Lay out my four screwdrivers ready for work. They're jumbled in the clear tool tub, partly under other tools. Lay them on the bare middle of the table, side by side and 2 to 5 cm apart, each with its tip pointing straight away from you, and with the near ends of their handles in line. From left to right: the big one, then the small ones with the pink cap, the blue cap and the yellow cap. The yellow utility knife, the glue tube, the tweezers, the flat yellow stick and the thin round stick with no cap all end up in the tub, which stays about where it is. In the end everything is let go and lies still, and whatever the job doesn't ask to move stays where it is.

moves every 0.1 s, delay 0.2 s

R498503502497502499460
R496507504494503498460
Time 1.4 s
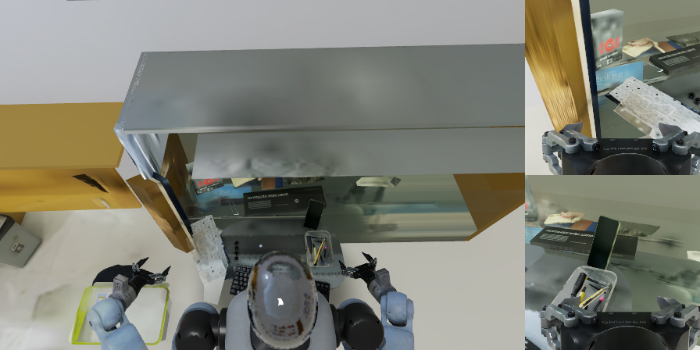C556 R584803356474559577595501532104e583762209 L388804350528558576594500466104e423777222

R490508508490504497460e568470512
R488511510487506496460e623431531
R483520504482506495460e635423562
R482526503479507495465e622433593
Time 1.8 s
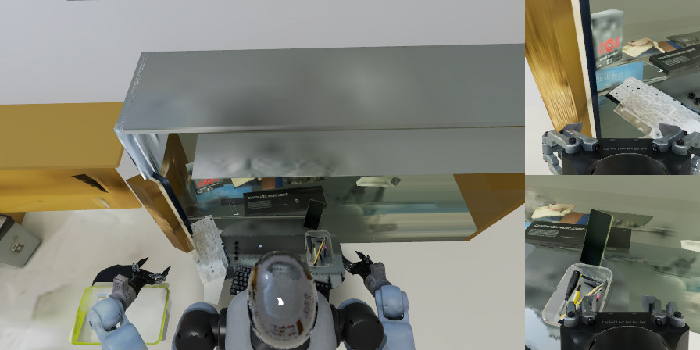C556 R583805359481565573597501525056e595758214 L388804350528558576594500466104e423777222

R482528502476507495481e600453612
R484528502475508495492e577467624
R488525505476508494500e558461633
R493522507478508494500e530488613
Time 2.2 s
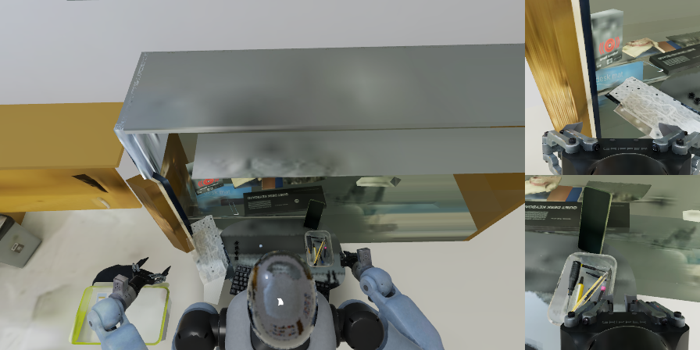C556 R577812362488580559599504515016e631741239 L388804350528558576594500466104e423777222

R500519510480509493500e501531578
R496517513481509496500e484557562
R488516517481508499500e477558562
R486512520485507500500e479539557
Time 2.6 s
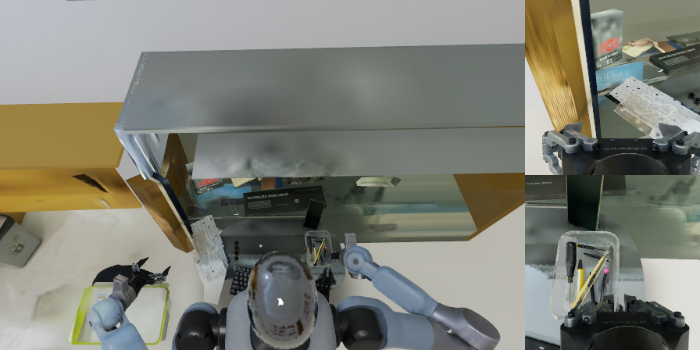C556 R574821362498594535600502503015e641741274 L388804350528558576594500466104e423777222

R494506516492505499500
R497506510493504500500
R496507507493504501500
R499506508494504500500e501484528
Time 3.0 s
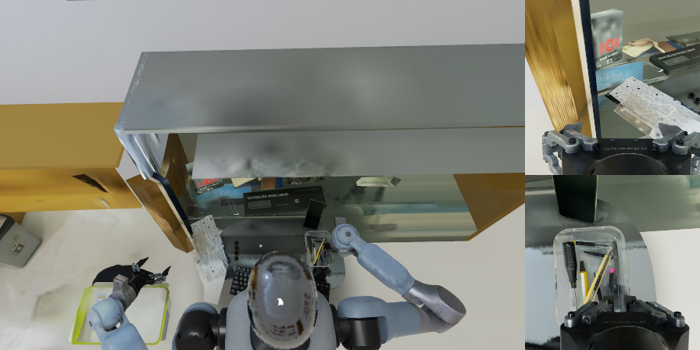C556 R569826366500599516600501494015e634754293 L388804350528558576594500466104e423777222

R498505505494503500500e500486524
R501503505496502499500
R500503505497502499500
R497504503496502500500e498493514
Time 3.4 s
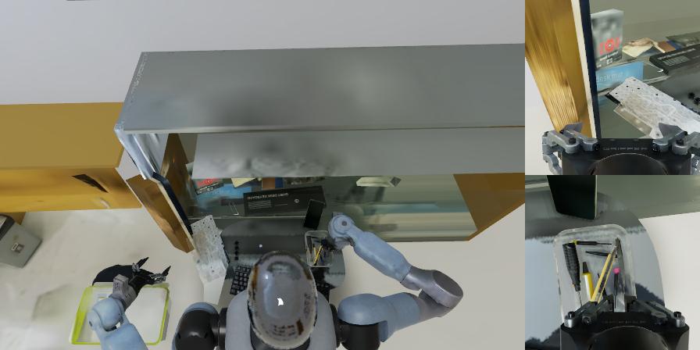C556 R567828368500600507599501489015e634750303 L388804350528558576594500466104e423777222

R498504504496502500500
R498503504497502501500
R499502502
Re501494505
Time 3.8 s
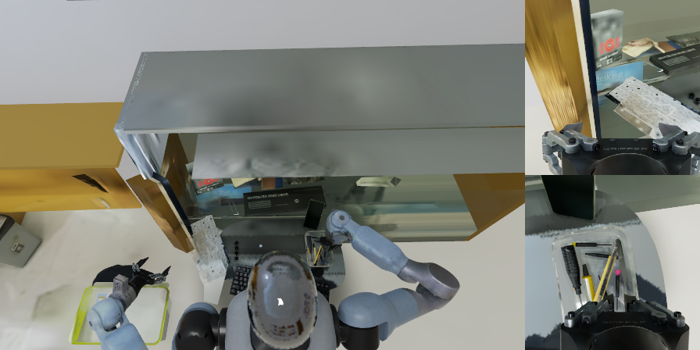C556 R566830369500600501599500487015e633748308 L388804350528558576594500466104e423777222

Re501494505
hold
hold
hold
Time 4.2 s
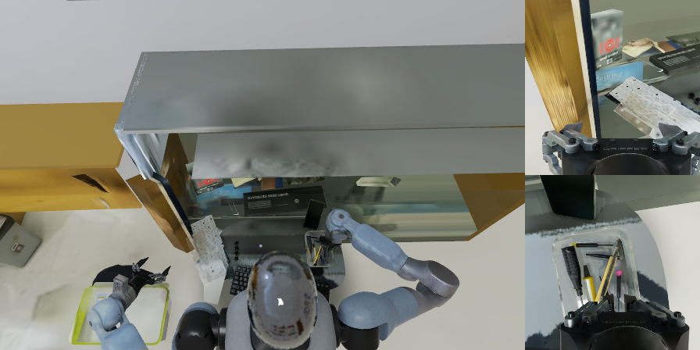C556 R566830369499600501599501486015e633748309 L388804350528558576594500466104e423777222

R501507500
R501514499
R501518496
R499516496e501492506
R499514497e502487509
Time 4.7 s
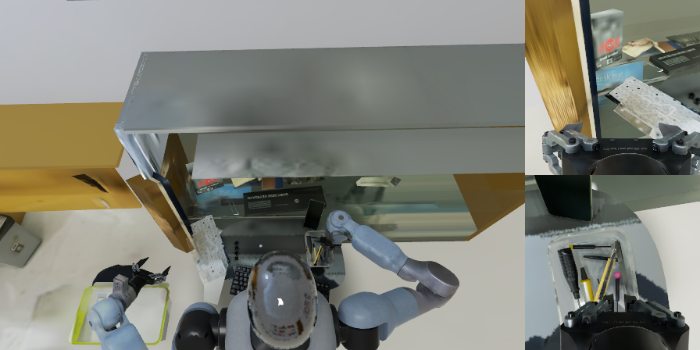C556 R567833370499600501599501485015e633747309 L388804350528558576594500466104e423777222

R503509501
R502505501
R500504501
R499506500e501489509
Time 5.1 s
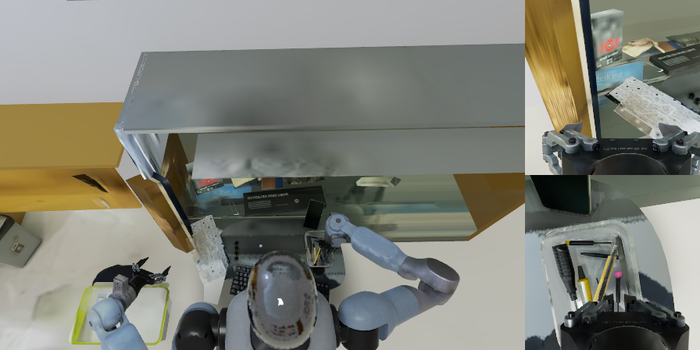C556 R567838369499600500599501486015e634745311 L388804350528558576594500466104e423777222

R498507499e501487510
R503505501
R501505501
R500505500
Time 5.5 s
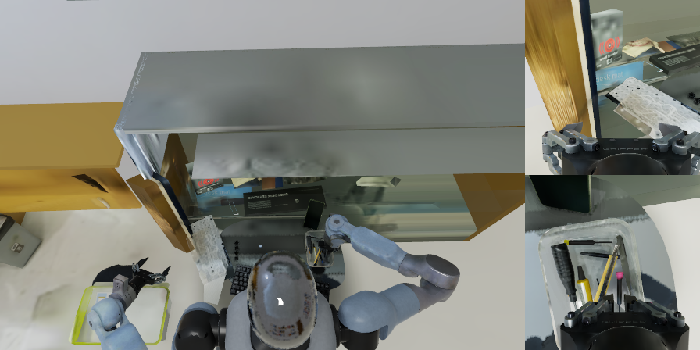C556 R566840369499600500599501486015e634742313 L388804350528558576594500466104e423777222

R499504499e500494506
R499502499e500493506
hold
hold
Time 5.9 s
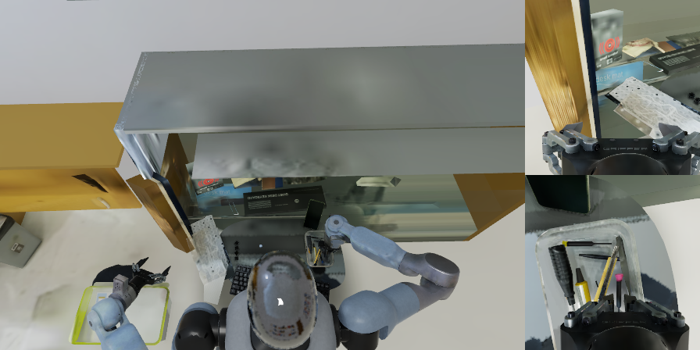C556 R566842369499600501599501486015e634741313 L388804350528558576594500466104e423777222

hold
R500501499499501500486
R500501499499501500486
R500500500500500499493
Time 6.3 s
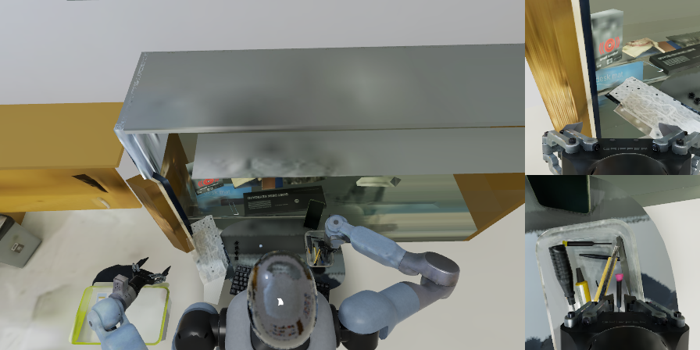C556 R567842369499600500599501486011e634740314 L388804350528558576594500466104e423777222

R500500500500500499495
R499500500500499500495
R499500500500499500495
R499489500
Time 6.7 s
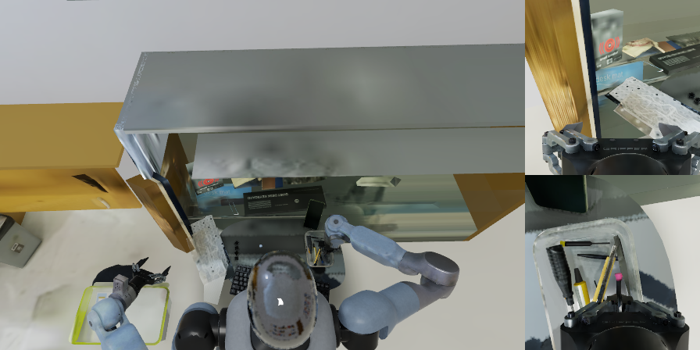C556 R567842369500600500599500485006e634740314 L388804350528558576594500466104e423777222

R499478500
R499471502
R499471502
R499482502e503487502
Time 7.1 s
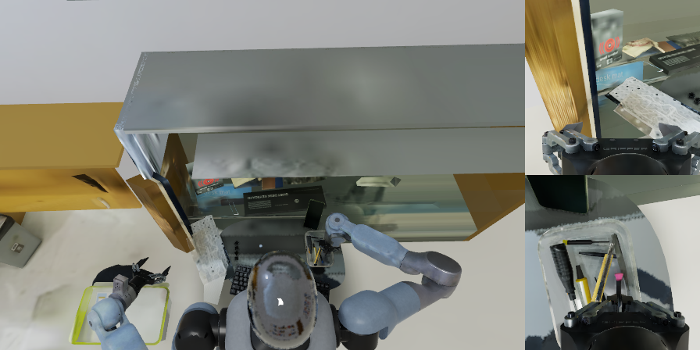C556 R567837368500600499599500485006e634738314 L388804350528558576594500466104e423777222

R499493502e501491503
hold
hold
hold
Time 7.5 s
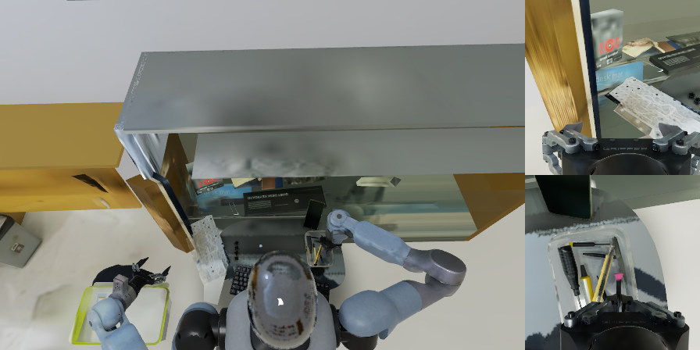C556 R567831369500600500599500485006e635734314 L388804350528558576594500466104e423777222

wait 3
R499500501500486500495
R499500501500472500495
R504499500500463499495
R503499500500477499495
R511497501501465498495e466380551
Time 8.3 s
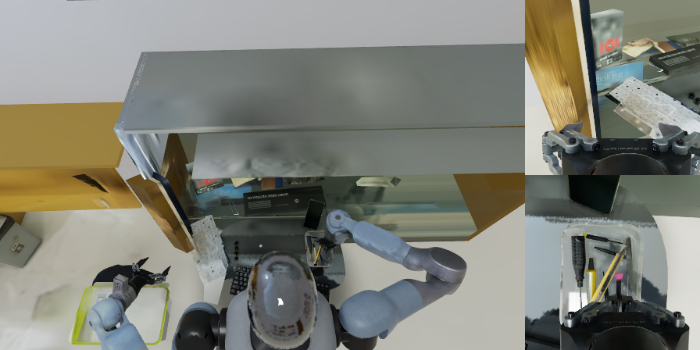C556 R565831369498600500599502510006e634729317 L388804350528558576594500466104e423777222

R517497501501453497495e446373553
R522496499500444496495e443392543
R530494497500440494495e453421526
R528495495499439494495e463446516
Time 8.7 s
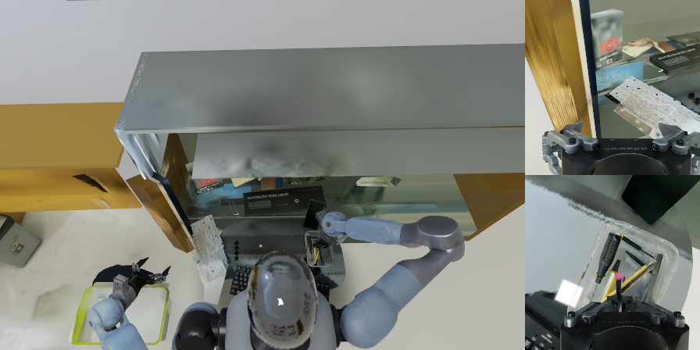C556 R559832370495600502587504550006e626702332 L388804350528558576594500466104e423777222

R519497495499441495495e465460515
R512498495499443496495e463467515
R509499497499446497495e466474514
R506500499499453498495
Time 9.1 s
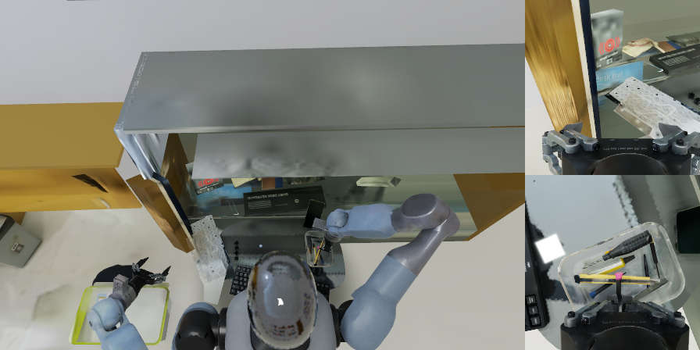C556 R565831370498600501527500596006e611682340 L388804350528558576594500466104e423777222

R504500501500461499495
R503499501500467499495
R495500502500479499495e491498505
R487500504500488499495e493503506
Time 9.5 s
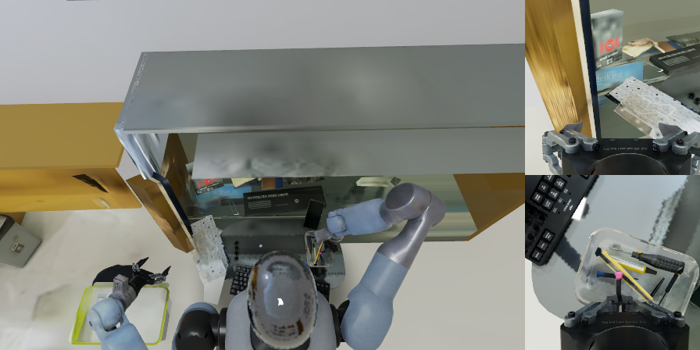C556 R566831369499600499460500592006e600674344 L388804350528558576594500466104e423777222

R475500505501487500495
R467500505501483500495
R463500505500481500495
R463500505500481500495
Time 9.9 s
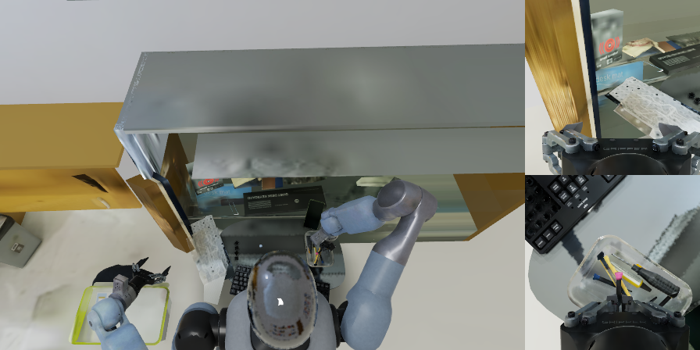C556 R559830370500600500440500580006e595674347 L388804350528558576594500466104e423777222

R464500507500481500495e480506512
R464500506500481500495e484509511
R462500507500482501495
R462500506500481500495
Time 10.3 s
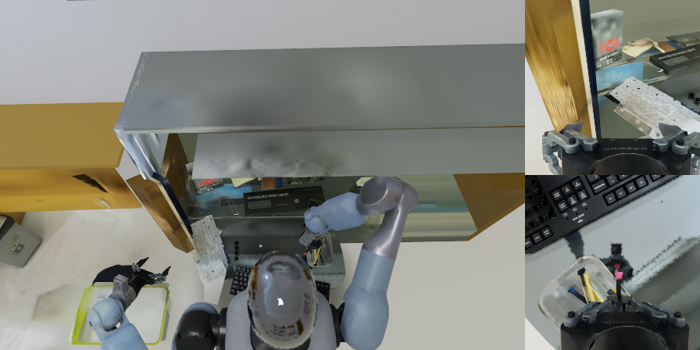C556 R544830372501600499420501560006e584675352 L388804350528558576594500466104e423777222

R463500507501481500495
R462500506500481500495e492517510
R463500506500481500495e498522510
R460500506500482502495
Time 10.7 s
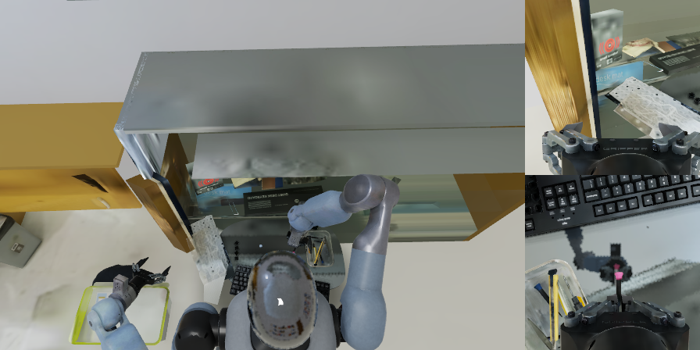C556 R529830374501600500407501536006e574677356 L388804350528558576594500466104e423777222

R461501506500482501495
R462501507500482500495e489522510
R477501505501490500495e506524508
R482511502500496502495
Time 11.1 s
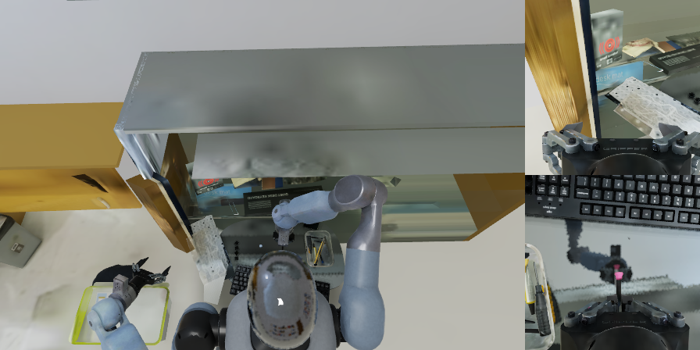C556 R515830375501600499400501509006e569683359 L388804350528558576594500466104e423777222

R485518502500496501495
R483519501500496500495e499532508
R486515502500497500495e506533507
R490511500
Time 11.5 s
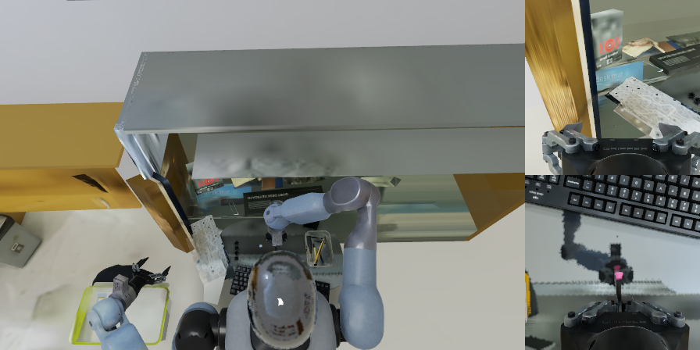C556 R508834376501600500400501499006e569692362 L388804350528558576594500466104e423777222

R495509501
R497509502e508520502
R497510500e510523502
R497508499
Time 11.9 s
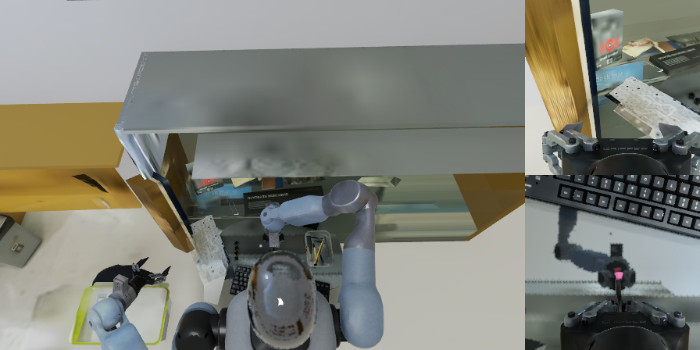C556 R505838377501600500400501497006e570700364 L388804350528558576594500466104e423777222

R497506500
R498506502e507515500
R497507501e508519500
R497507499
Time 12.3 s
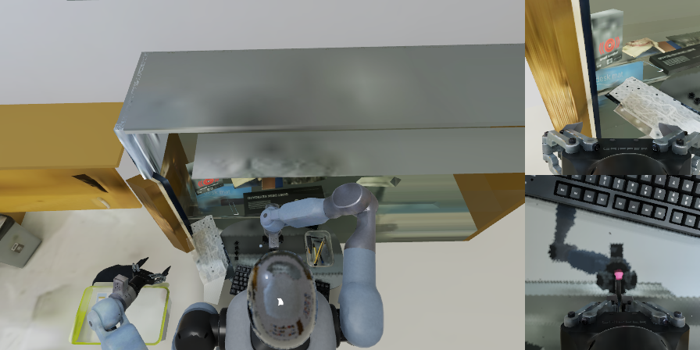C556 R505841377501600500400501497006e572706364 L388804350528558576594500466104e423777222

R498504500
R499502501
Re504507499
Re504507499
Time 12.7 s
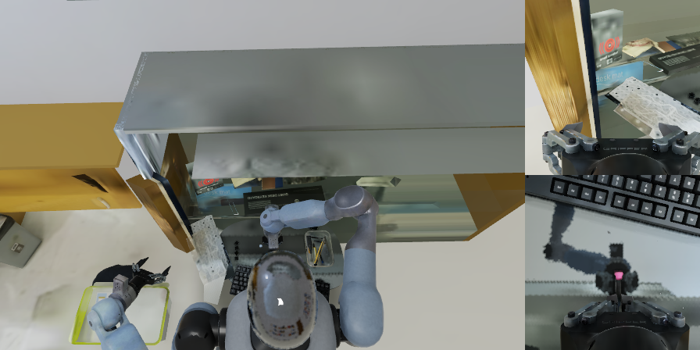C556 R504843377501600500400501498006e574710364 L388804350528558576594500466104e423777222

hold
hold
hold
hold
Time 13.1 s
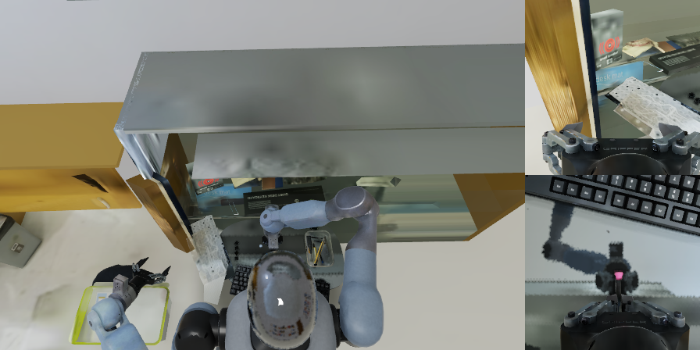C556 R504843377501600500400501498006e575712364 L388804350528558576594500466104e423777222

hold
R499501499500499500514
R499501499500499500509
R502489499500501500506
R503479498500502501500e517497496
R515470500501509501500e531494491
R524470496500516501500
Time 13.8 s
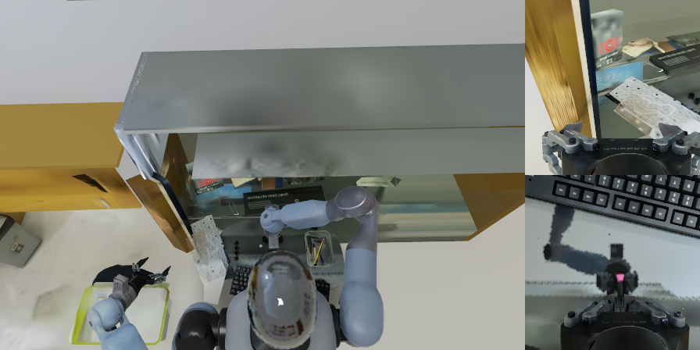C556 R505840376501600499400501498014e577711363 L388804350528558576594500466104e423777222

R530480494500518500500
R530490494500518500500
R532496492500518500500
R533498494500518500500e535506482
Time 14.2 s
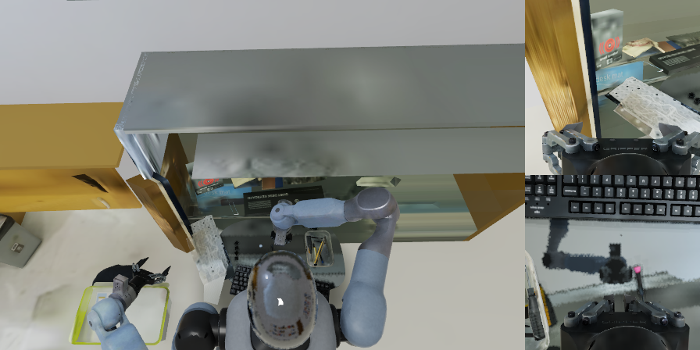C556 R516831376500600500402500521014e591708359 L388804350528558576594500466104e423777222

R532498493500518500500e535508481
R531499493500519500500
R530499492500518500500
R528499493500516501500
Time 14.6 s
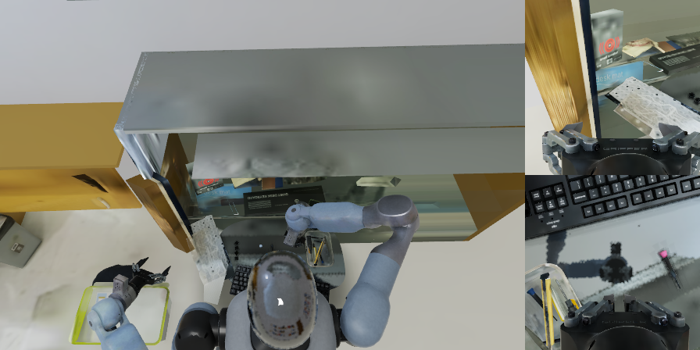C556 R530830374501600500412501547014e605709352 L388804350528558576594500466104e423777222

R518499495500511501500
R514499497500509500500
R513499497500509500500
R514499498500508500500e514506487
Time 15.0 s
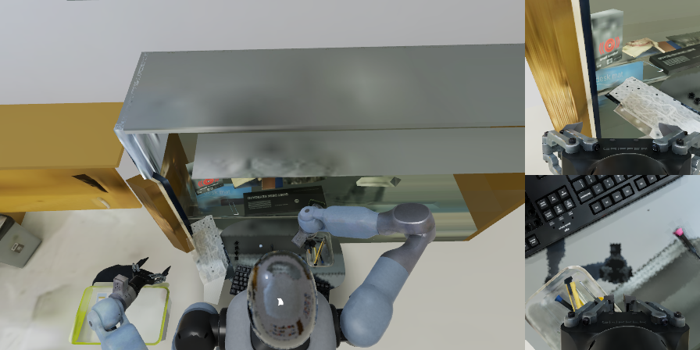C556 R540830372500600500423501564014e615710345 L388804350528558576594500466104e423777222

R511499498500506500500e512506489
R507500498500505500500
R506499498500504500500
R505499498500504501500
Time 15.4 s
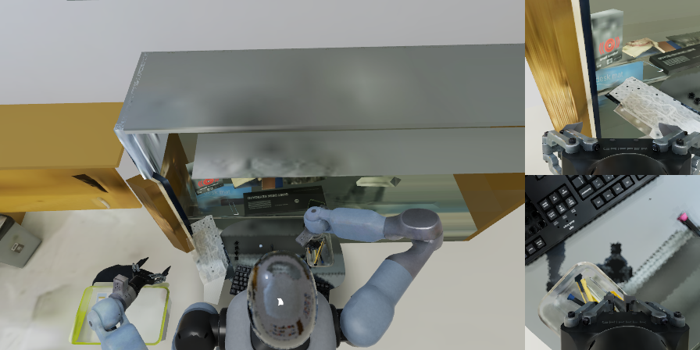C556 R546830371501600500431501572014e619711341 L388804350528558576594500466104e423777222

R505499499500504501500
R504499500500503500500
R504499500500503500500
R504499500500503500500
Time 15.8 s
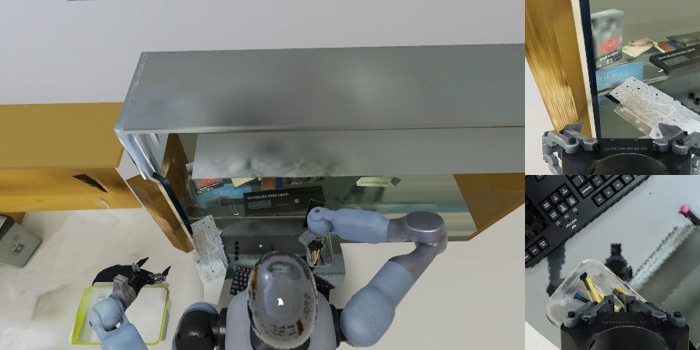C556 R548830371500600499435501576014e622712338 L388804350528558576594500466104e423777222

R503499500501516500500
R500499500501528500500
R498500499500537500500
R498500500500543501500
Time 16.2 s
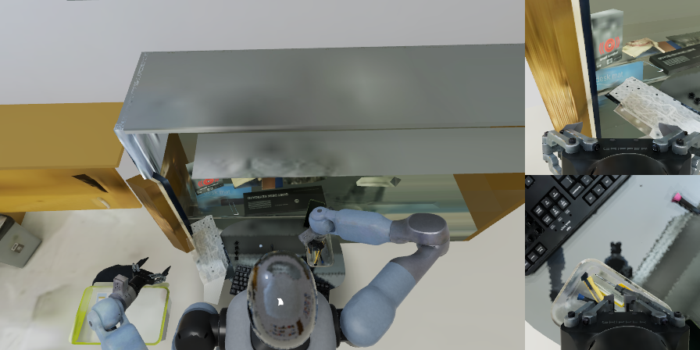C556 R550830371501600500449501586014e622710338 L388804350528558576594500466104e423777222

R507498506501547497500
R515497509502555495500e446425523
R521497511502563493500e454441516
R523497511501569492500e471463508
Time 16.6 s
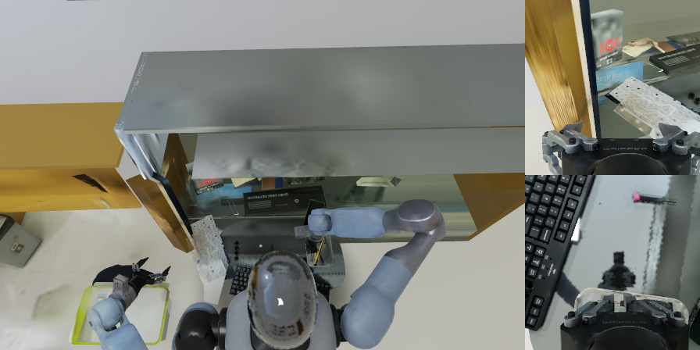C556 R544831368494600496492503600014e614698343 L388804350528558576594500466104e423777222

R523498509501573492500e485479503
R522498505499575493500e491487501
R520499500498575493500e494492501
R519499498497575494500
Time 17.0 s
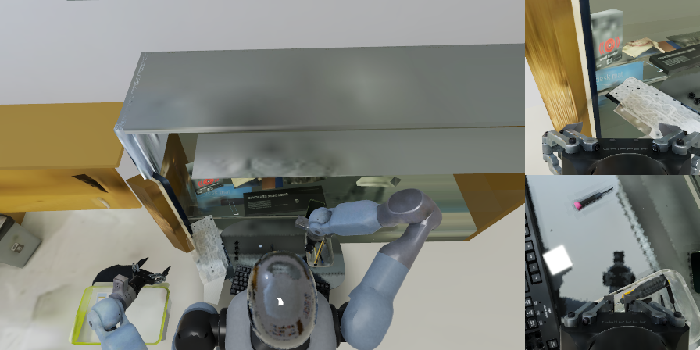C556 R545830371494600500550503587014e607688346 L388804350528558576594500466104e423777222

R517499495497568495500
R514499494496559495500
R508499494497533497500e511511496
R502500499500506499500e510510497
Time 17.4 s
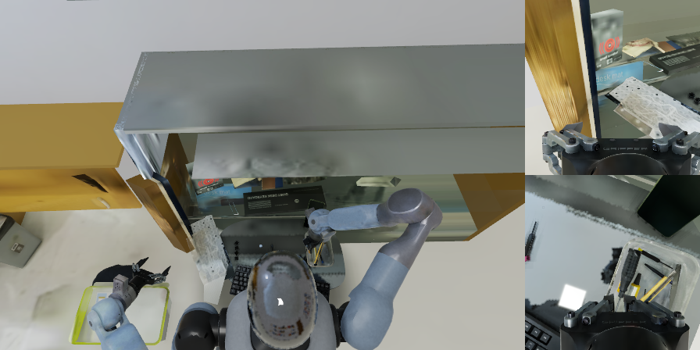C556 R549830371498600501597502524014e606687346 L388804350528558576594500466104e423777222

hold
hold
hold
hold
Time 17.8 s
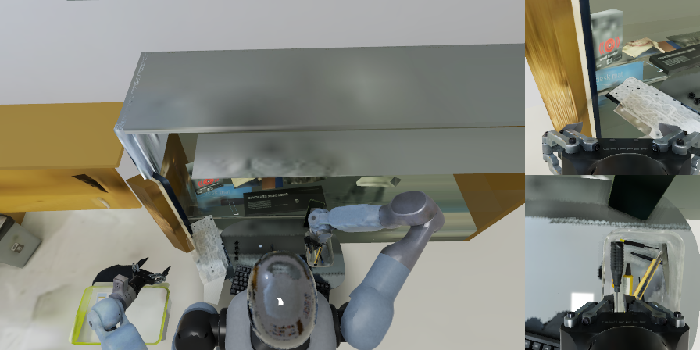C556 R550830370500600500600500507014e609690345 L388804350528558576594500466104e423777222

R499504500502500500500
R499508501505500500500
R499512498505500501500e512519496
R500513496504500501500e515523495
R499512496503501501500
R498507498
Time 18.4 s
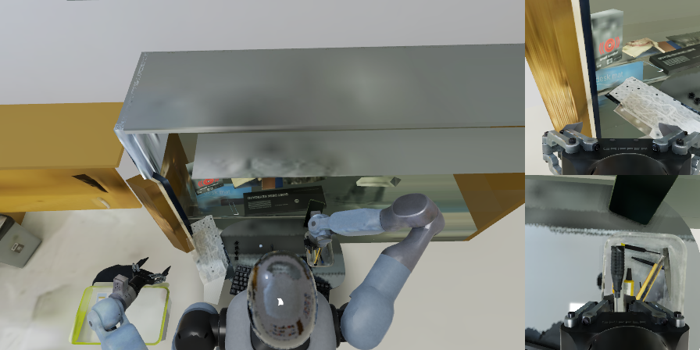C556 R550833371499600507600500507014e611693345 L388804350528558576594500466104e423777222

R499506498
R500506500e507514497
R500506500e508516496
R500506500
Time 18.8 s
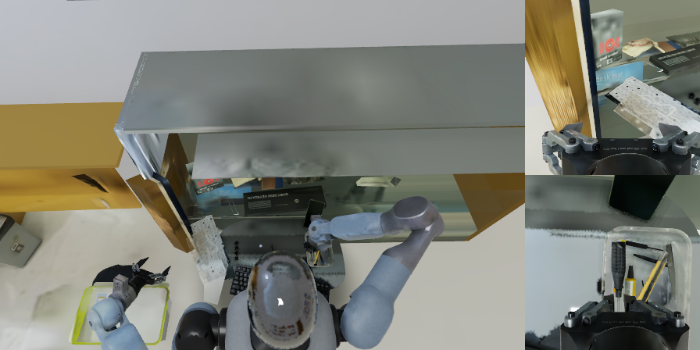C556 R550837370499600509600500507014e613698345 L388804350528558576594500466104e423777222

R500506501
R501506501
R500503501e503508498
Re504506498
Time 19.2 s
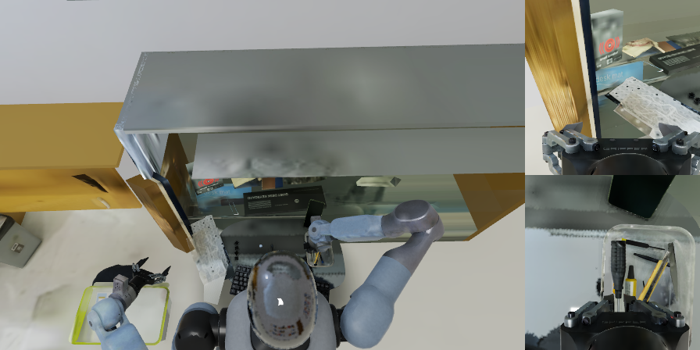C556 R550839370499600509600501506014e615702344 L388804350528558576594500466104e423777222

hold
hold
hold
R500500500500500500487
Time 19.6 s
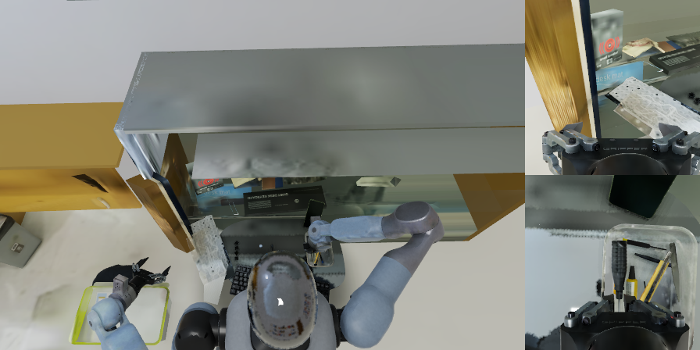C556 R550839370499600509600501506014e615704344 L388804350528558576594500466104e423777222

R500500500500500500487
R500500500500500500490
R500500500500500500490
R500500500500500500490
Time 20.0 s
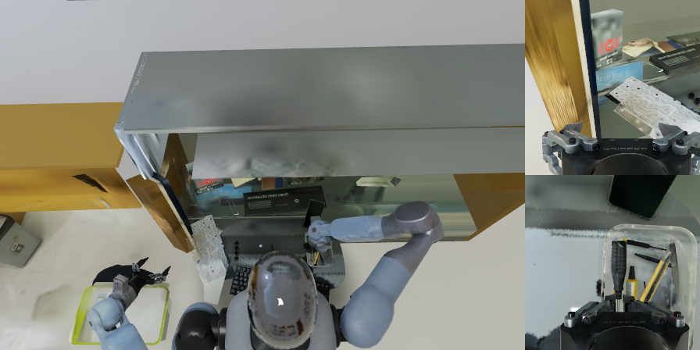C556 R550839370499600509600501506011e615703344 L388804350528558576594500466104e423777222

R500490500499500500490
R500479500497500499490
R499472502495500500490
R498472503493500500490e508497492
R501484505496500500490e507503494
R498496504
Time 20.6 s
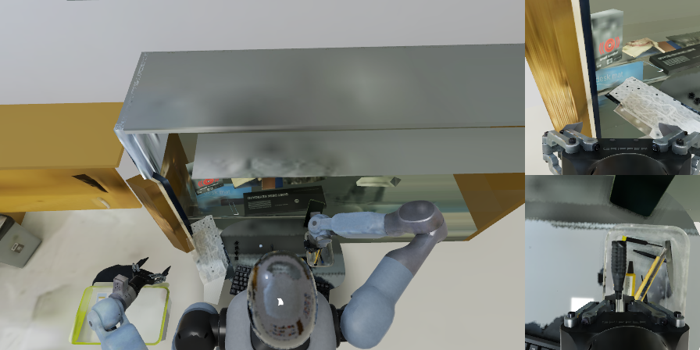C556 R550832369500600502600500507011e616700342 L388804350528558576594500466104e423777222

hold
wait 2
R500500500500485500490
R500500500500470500490
R500499500500459500490
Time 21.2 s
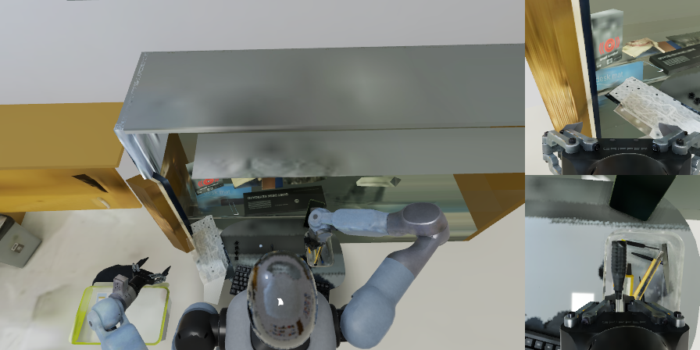C556 R550829370499600500599501511011e617700341 L388804350528558576594500466104e423777222

R500499500500453500490
R500499500500452500490
R507497502501449497490e456450516
R508499500500449497490e467467509
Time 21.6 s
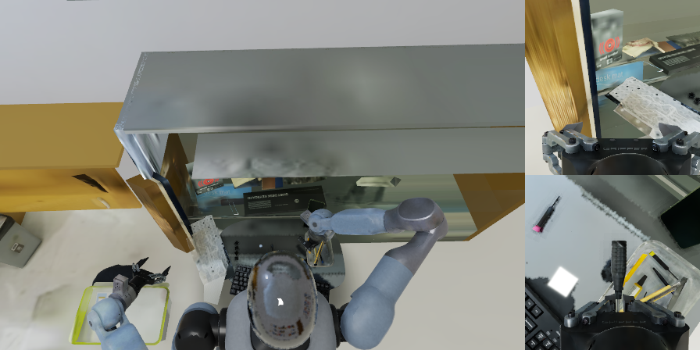C556 R548830370497600500574502567011e613694343 L388804350528558576594500466104e423777222

R504499500500450499491
R503499500500450499491
R503498500500451499491
R502498501500457499491
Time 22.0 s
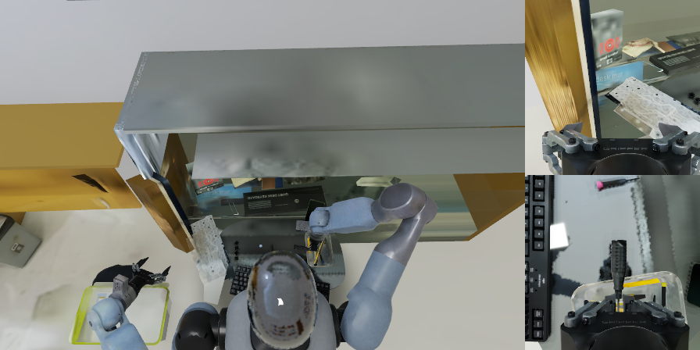C556 R549829370499600500507500600011e598680348 L388804350528558576594500466104e423777222

R503499501500464499491
R495499503500477499491
R489499505500489499491
R478499509500488500491e489505507
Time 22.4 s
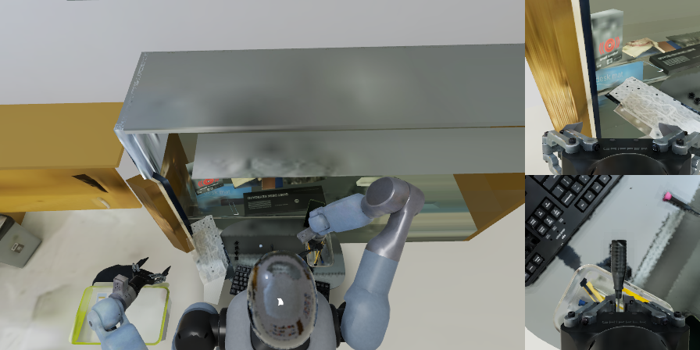C556 R549829370500600499450501586011e588674350 L388804350528558576594500466104e423777222

R471500510500484501491e487508509
R466500512500482501491
R466500512500482500491
R466500512501482500491e487513510
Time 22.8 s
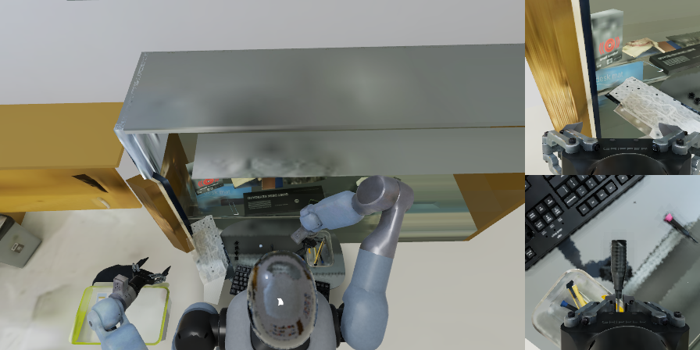C556 R540829373500600499433501574011e582675353 L388804350528558576594500466104e423777222

R467500512501482500491e494517509
R465500511500483501491
R465500512500483501491
R466500512500482500491e490518509
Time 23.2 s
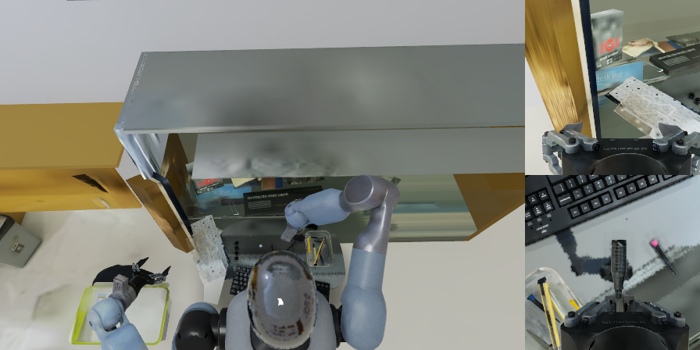C556 R526829377501600500415501553011e576680357 L388804350528558576594500466104e423777222

R467500512500482500491e496524510
R464500511500483502491
R465500512500483501491
R465500512500483500491e490524508
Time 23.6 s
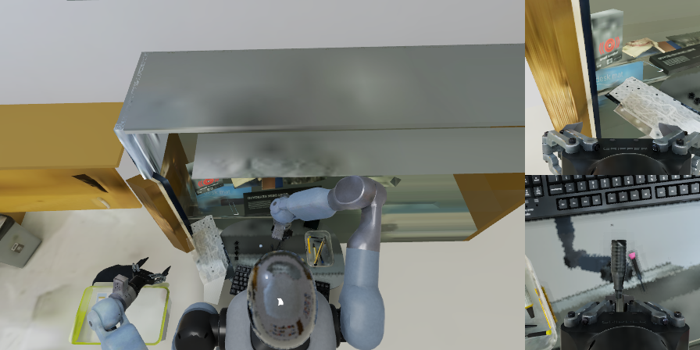C556 R513829381501600499404501529011e570686360 L388804350528558576594500466104e423777222

R466500514501483500491e496531509
R478501506500491502491
R484508505500495501491
R485514505500495500491e497529506
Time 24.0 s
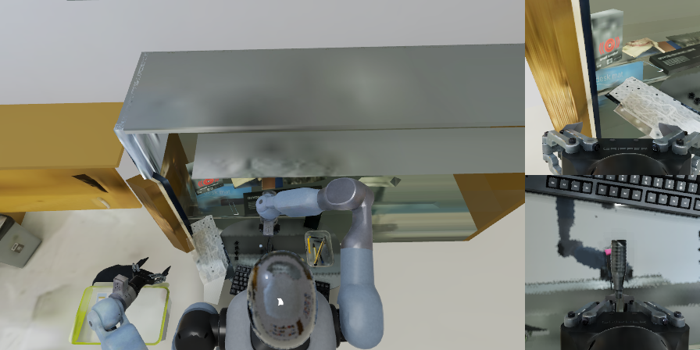C556 R500830386501600500400501505011e565695363 L388804350528558576594500466104e423777222

R484515504500495500491e500534506
R487512502
R492507503499499501491
R495507502e505520501
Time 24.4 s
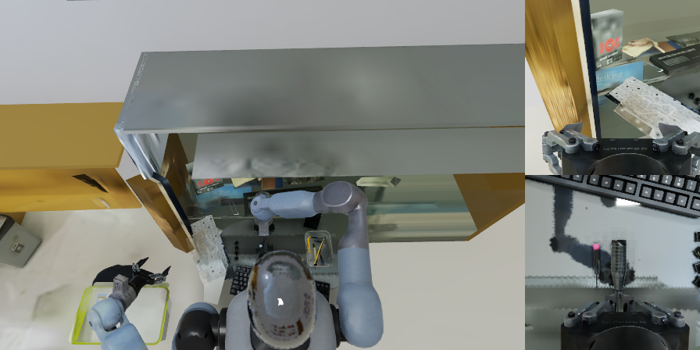C556 R495835387501600500400501498010e564704365 L388804350528558576594500466104e423777222

R497508502e509524501
R498508498
R498506499
R498505501e505516500
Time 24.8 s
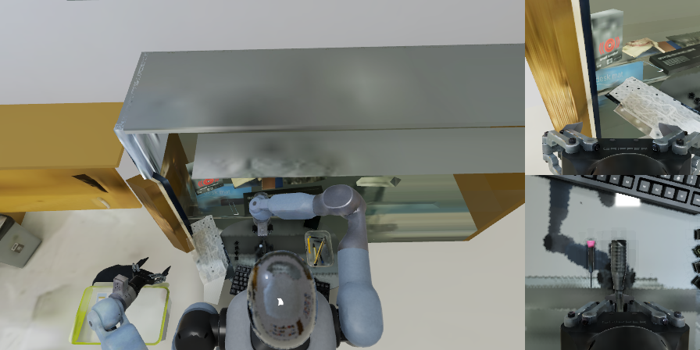C556 R493838388500600500400500497010e565711365 L388804350528558576594500466104e423777222

R498505501e507520499
R498506499
R499505500
R499502500
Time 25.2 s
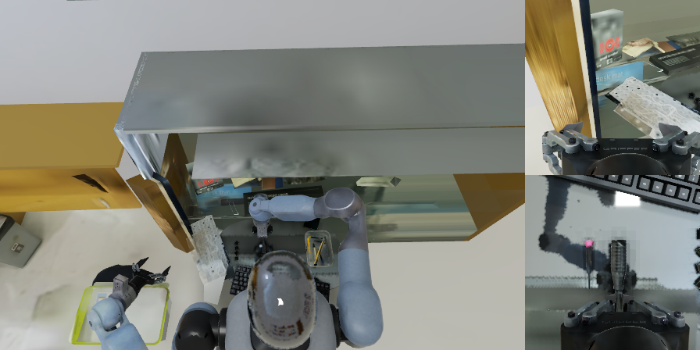C556 R493840388500600500400500497010e567716365 L388804350528558576594500466104e423777222

Re503508499
Re503508499
hold
hold
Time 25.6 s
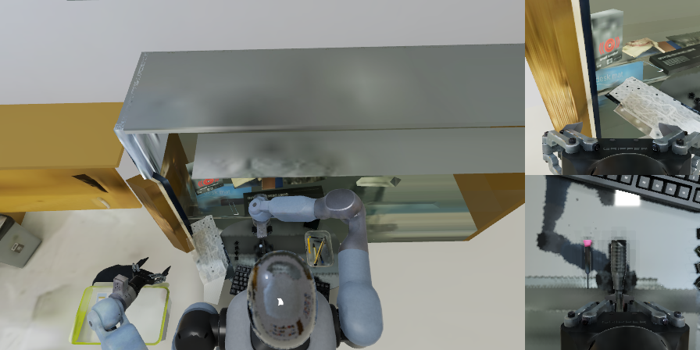C556 R493841388500600500400500497010e567718365 L388804350528558576594500466104e423777222

hold
R500501499500500500514
R500501499500500500508
R502490500500501500506
R504480501500503500500e514500498
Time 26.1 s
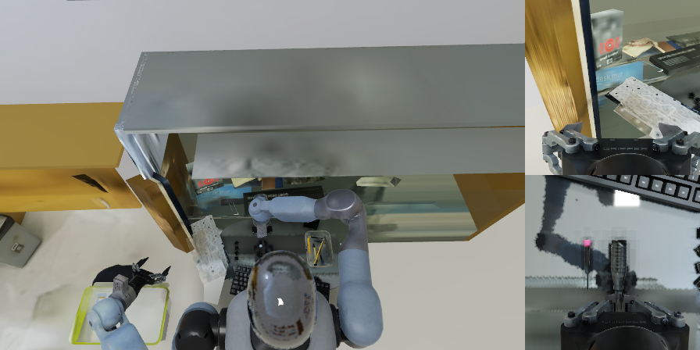C556 R493841388500600500400500497015e568719365 L388804350528558576594500466104e423777222

R512477503501510500500e524502496
R518483499500516501500
R523487497500517500500
R523487499500517500500
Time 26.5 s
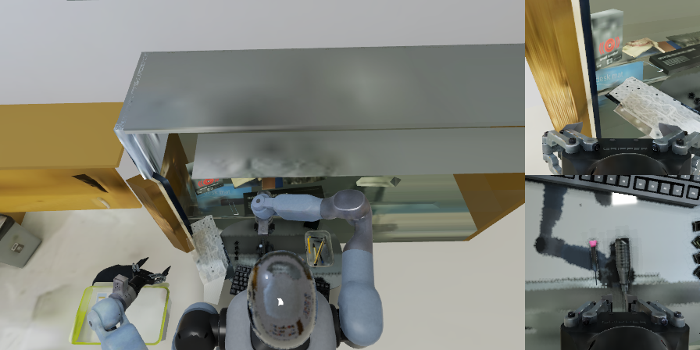C556 R497835389501600500400501508018e574719364 L388804350528558576594500466104e423777222

R523490499500518500500e527501492
R524495500500518500500e526504491
R523499498500518501500
R524499498500518500500
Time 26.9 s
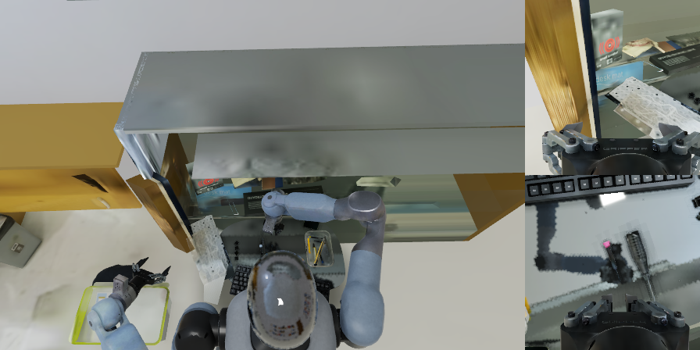C556 R507831389501600500406501535018e585718361 L388804350528558576594500466104e423777222

R523498499500518500500
R522498499500518501500
R524499499500518501500
R524499499500518500500
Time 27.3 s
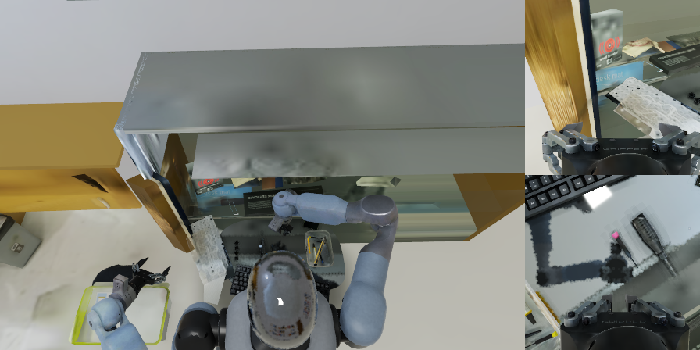C556 R517831389501600500419501559018e595719358 L388804350528558576594500466104e423777222

R522499499500518500500
R522499499500518501500
R523499499500519501500
R524498500500519500500
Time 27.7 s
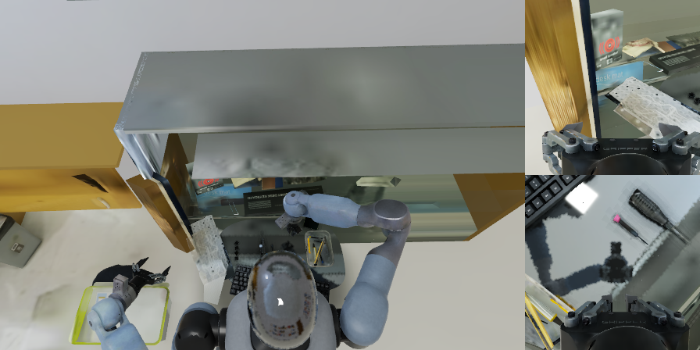C556 R528831389501600500438501579018e603720353 L388804350528558576594500466104e423777222

R523498500500518500500
R523499500500518500500
R523499499500518501500
R523499500500518501500
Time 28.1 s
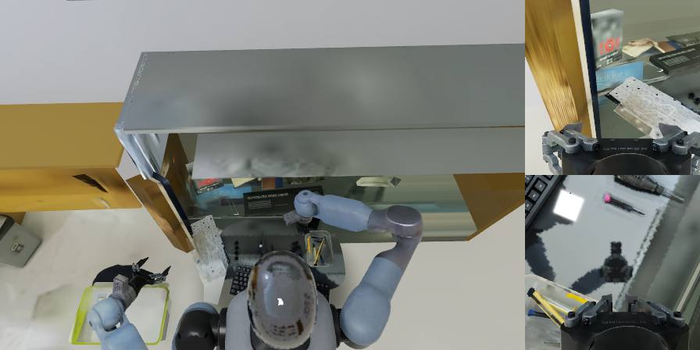C556 R539830389501600499462501593018e611720348 L388804350528558576594500466104e423777222

R524499500500519500500
R523498502501517499500e488433509
R524495507502511497500e490452505
R521497505502508497500
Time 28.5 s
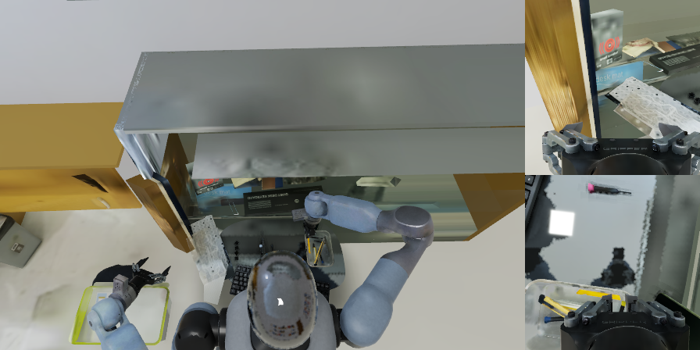C556 R546831388498600498489502599018e615714345 L388804350528558576594500466104e423777222

R512499501501508499500
R512498501500508499500
R510498501500506500500
R508498502501504500500
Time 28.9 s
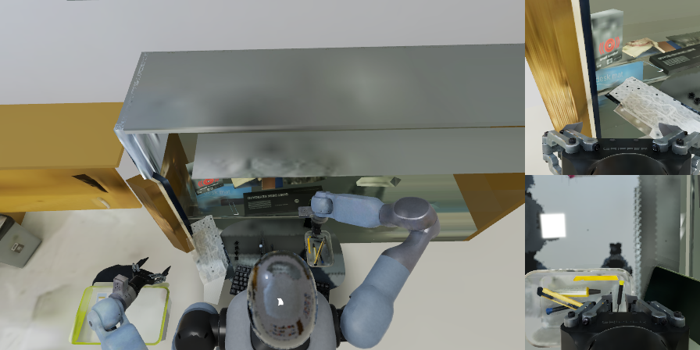C556 R553831389500600499503501600018e613701346 L388804350528558576594500466104e423777222

R507499501501505500500e495486501
R506498501500504499500e492484503
R506498502500503499500
R506498502501504500500
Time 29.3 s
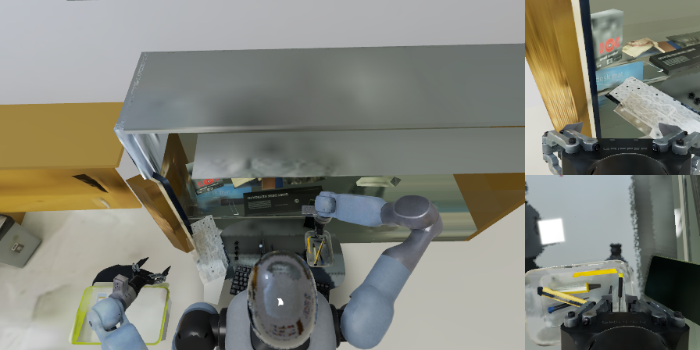C556 R556831389499600499511501599018e612697345 L388804350528558576594500466104e423777222

R506499502501504500500e494487501
R502499500e491487504
R501498502
hold
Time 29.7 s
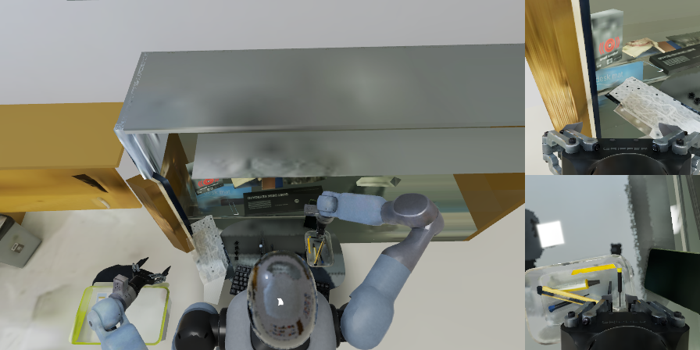C556 R558830389499600499516501599018e611694345 L388804350528558576594500466104e423777222

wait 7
R500509501500499500494
R500516501500498500494
R502519499e486501511
R502511500e483493510
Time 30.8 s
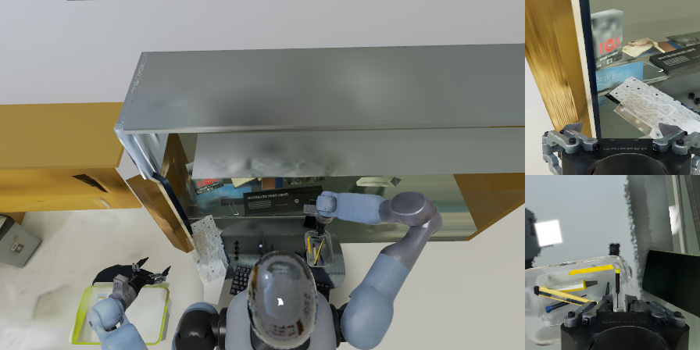C556 R558832389499600500514500599015e609693346 L388804350528558576594500466104e423777222

R503507502
R502508503
R501510500e486497508
R501508499e482493509
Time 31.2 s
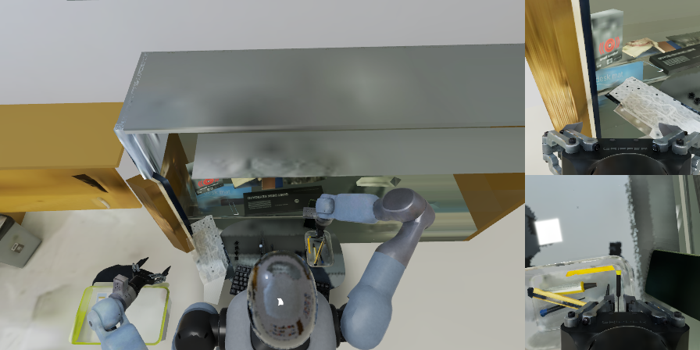C556 R558837389500600500513500599013e604692350 L388804350528558576594500466104e423777222

R503505502
R503505502
R501506501
R501507500e484495507
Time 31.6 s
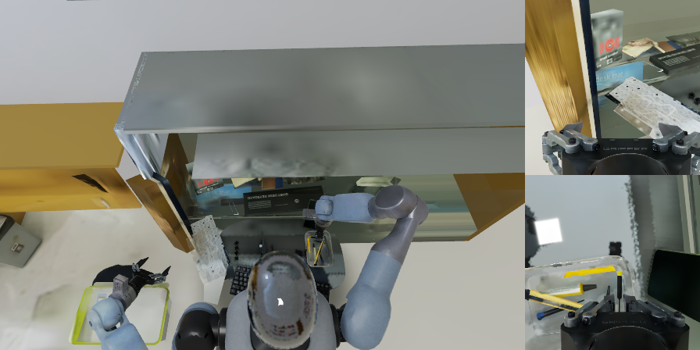C556 R558840389500600500513500599013e599691352 L388804350528558576594500466104e423777222

R501505500e481491507
R503500502
R503500502
hold
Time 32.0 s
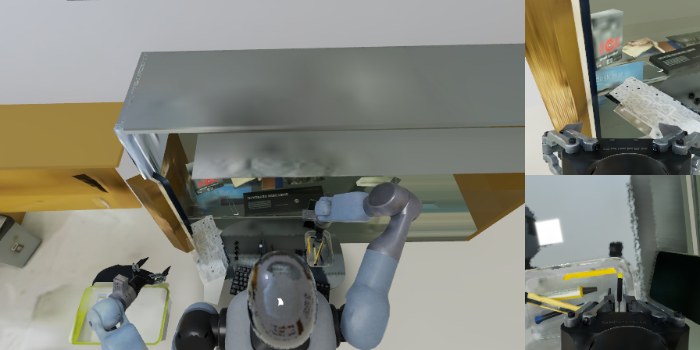C556 R558842389499600500513501599013e595690354 L388804350528558576594500466104e423777222

hold
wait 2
R500500500500500500488
R500500500500500500488
R500500500500500500495
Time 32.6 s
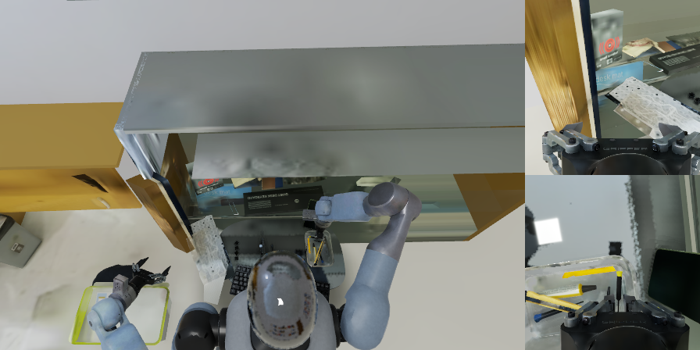C556 R558841389500600500514500599010e595690354 L388804350528558576594500466104e423777222

hold
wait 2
R498489499
R496478498
R495472498
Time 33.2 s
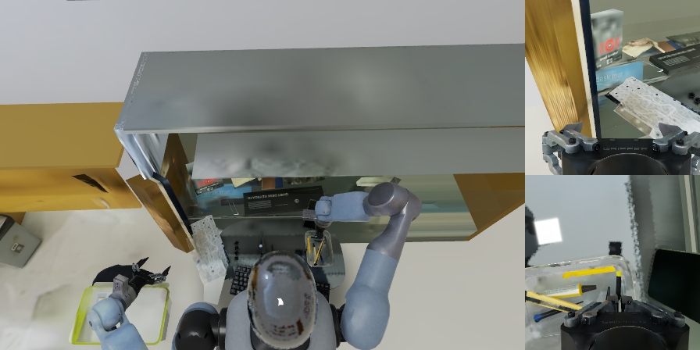C556 R558841389500600500513500599005e595689354 L388804350528558576594500466104e423777222

R495472497e492473492
R496483498e491481496
R499494499
R501500497
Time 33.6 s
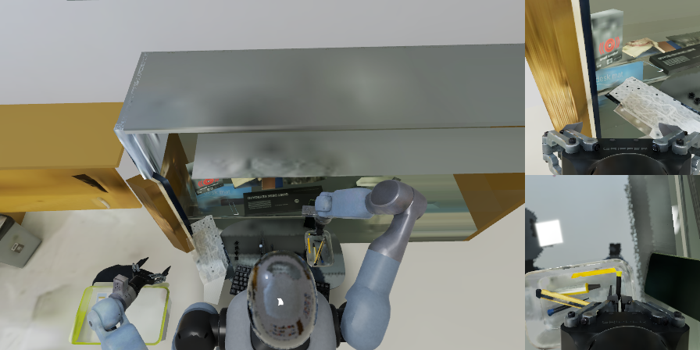C556 R556831389499600500514500599005e594681351 L388804350528558576594500466104e423777222

R500500497
R500500498
hold
hold
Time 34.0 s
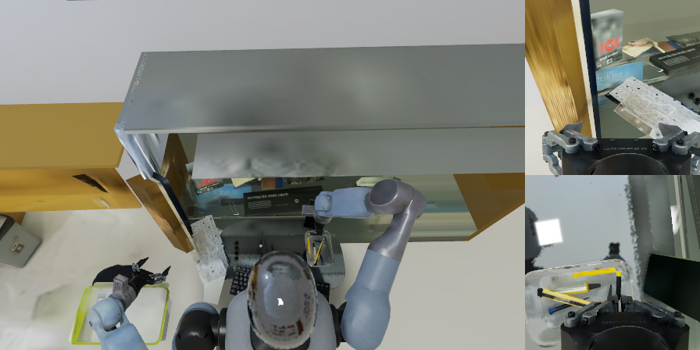C556 R556830389500600500513500599005e593680351 L388804350528558576594500466104e423777222

hold
R500500499499488500496
R500500499499477500496
R501499501500469500496
R502499501501464500496
R502499500500463499496
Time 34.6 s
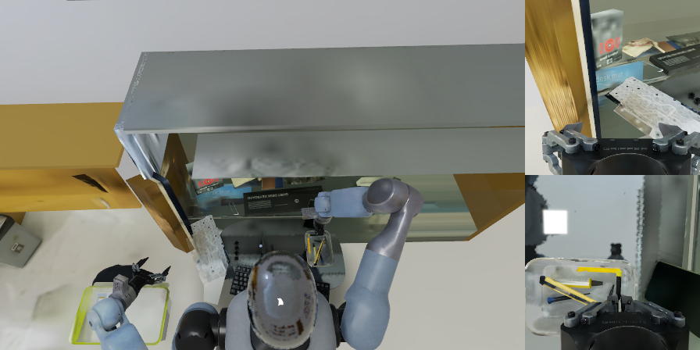C556 R556830388499600499489501599005e590678351 L388804350528558576594500466104e423777222

R501500499500462499496e496499501
R500500500500467500496e502501500
R498500499499473501496
R495500498500482500496
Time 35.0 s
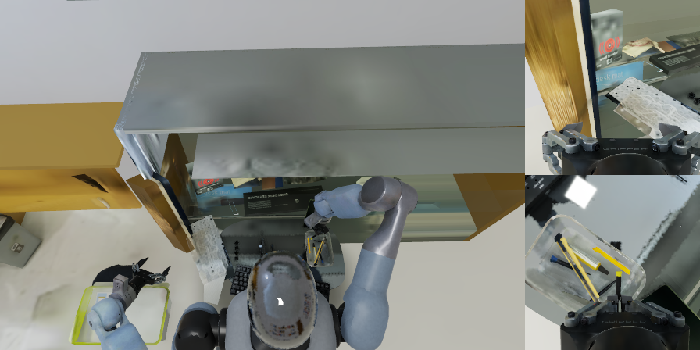C556 R556830389500600500438500579005e586676352 L388804350528558576594500466104e423777222

R491500498500490500496
R483500494500488500496
R477500494500485500496e496503503
R473499491500483500496e498505503
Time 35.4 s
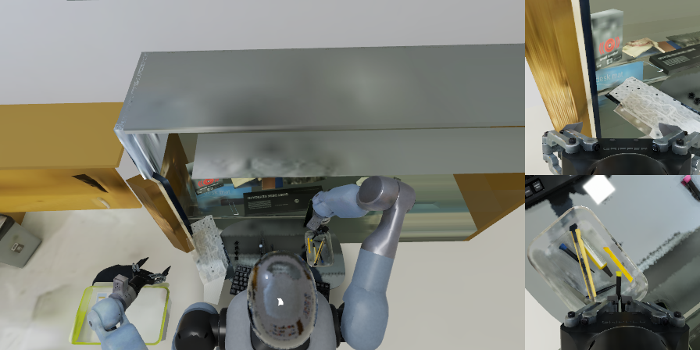C556 R554830388501600500420501561005e584676353 L388804350528558576594500466104e423777222

R473500491500483501496
R473500489499482501496
R473500490499482501496
R473500491499483500496e498508504
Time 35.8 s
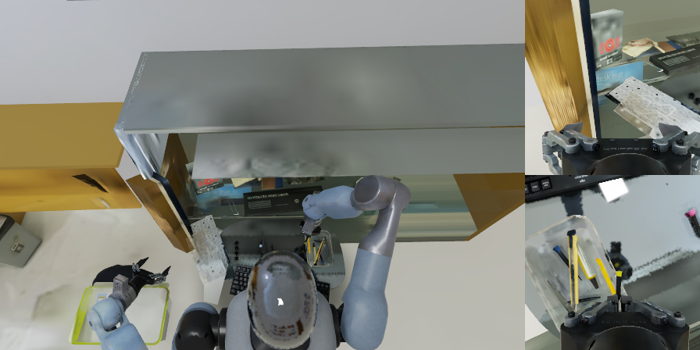C556 R544830385501600500408501539005e581677354 L388804350528558576594500466104e423777222

R474500491500483500496e503511505
R472502490499483501496
R473502489499482501496
R477511493500488501496e499519508
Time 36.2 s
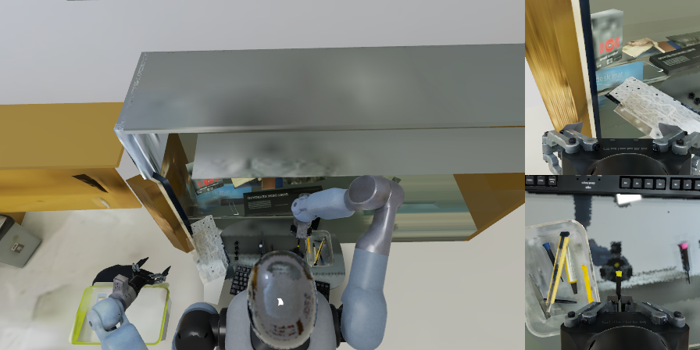C556 R534829382501600500401501514005e579679356 L388804350528558576594500466104e423777222

R484518494500495500496e507527509
R489520494499498500496
R490514498500497501496
R493509500e506517504
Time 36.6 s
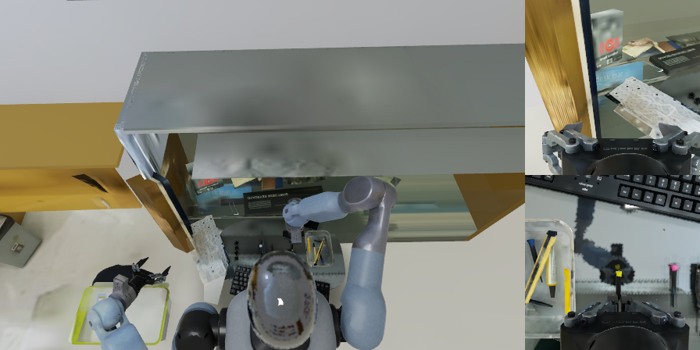C556 R527834379501600500400501499005e577685359 L388804350528558576594500466104e423777222

R496509500e511518503
R497509500
R498508500
R499506501
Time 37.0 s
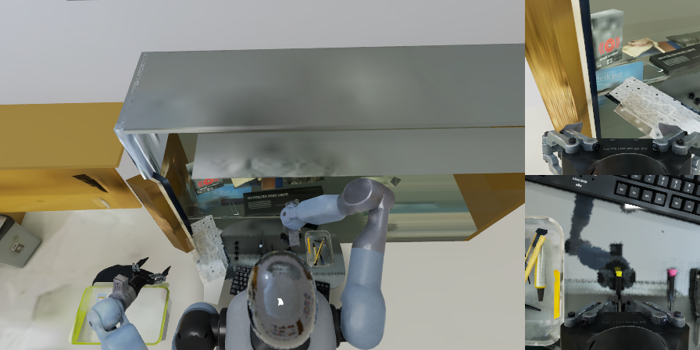C556 R525838378501600500400501497005e578691360 L388804350528558576594500466104e423777222

R498506500e509514501
R498507500e511516501
R498507500
R499505501
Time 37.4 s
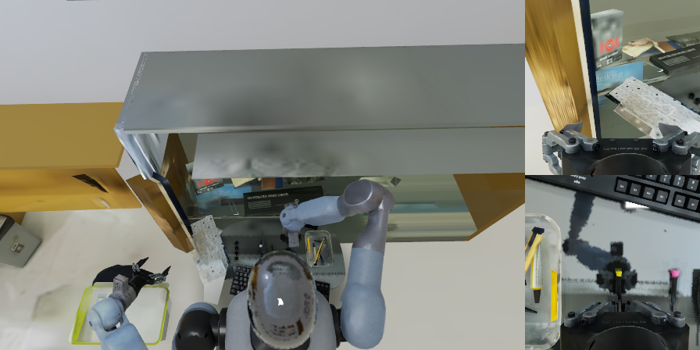C556 R525841378501600500400501497005e580695361 L388804350528558576594500466104e423777222

R499502502
hold
Re504504500
Re504504500
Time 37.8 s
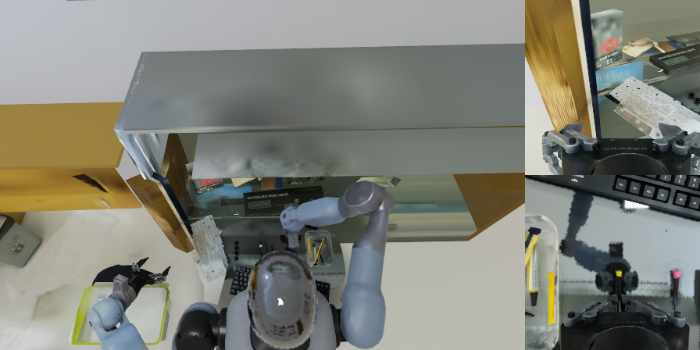C556 R524843378501600500400501497005e581697361 L388804350528558576594500466104e423777222

hold
hold
hold
R500500500500500500514
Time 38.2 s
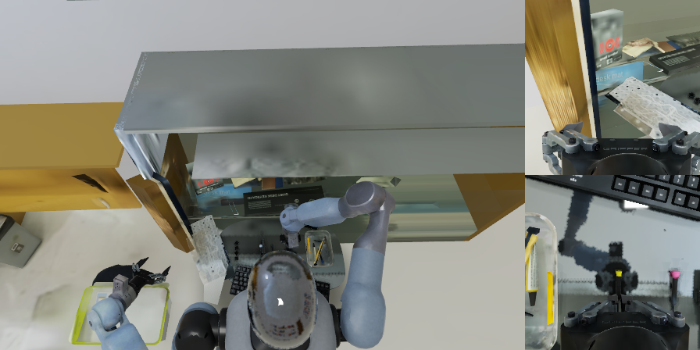C556 R524843378500600500400500497005e581698361 L388804350528558576594500466104e423777222

R500500500500500500509
R501491499500500500506
R502481499
R512473495500498500500e524485488
R523470490500496500500e535482482
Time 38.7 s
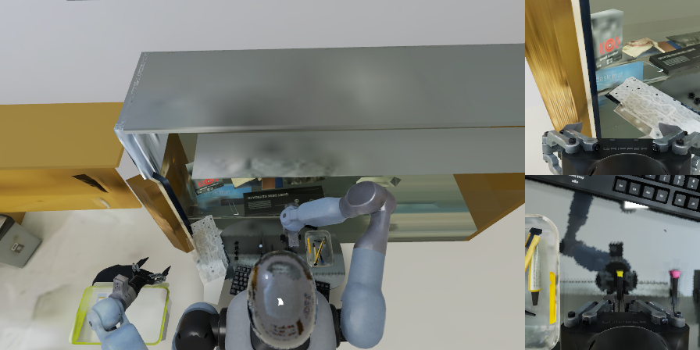C556 R525841378501600500400501497014e583697360 L388804350528558576594500466104e423777222

R529480484499495501500
R530490483500494500500
R529496484499496500500
R528497484499496500500
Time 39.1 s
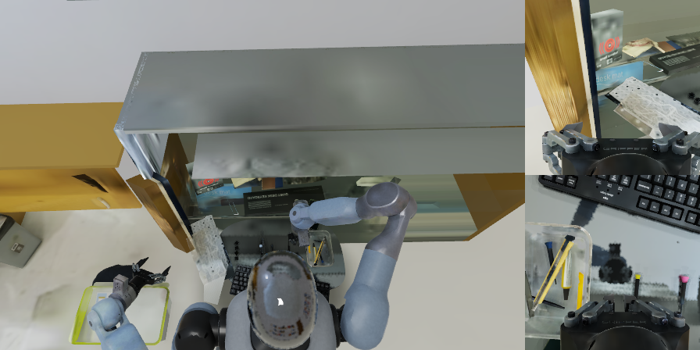C556 R534831375501600500400501491014e595691354 L388804350528558576594500466104e423777222

R531498485500495500500
R528499484499495500500e530502480
R524499486499497500500e528504481
R520499488500497501500
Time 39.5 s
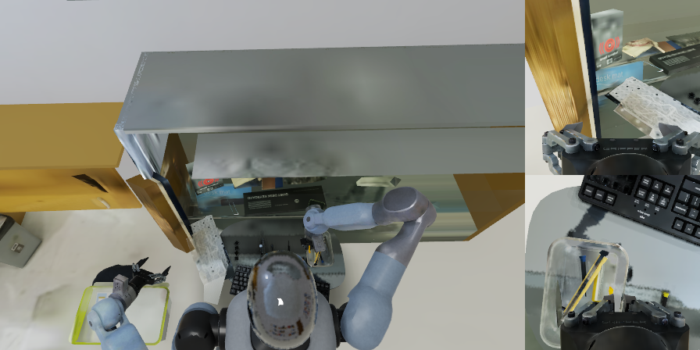C556 R547830370501600500401501484014e605689348 L388804350528558576594500466104e423777222

R518499488500497501500
R514499490499498500500
R510499493
R508499495500498500500
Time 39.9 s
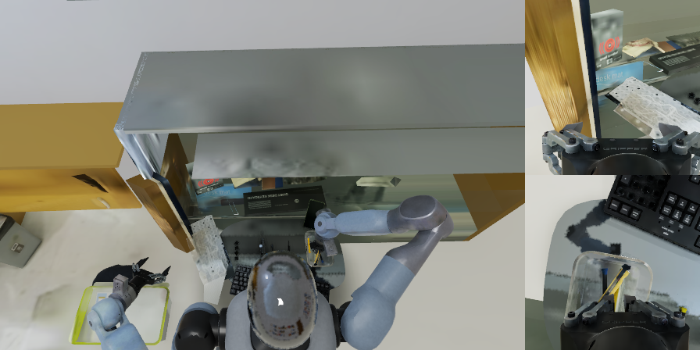C556 R556830366501600500402501480014e614689341 L388804350528558576594500466104e423777222

R507500495
R505500495
R505499497
R505499497500499501500
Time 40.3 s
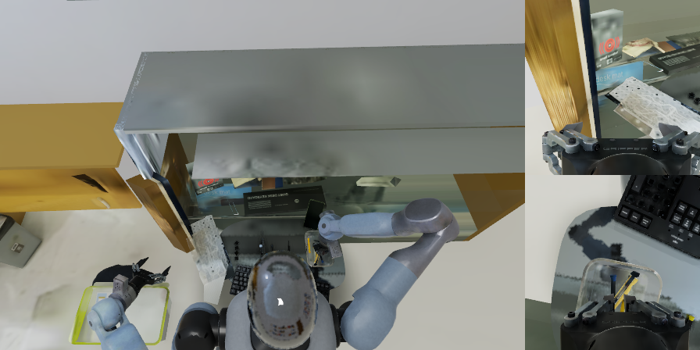C556 R559830364501600500402501478014e617689338 L388804350528558576594500466104e423777222

R505499496
R504500496
R502500497500499500500
R501499498
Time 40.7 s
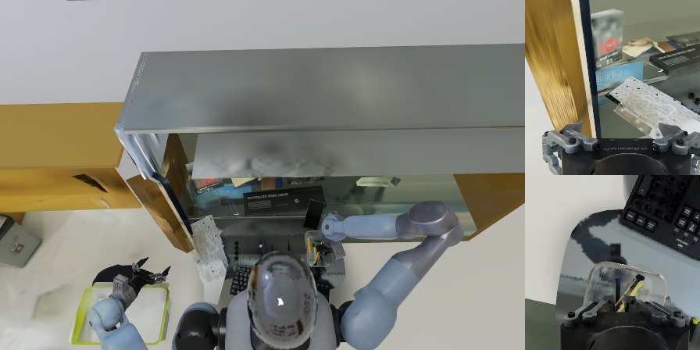C556 R562830363501600500403501478014e619689336 L388804350528558576594500466104e423777222

R500499498
hold
hold
hold
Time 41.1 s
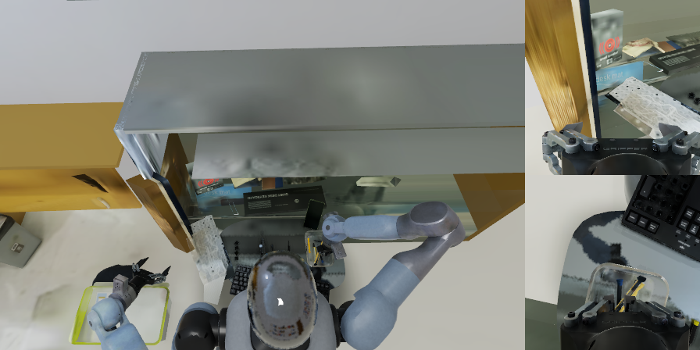C556 R562830363501600500403501477014e619689336 L388804350528558576594500466104e423777222

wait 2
R499507500
R498514499499501500500
R499517499
R499515501
R499513501
R499511501
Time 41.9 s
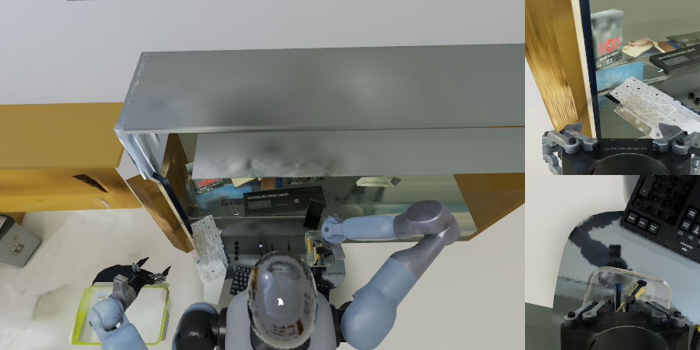C556 R562835362501600499403500478014e618692338 L388804350528558576594500466104e423777222

R499506501
R499504502
R499505502
R499507502
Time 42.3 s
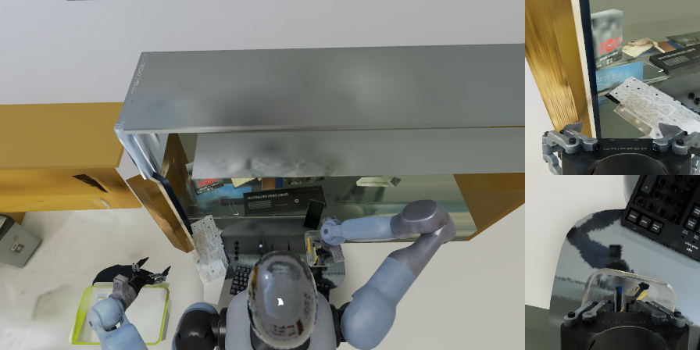C556 R562838362501600499403500478014e617694340 L388804350528558576594500466104e423777222

R499507501
R499506501e502507501
R499505501e502507500
R501503501
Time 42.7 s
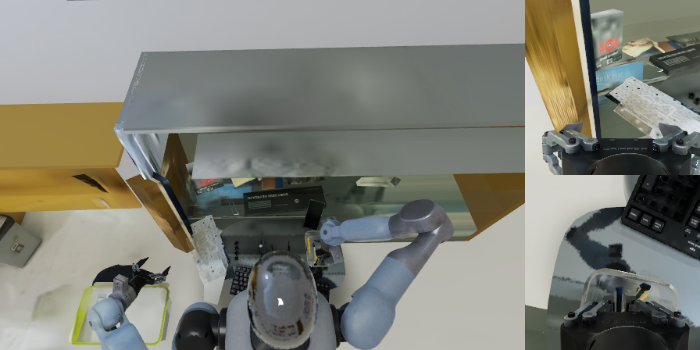C556 R562841362501600499403500478014e616695341 L388804350528558576594500466104e423777222

R501501501
hold
hold
R500501501501501500487
R500501501501501500487
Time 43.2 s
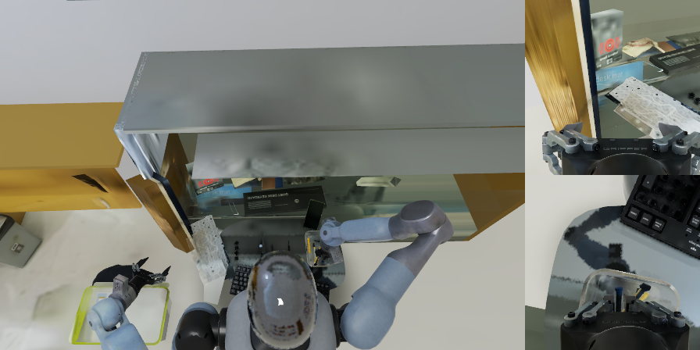C556 R562841362500600499403500478014e617697341 L388804350528558576594500466104e423777222

R500500500500500500494
R500500500500500500494
R500500500500500500494
R502500498499503500494
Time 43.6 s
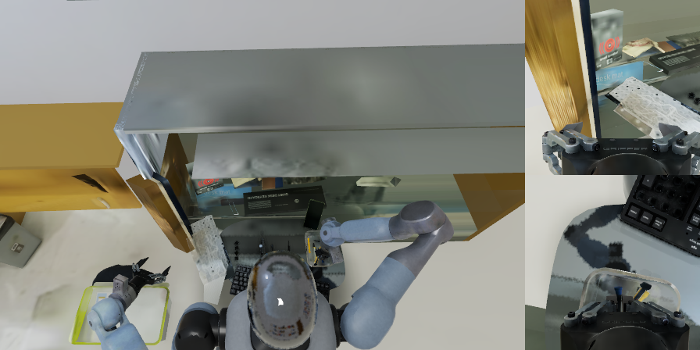C556 R562842362501600500402501478007e617697341 L388804350528558576594500466104e423777222

R504499497497507500494
R506499498498511499494
R507499500499511499494
R506499500500510500494
R505499502500507500494
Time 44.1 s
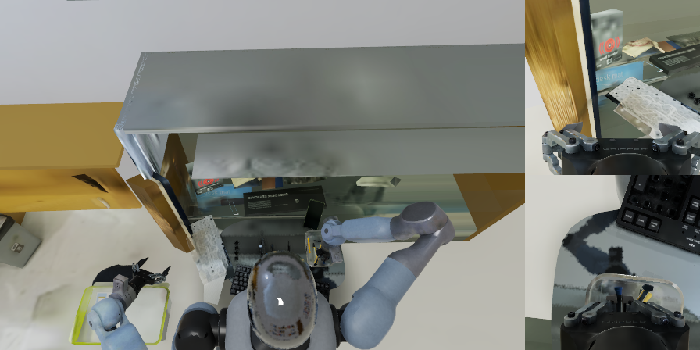C556 R563841361501600497401500489008e618697340 L388804350528558576594500466104e423777222

R504498501499507500494
R506497501498508500494
R504497503499505500494
R502498503
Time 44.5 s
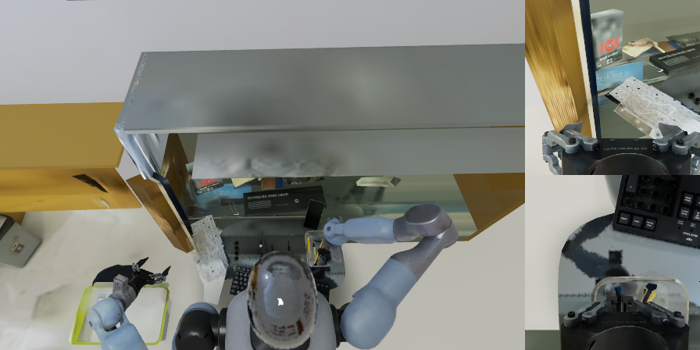C556 R565841360500600495400500501008e620697338 L388804350528558576594500466104e423777222

Re503503498
hold
hold
hold
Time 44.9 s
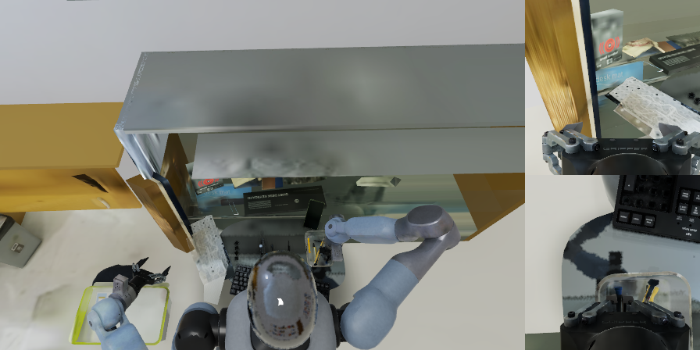C556 R566840361500600494400500504008e621698337 L388804350528558576594500466104e423777222

hold
R498489501502500500494
R496477501503500500494
R478471505504498500494
R463472509504497500494
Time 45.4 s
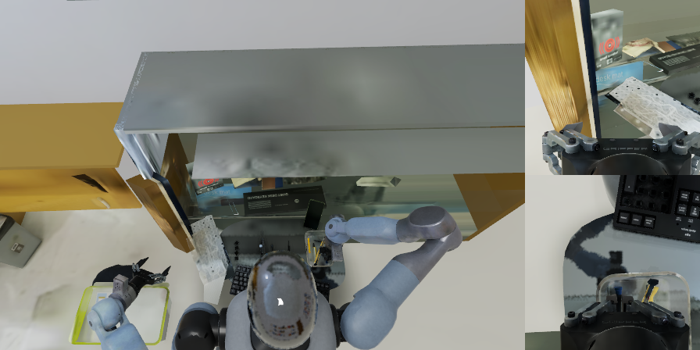C556 R566838361501600496400501504008e621697336 L388804350528558576594500466104e423777222

R458483510503497500494e482499519
R462494509e481507521
R463501506499498501494
R477501507
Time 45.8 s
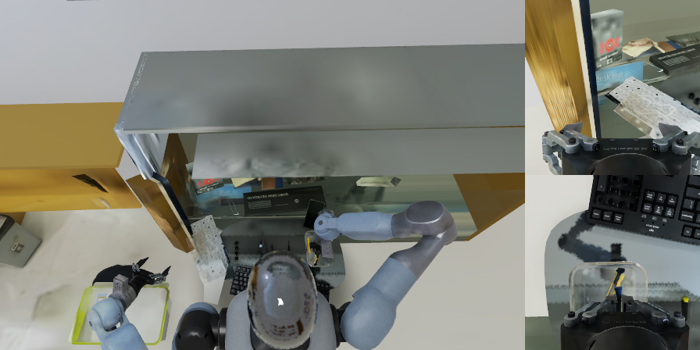C556 R553829364501600500400501502008e617694340 L388804350528558576594500466104e423777222

R478501508
R470501508
R463500510501498500494
R477500507e485509512
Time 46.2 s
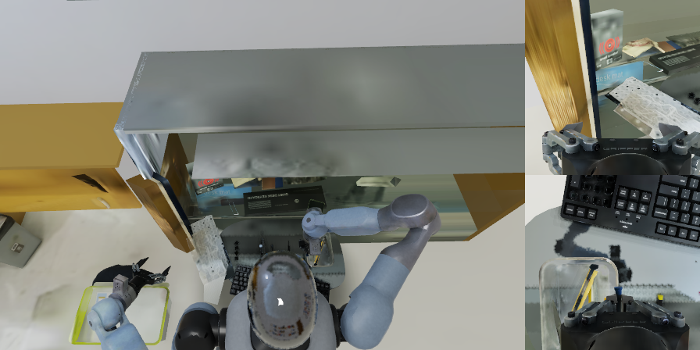C556 R541829366500600499400500500008e609696347 L388804350528558576594500466104e423777222

R477501506e486511511
R470502507
R463501509500499500494
R477501507
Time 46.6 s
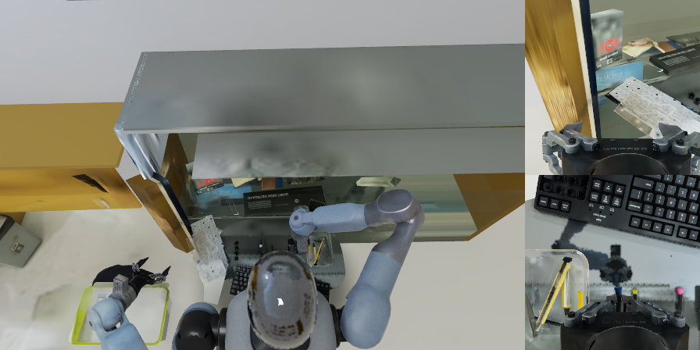C556 R530830369501600500400501499008e601699353 L388804350528558576594500466104e423777222

R483509506
R484517505
R482517504e486520509
R486514504500499500494e490517506
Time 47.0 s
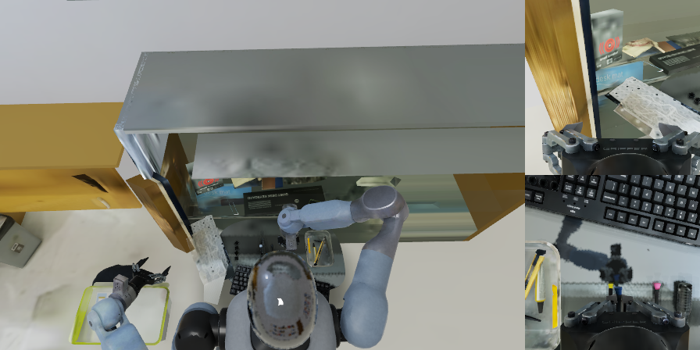C556 R520832371501600500400501498008e592702358 L388804350528558576594500466104e423777222

R491509503
R495509501
R497509501
R497509500
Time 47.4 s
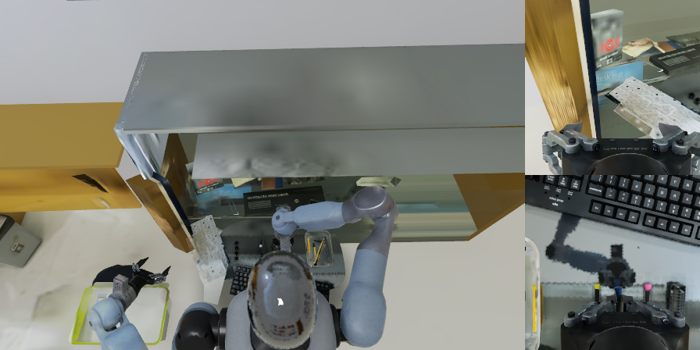C556 R516837372501600499400501497008e588708360 L388804350528558576594500466104e423777222

R498508501
R499507500
R499507500
R499506500
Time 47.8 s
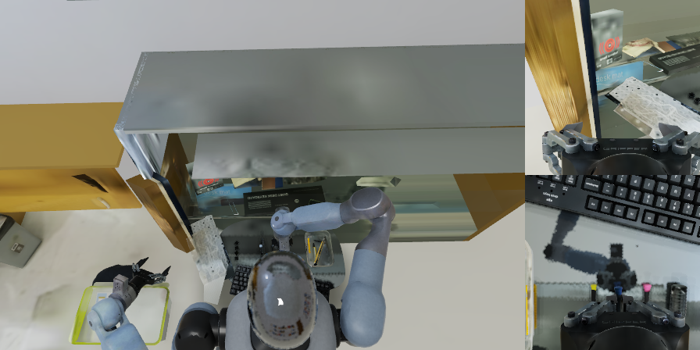C556 R515840372501600499400501497008e586710361 L388804350528558576594500466104e423777222

R499506500
R499505500
R499503500
Re503504499
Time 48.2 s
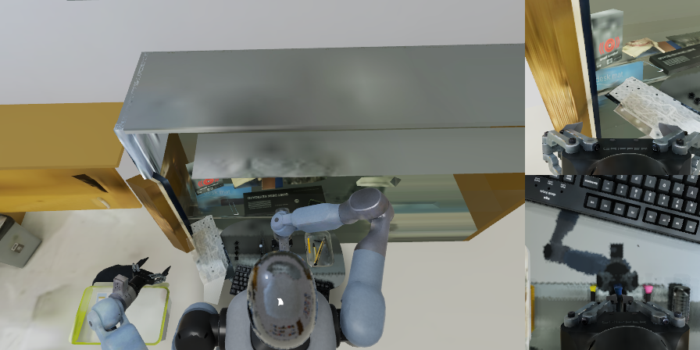C556 R515842372501600499400501497008e586711361 L388804350528558576594500466104e423777222

Re503503499
hold
hold
hold
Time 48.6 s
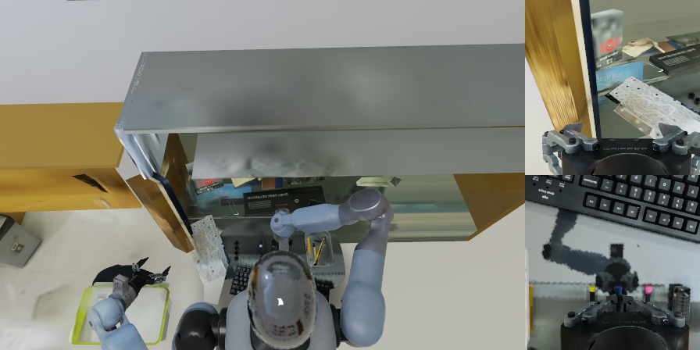C556 R515843372501600499400501497008e586712361 L388804350528558576594500466104e423777222

R500500500500500501514
R500500500500500501509
R500490499500500500506
R499480498
R499464502
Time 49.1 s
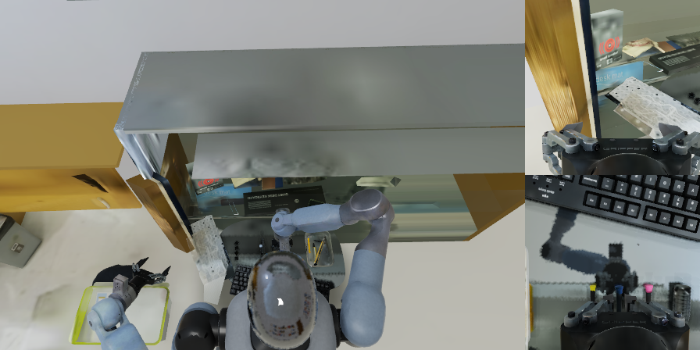C556 R515842372501600499400501497016e587711361 L388804350528558576594500466104e423777222

R501454503
R503449510e520479489
R507450513e521483488
R508453516
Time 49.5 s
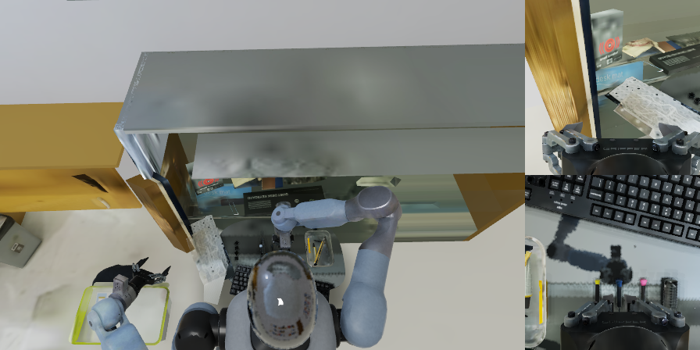C556 R516828373501600499400501497016e591704359 L388804350528558576594500466104e423777222

R509454517
R508464515
R506472513
R503486507e505498496
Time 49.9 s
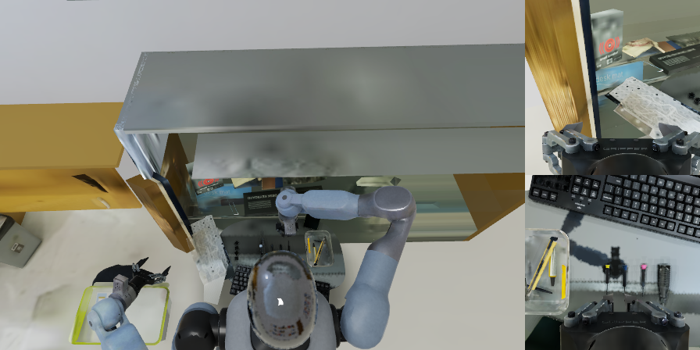C556 R519809378501600499400501497016e598697354 L388804350528558576594500466104e423777222

R501494504e503502499
hold
hold
hold
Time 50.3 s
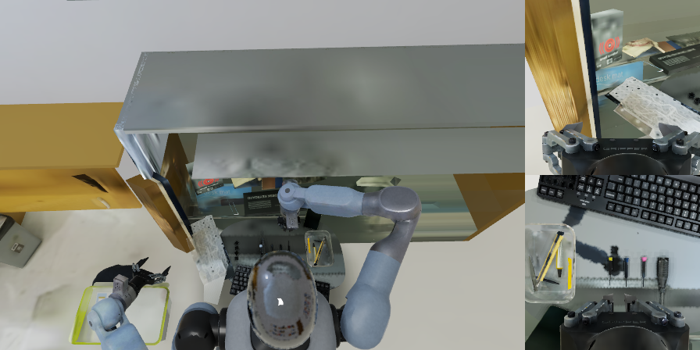C556 R521804381500600500400500497016e600694353 L388804350528558576594500466104e423777222

hold
hold
hold
hold
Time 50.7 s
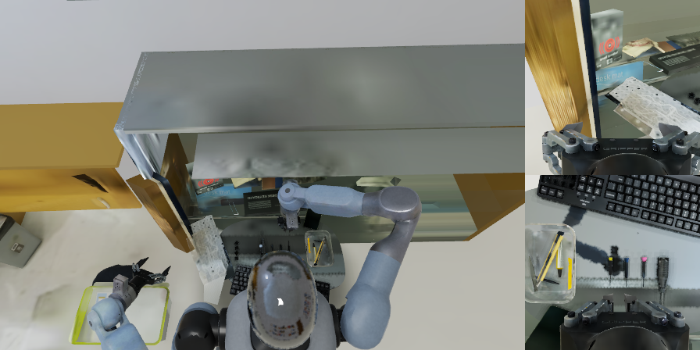C556 R521804381500600500400500497016e600694353 L388804350528558576594500466104e423777222

hold
hold
hold
hold
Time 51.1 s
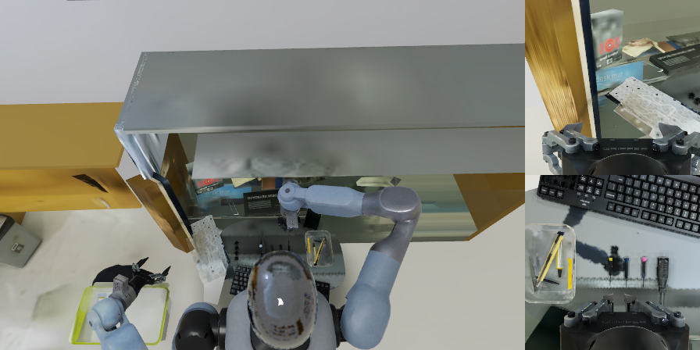C556 R521804381501600499400500497016e600694353 L388804350528558576594500466104e423777222

hold
hold
hold
hold
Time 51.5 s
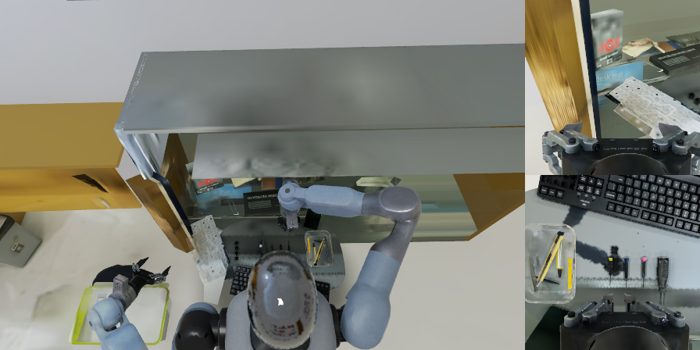C556 R521804381501600499400500497016e600694353 L388804350528558576594500466104e423777222

done
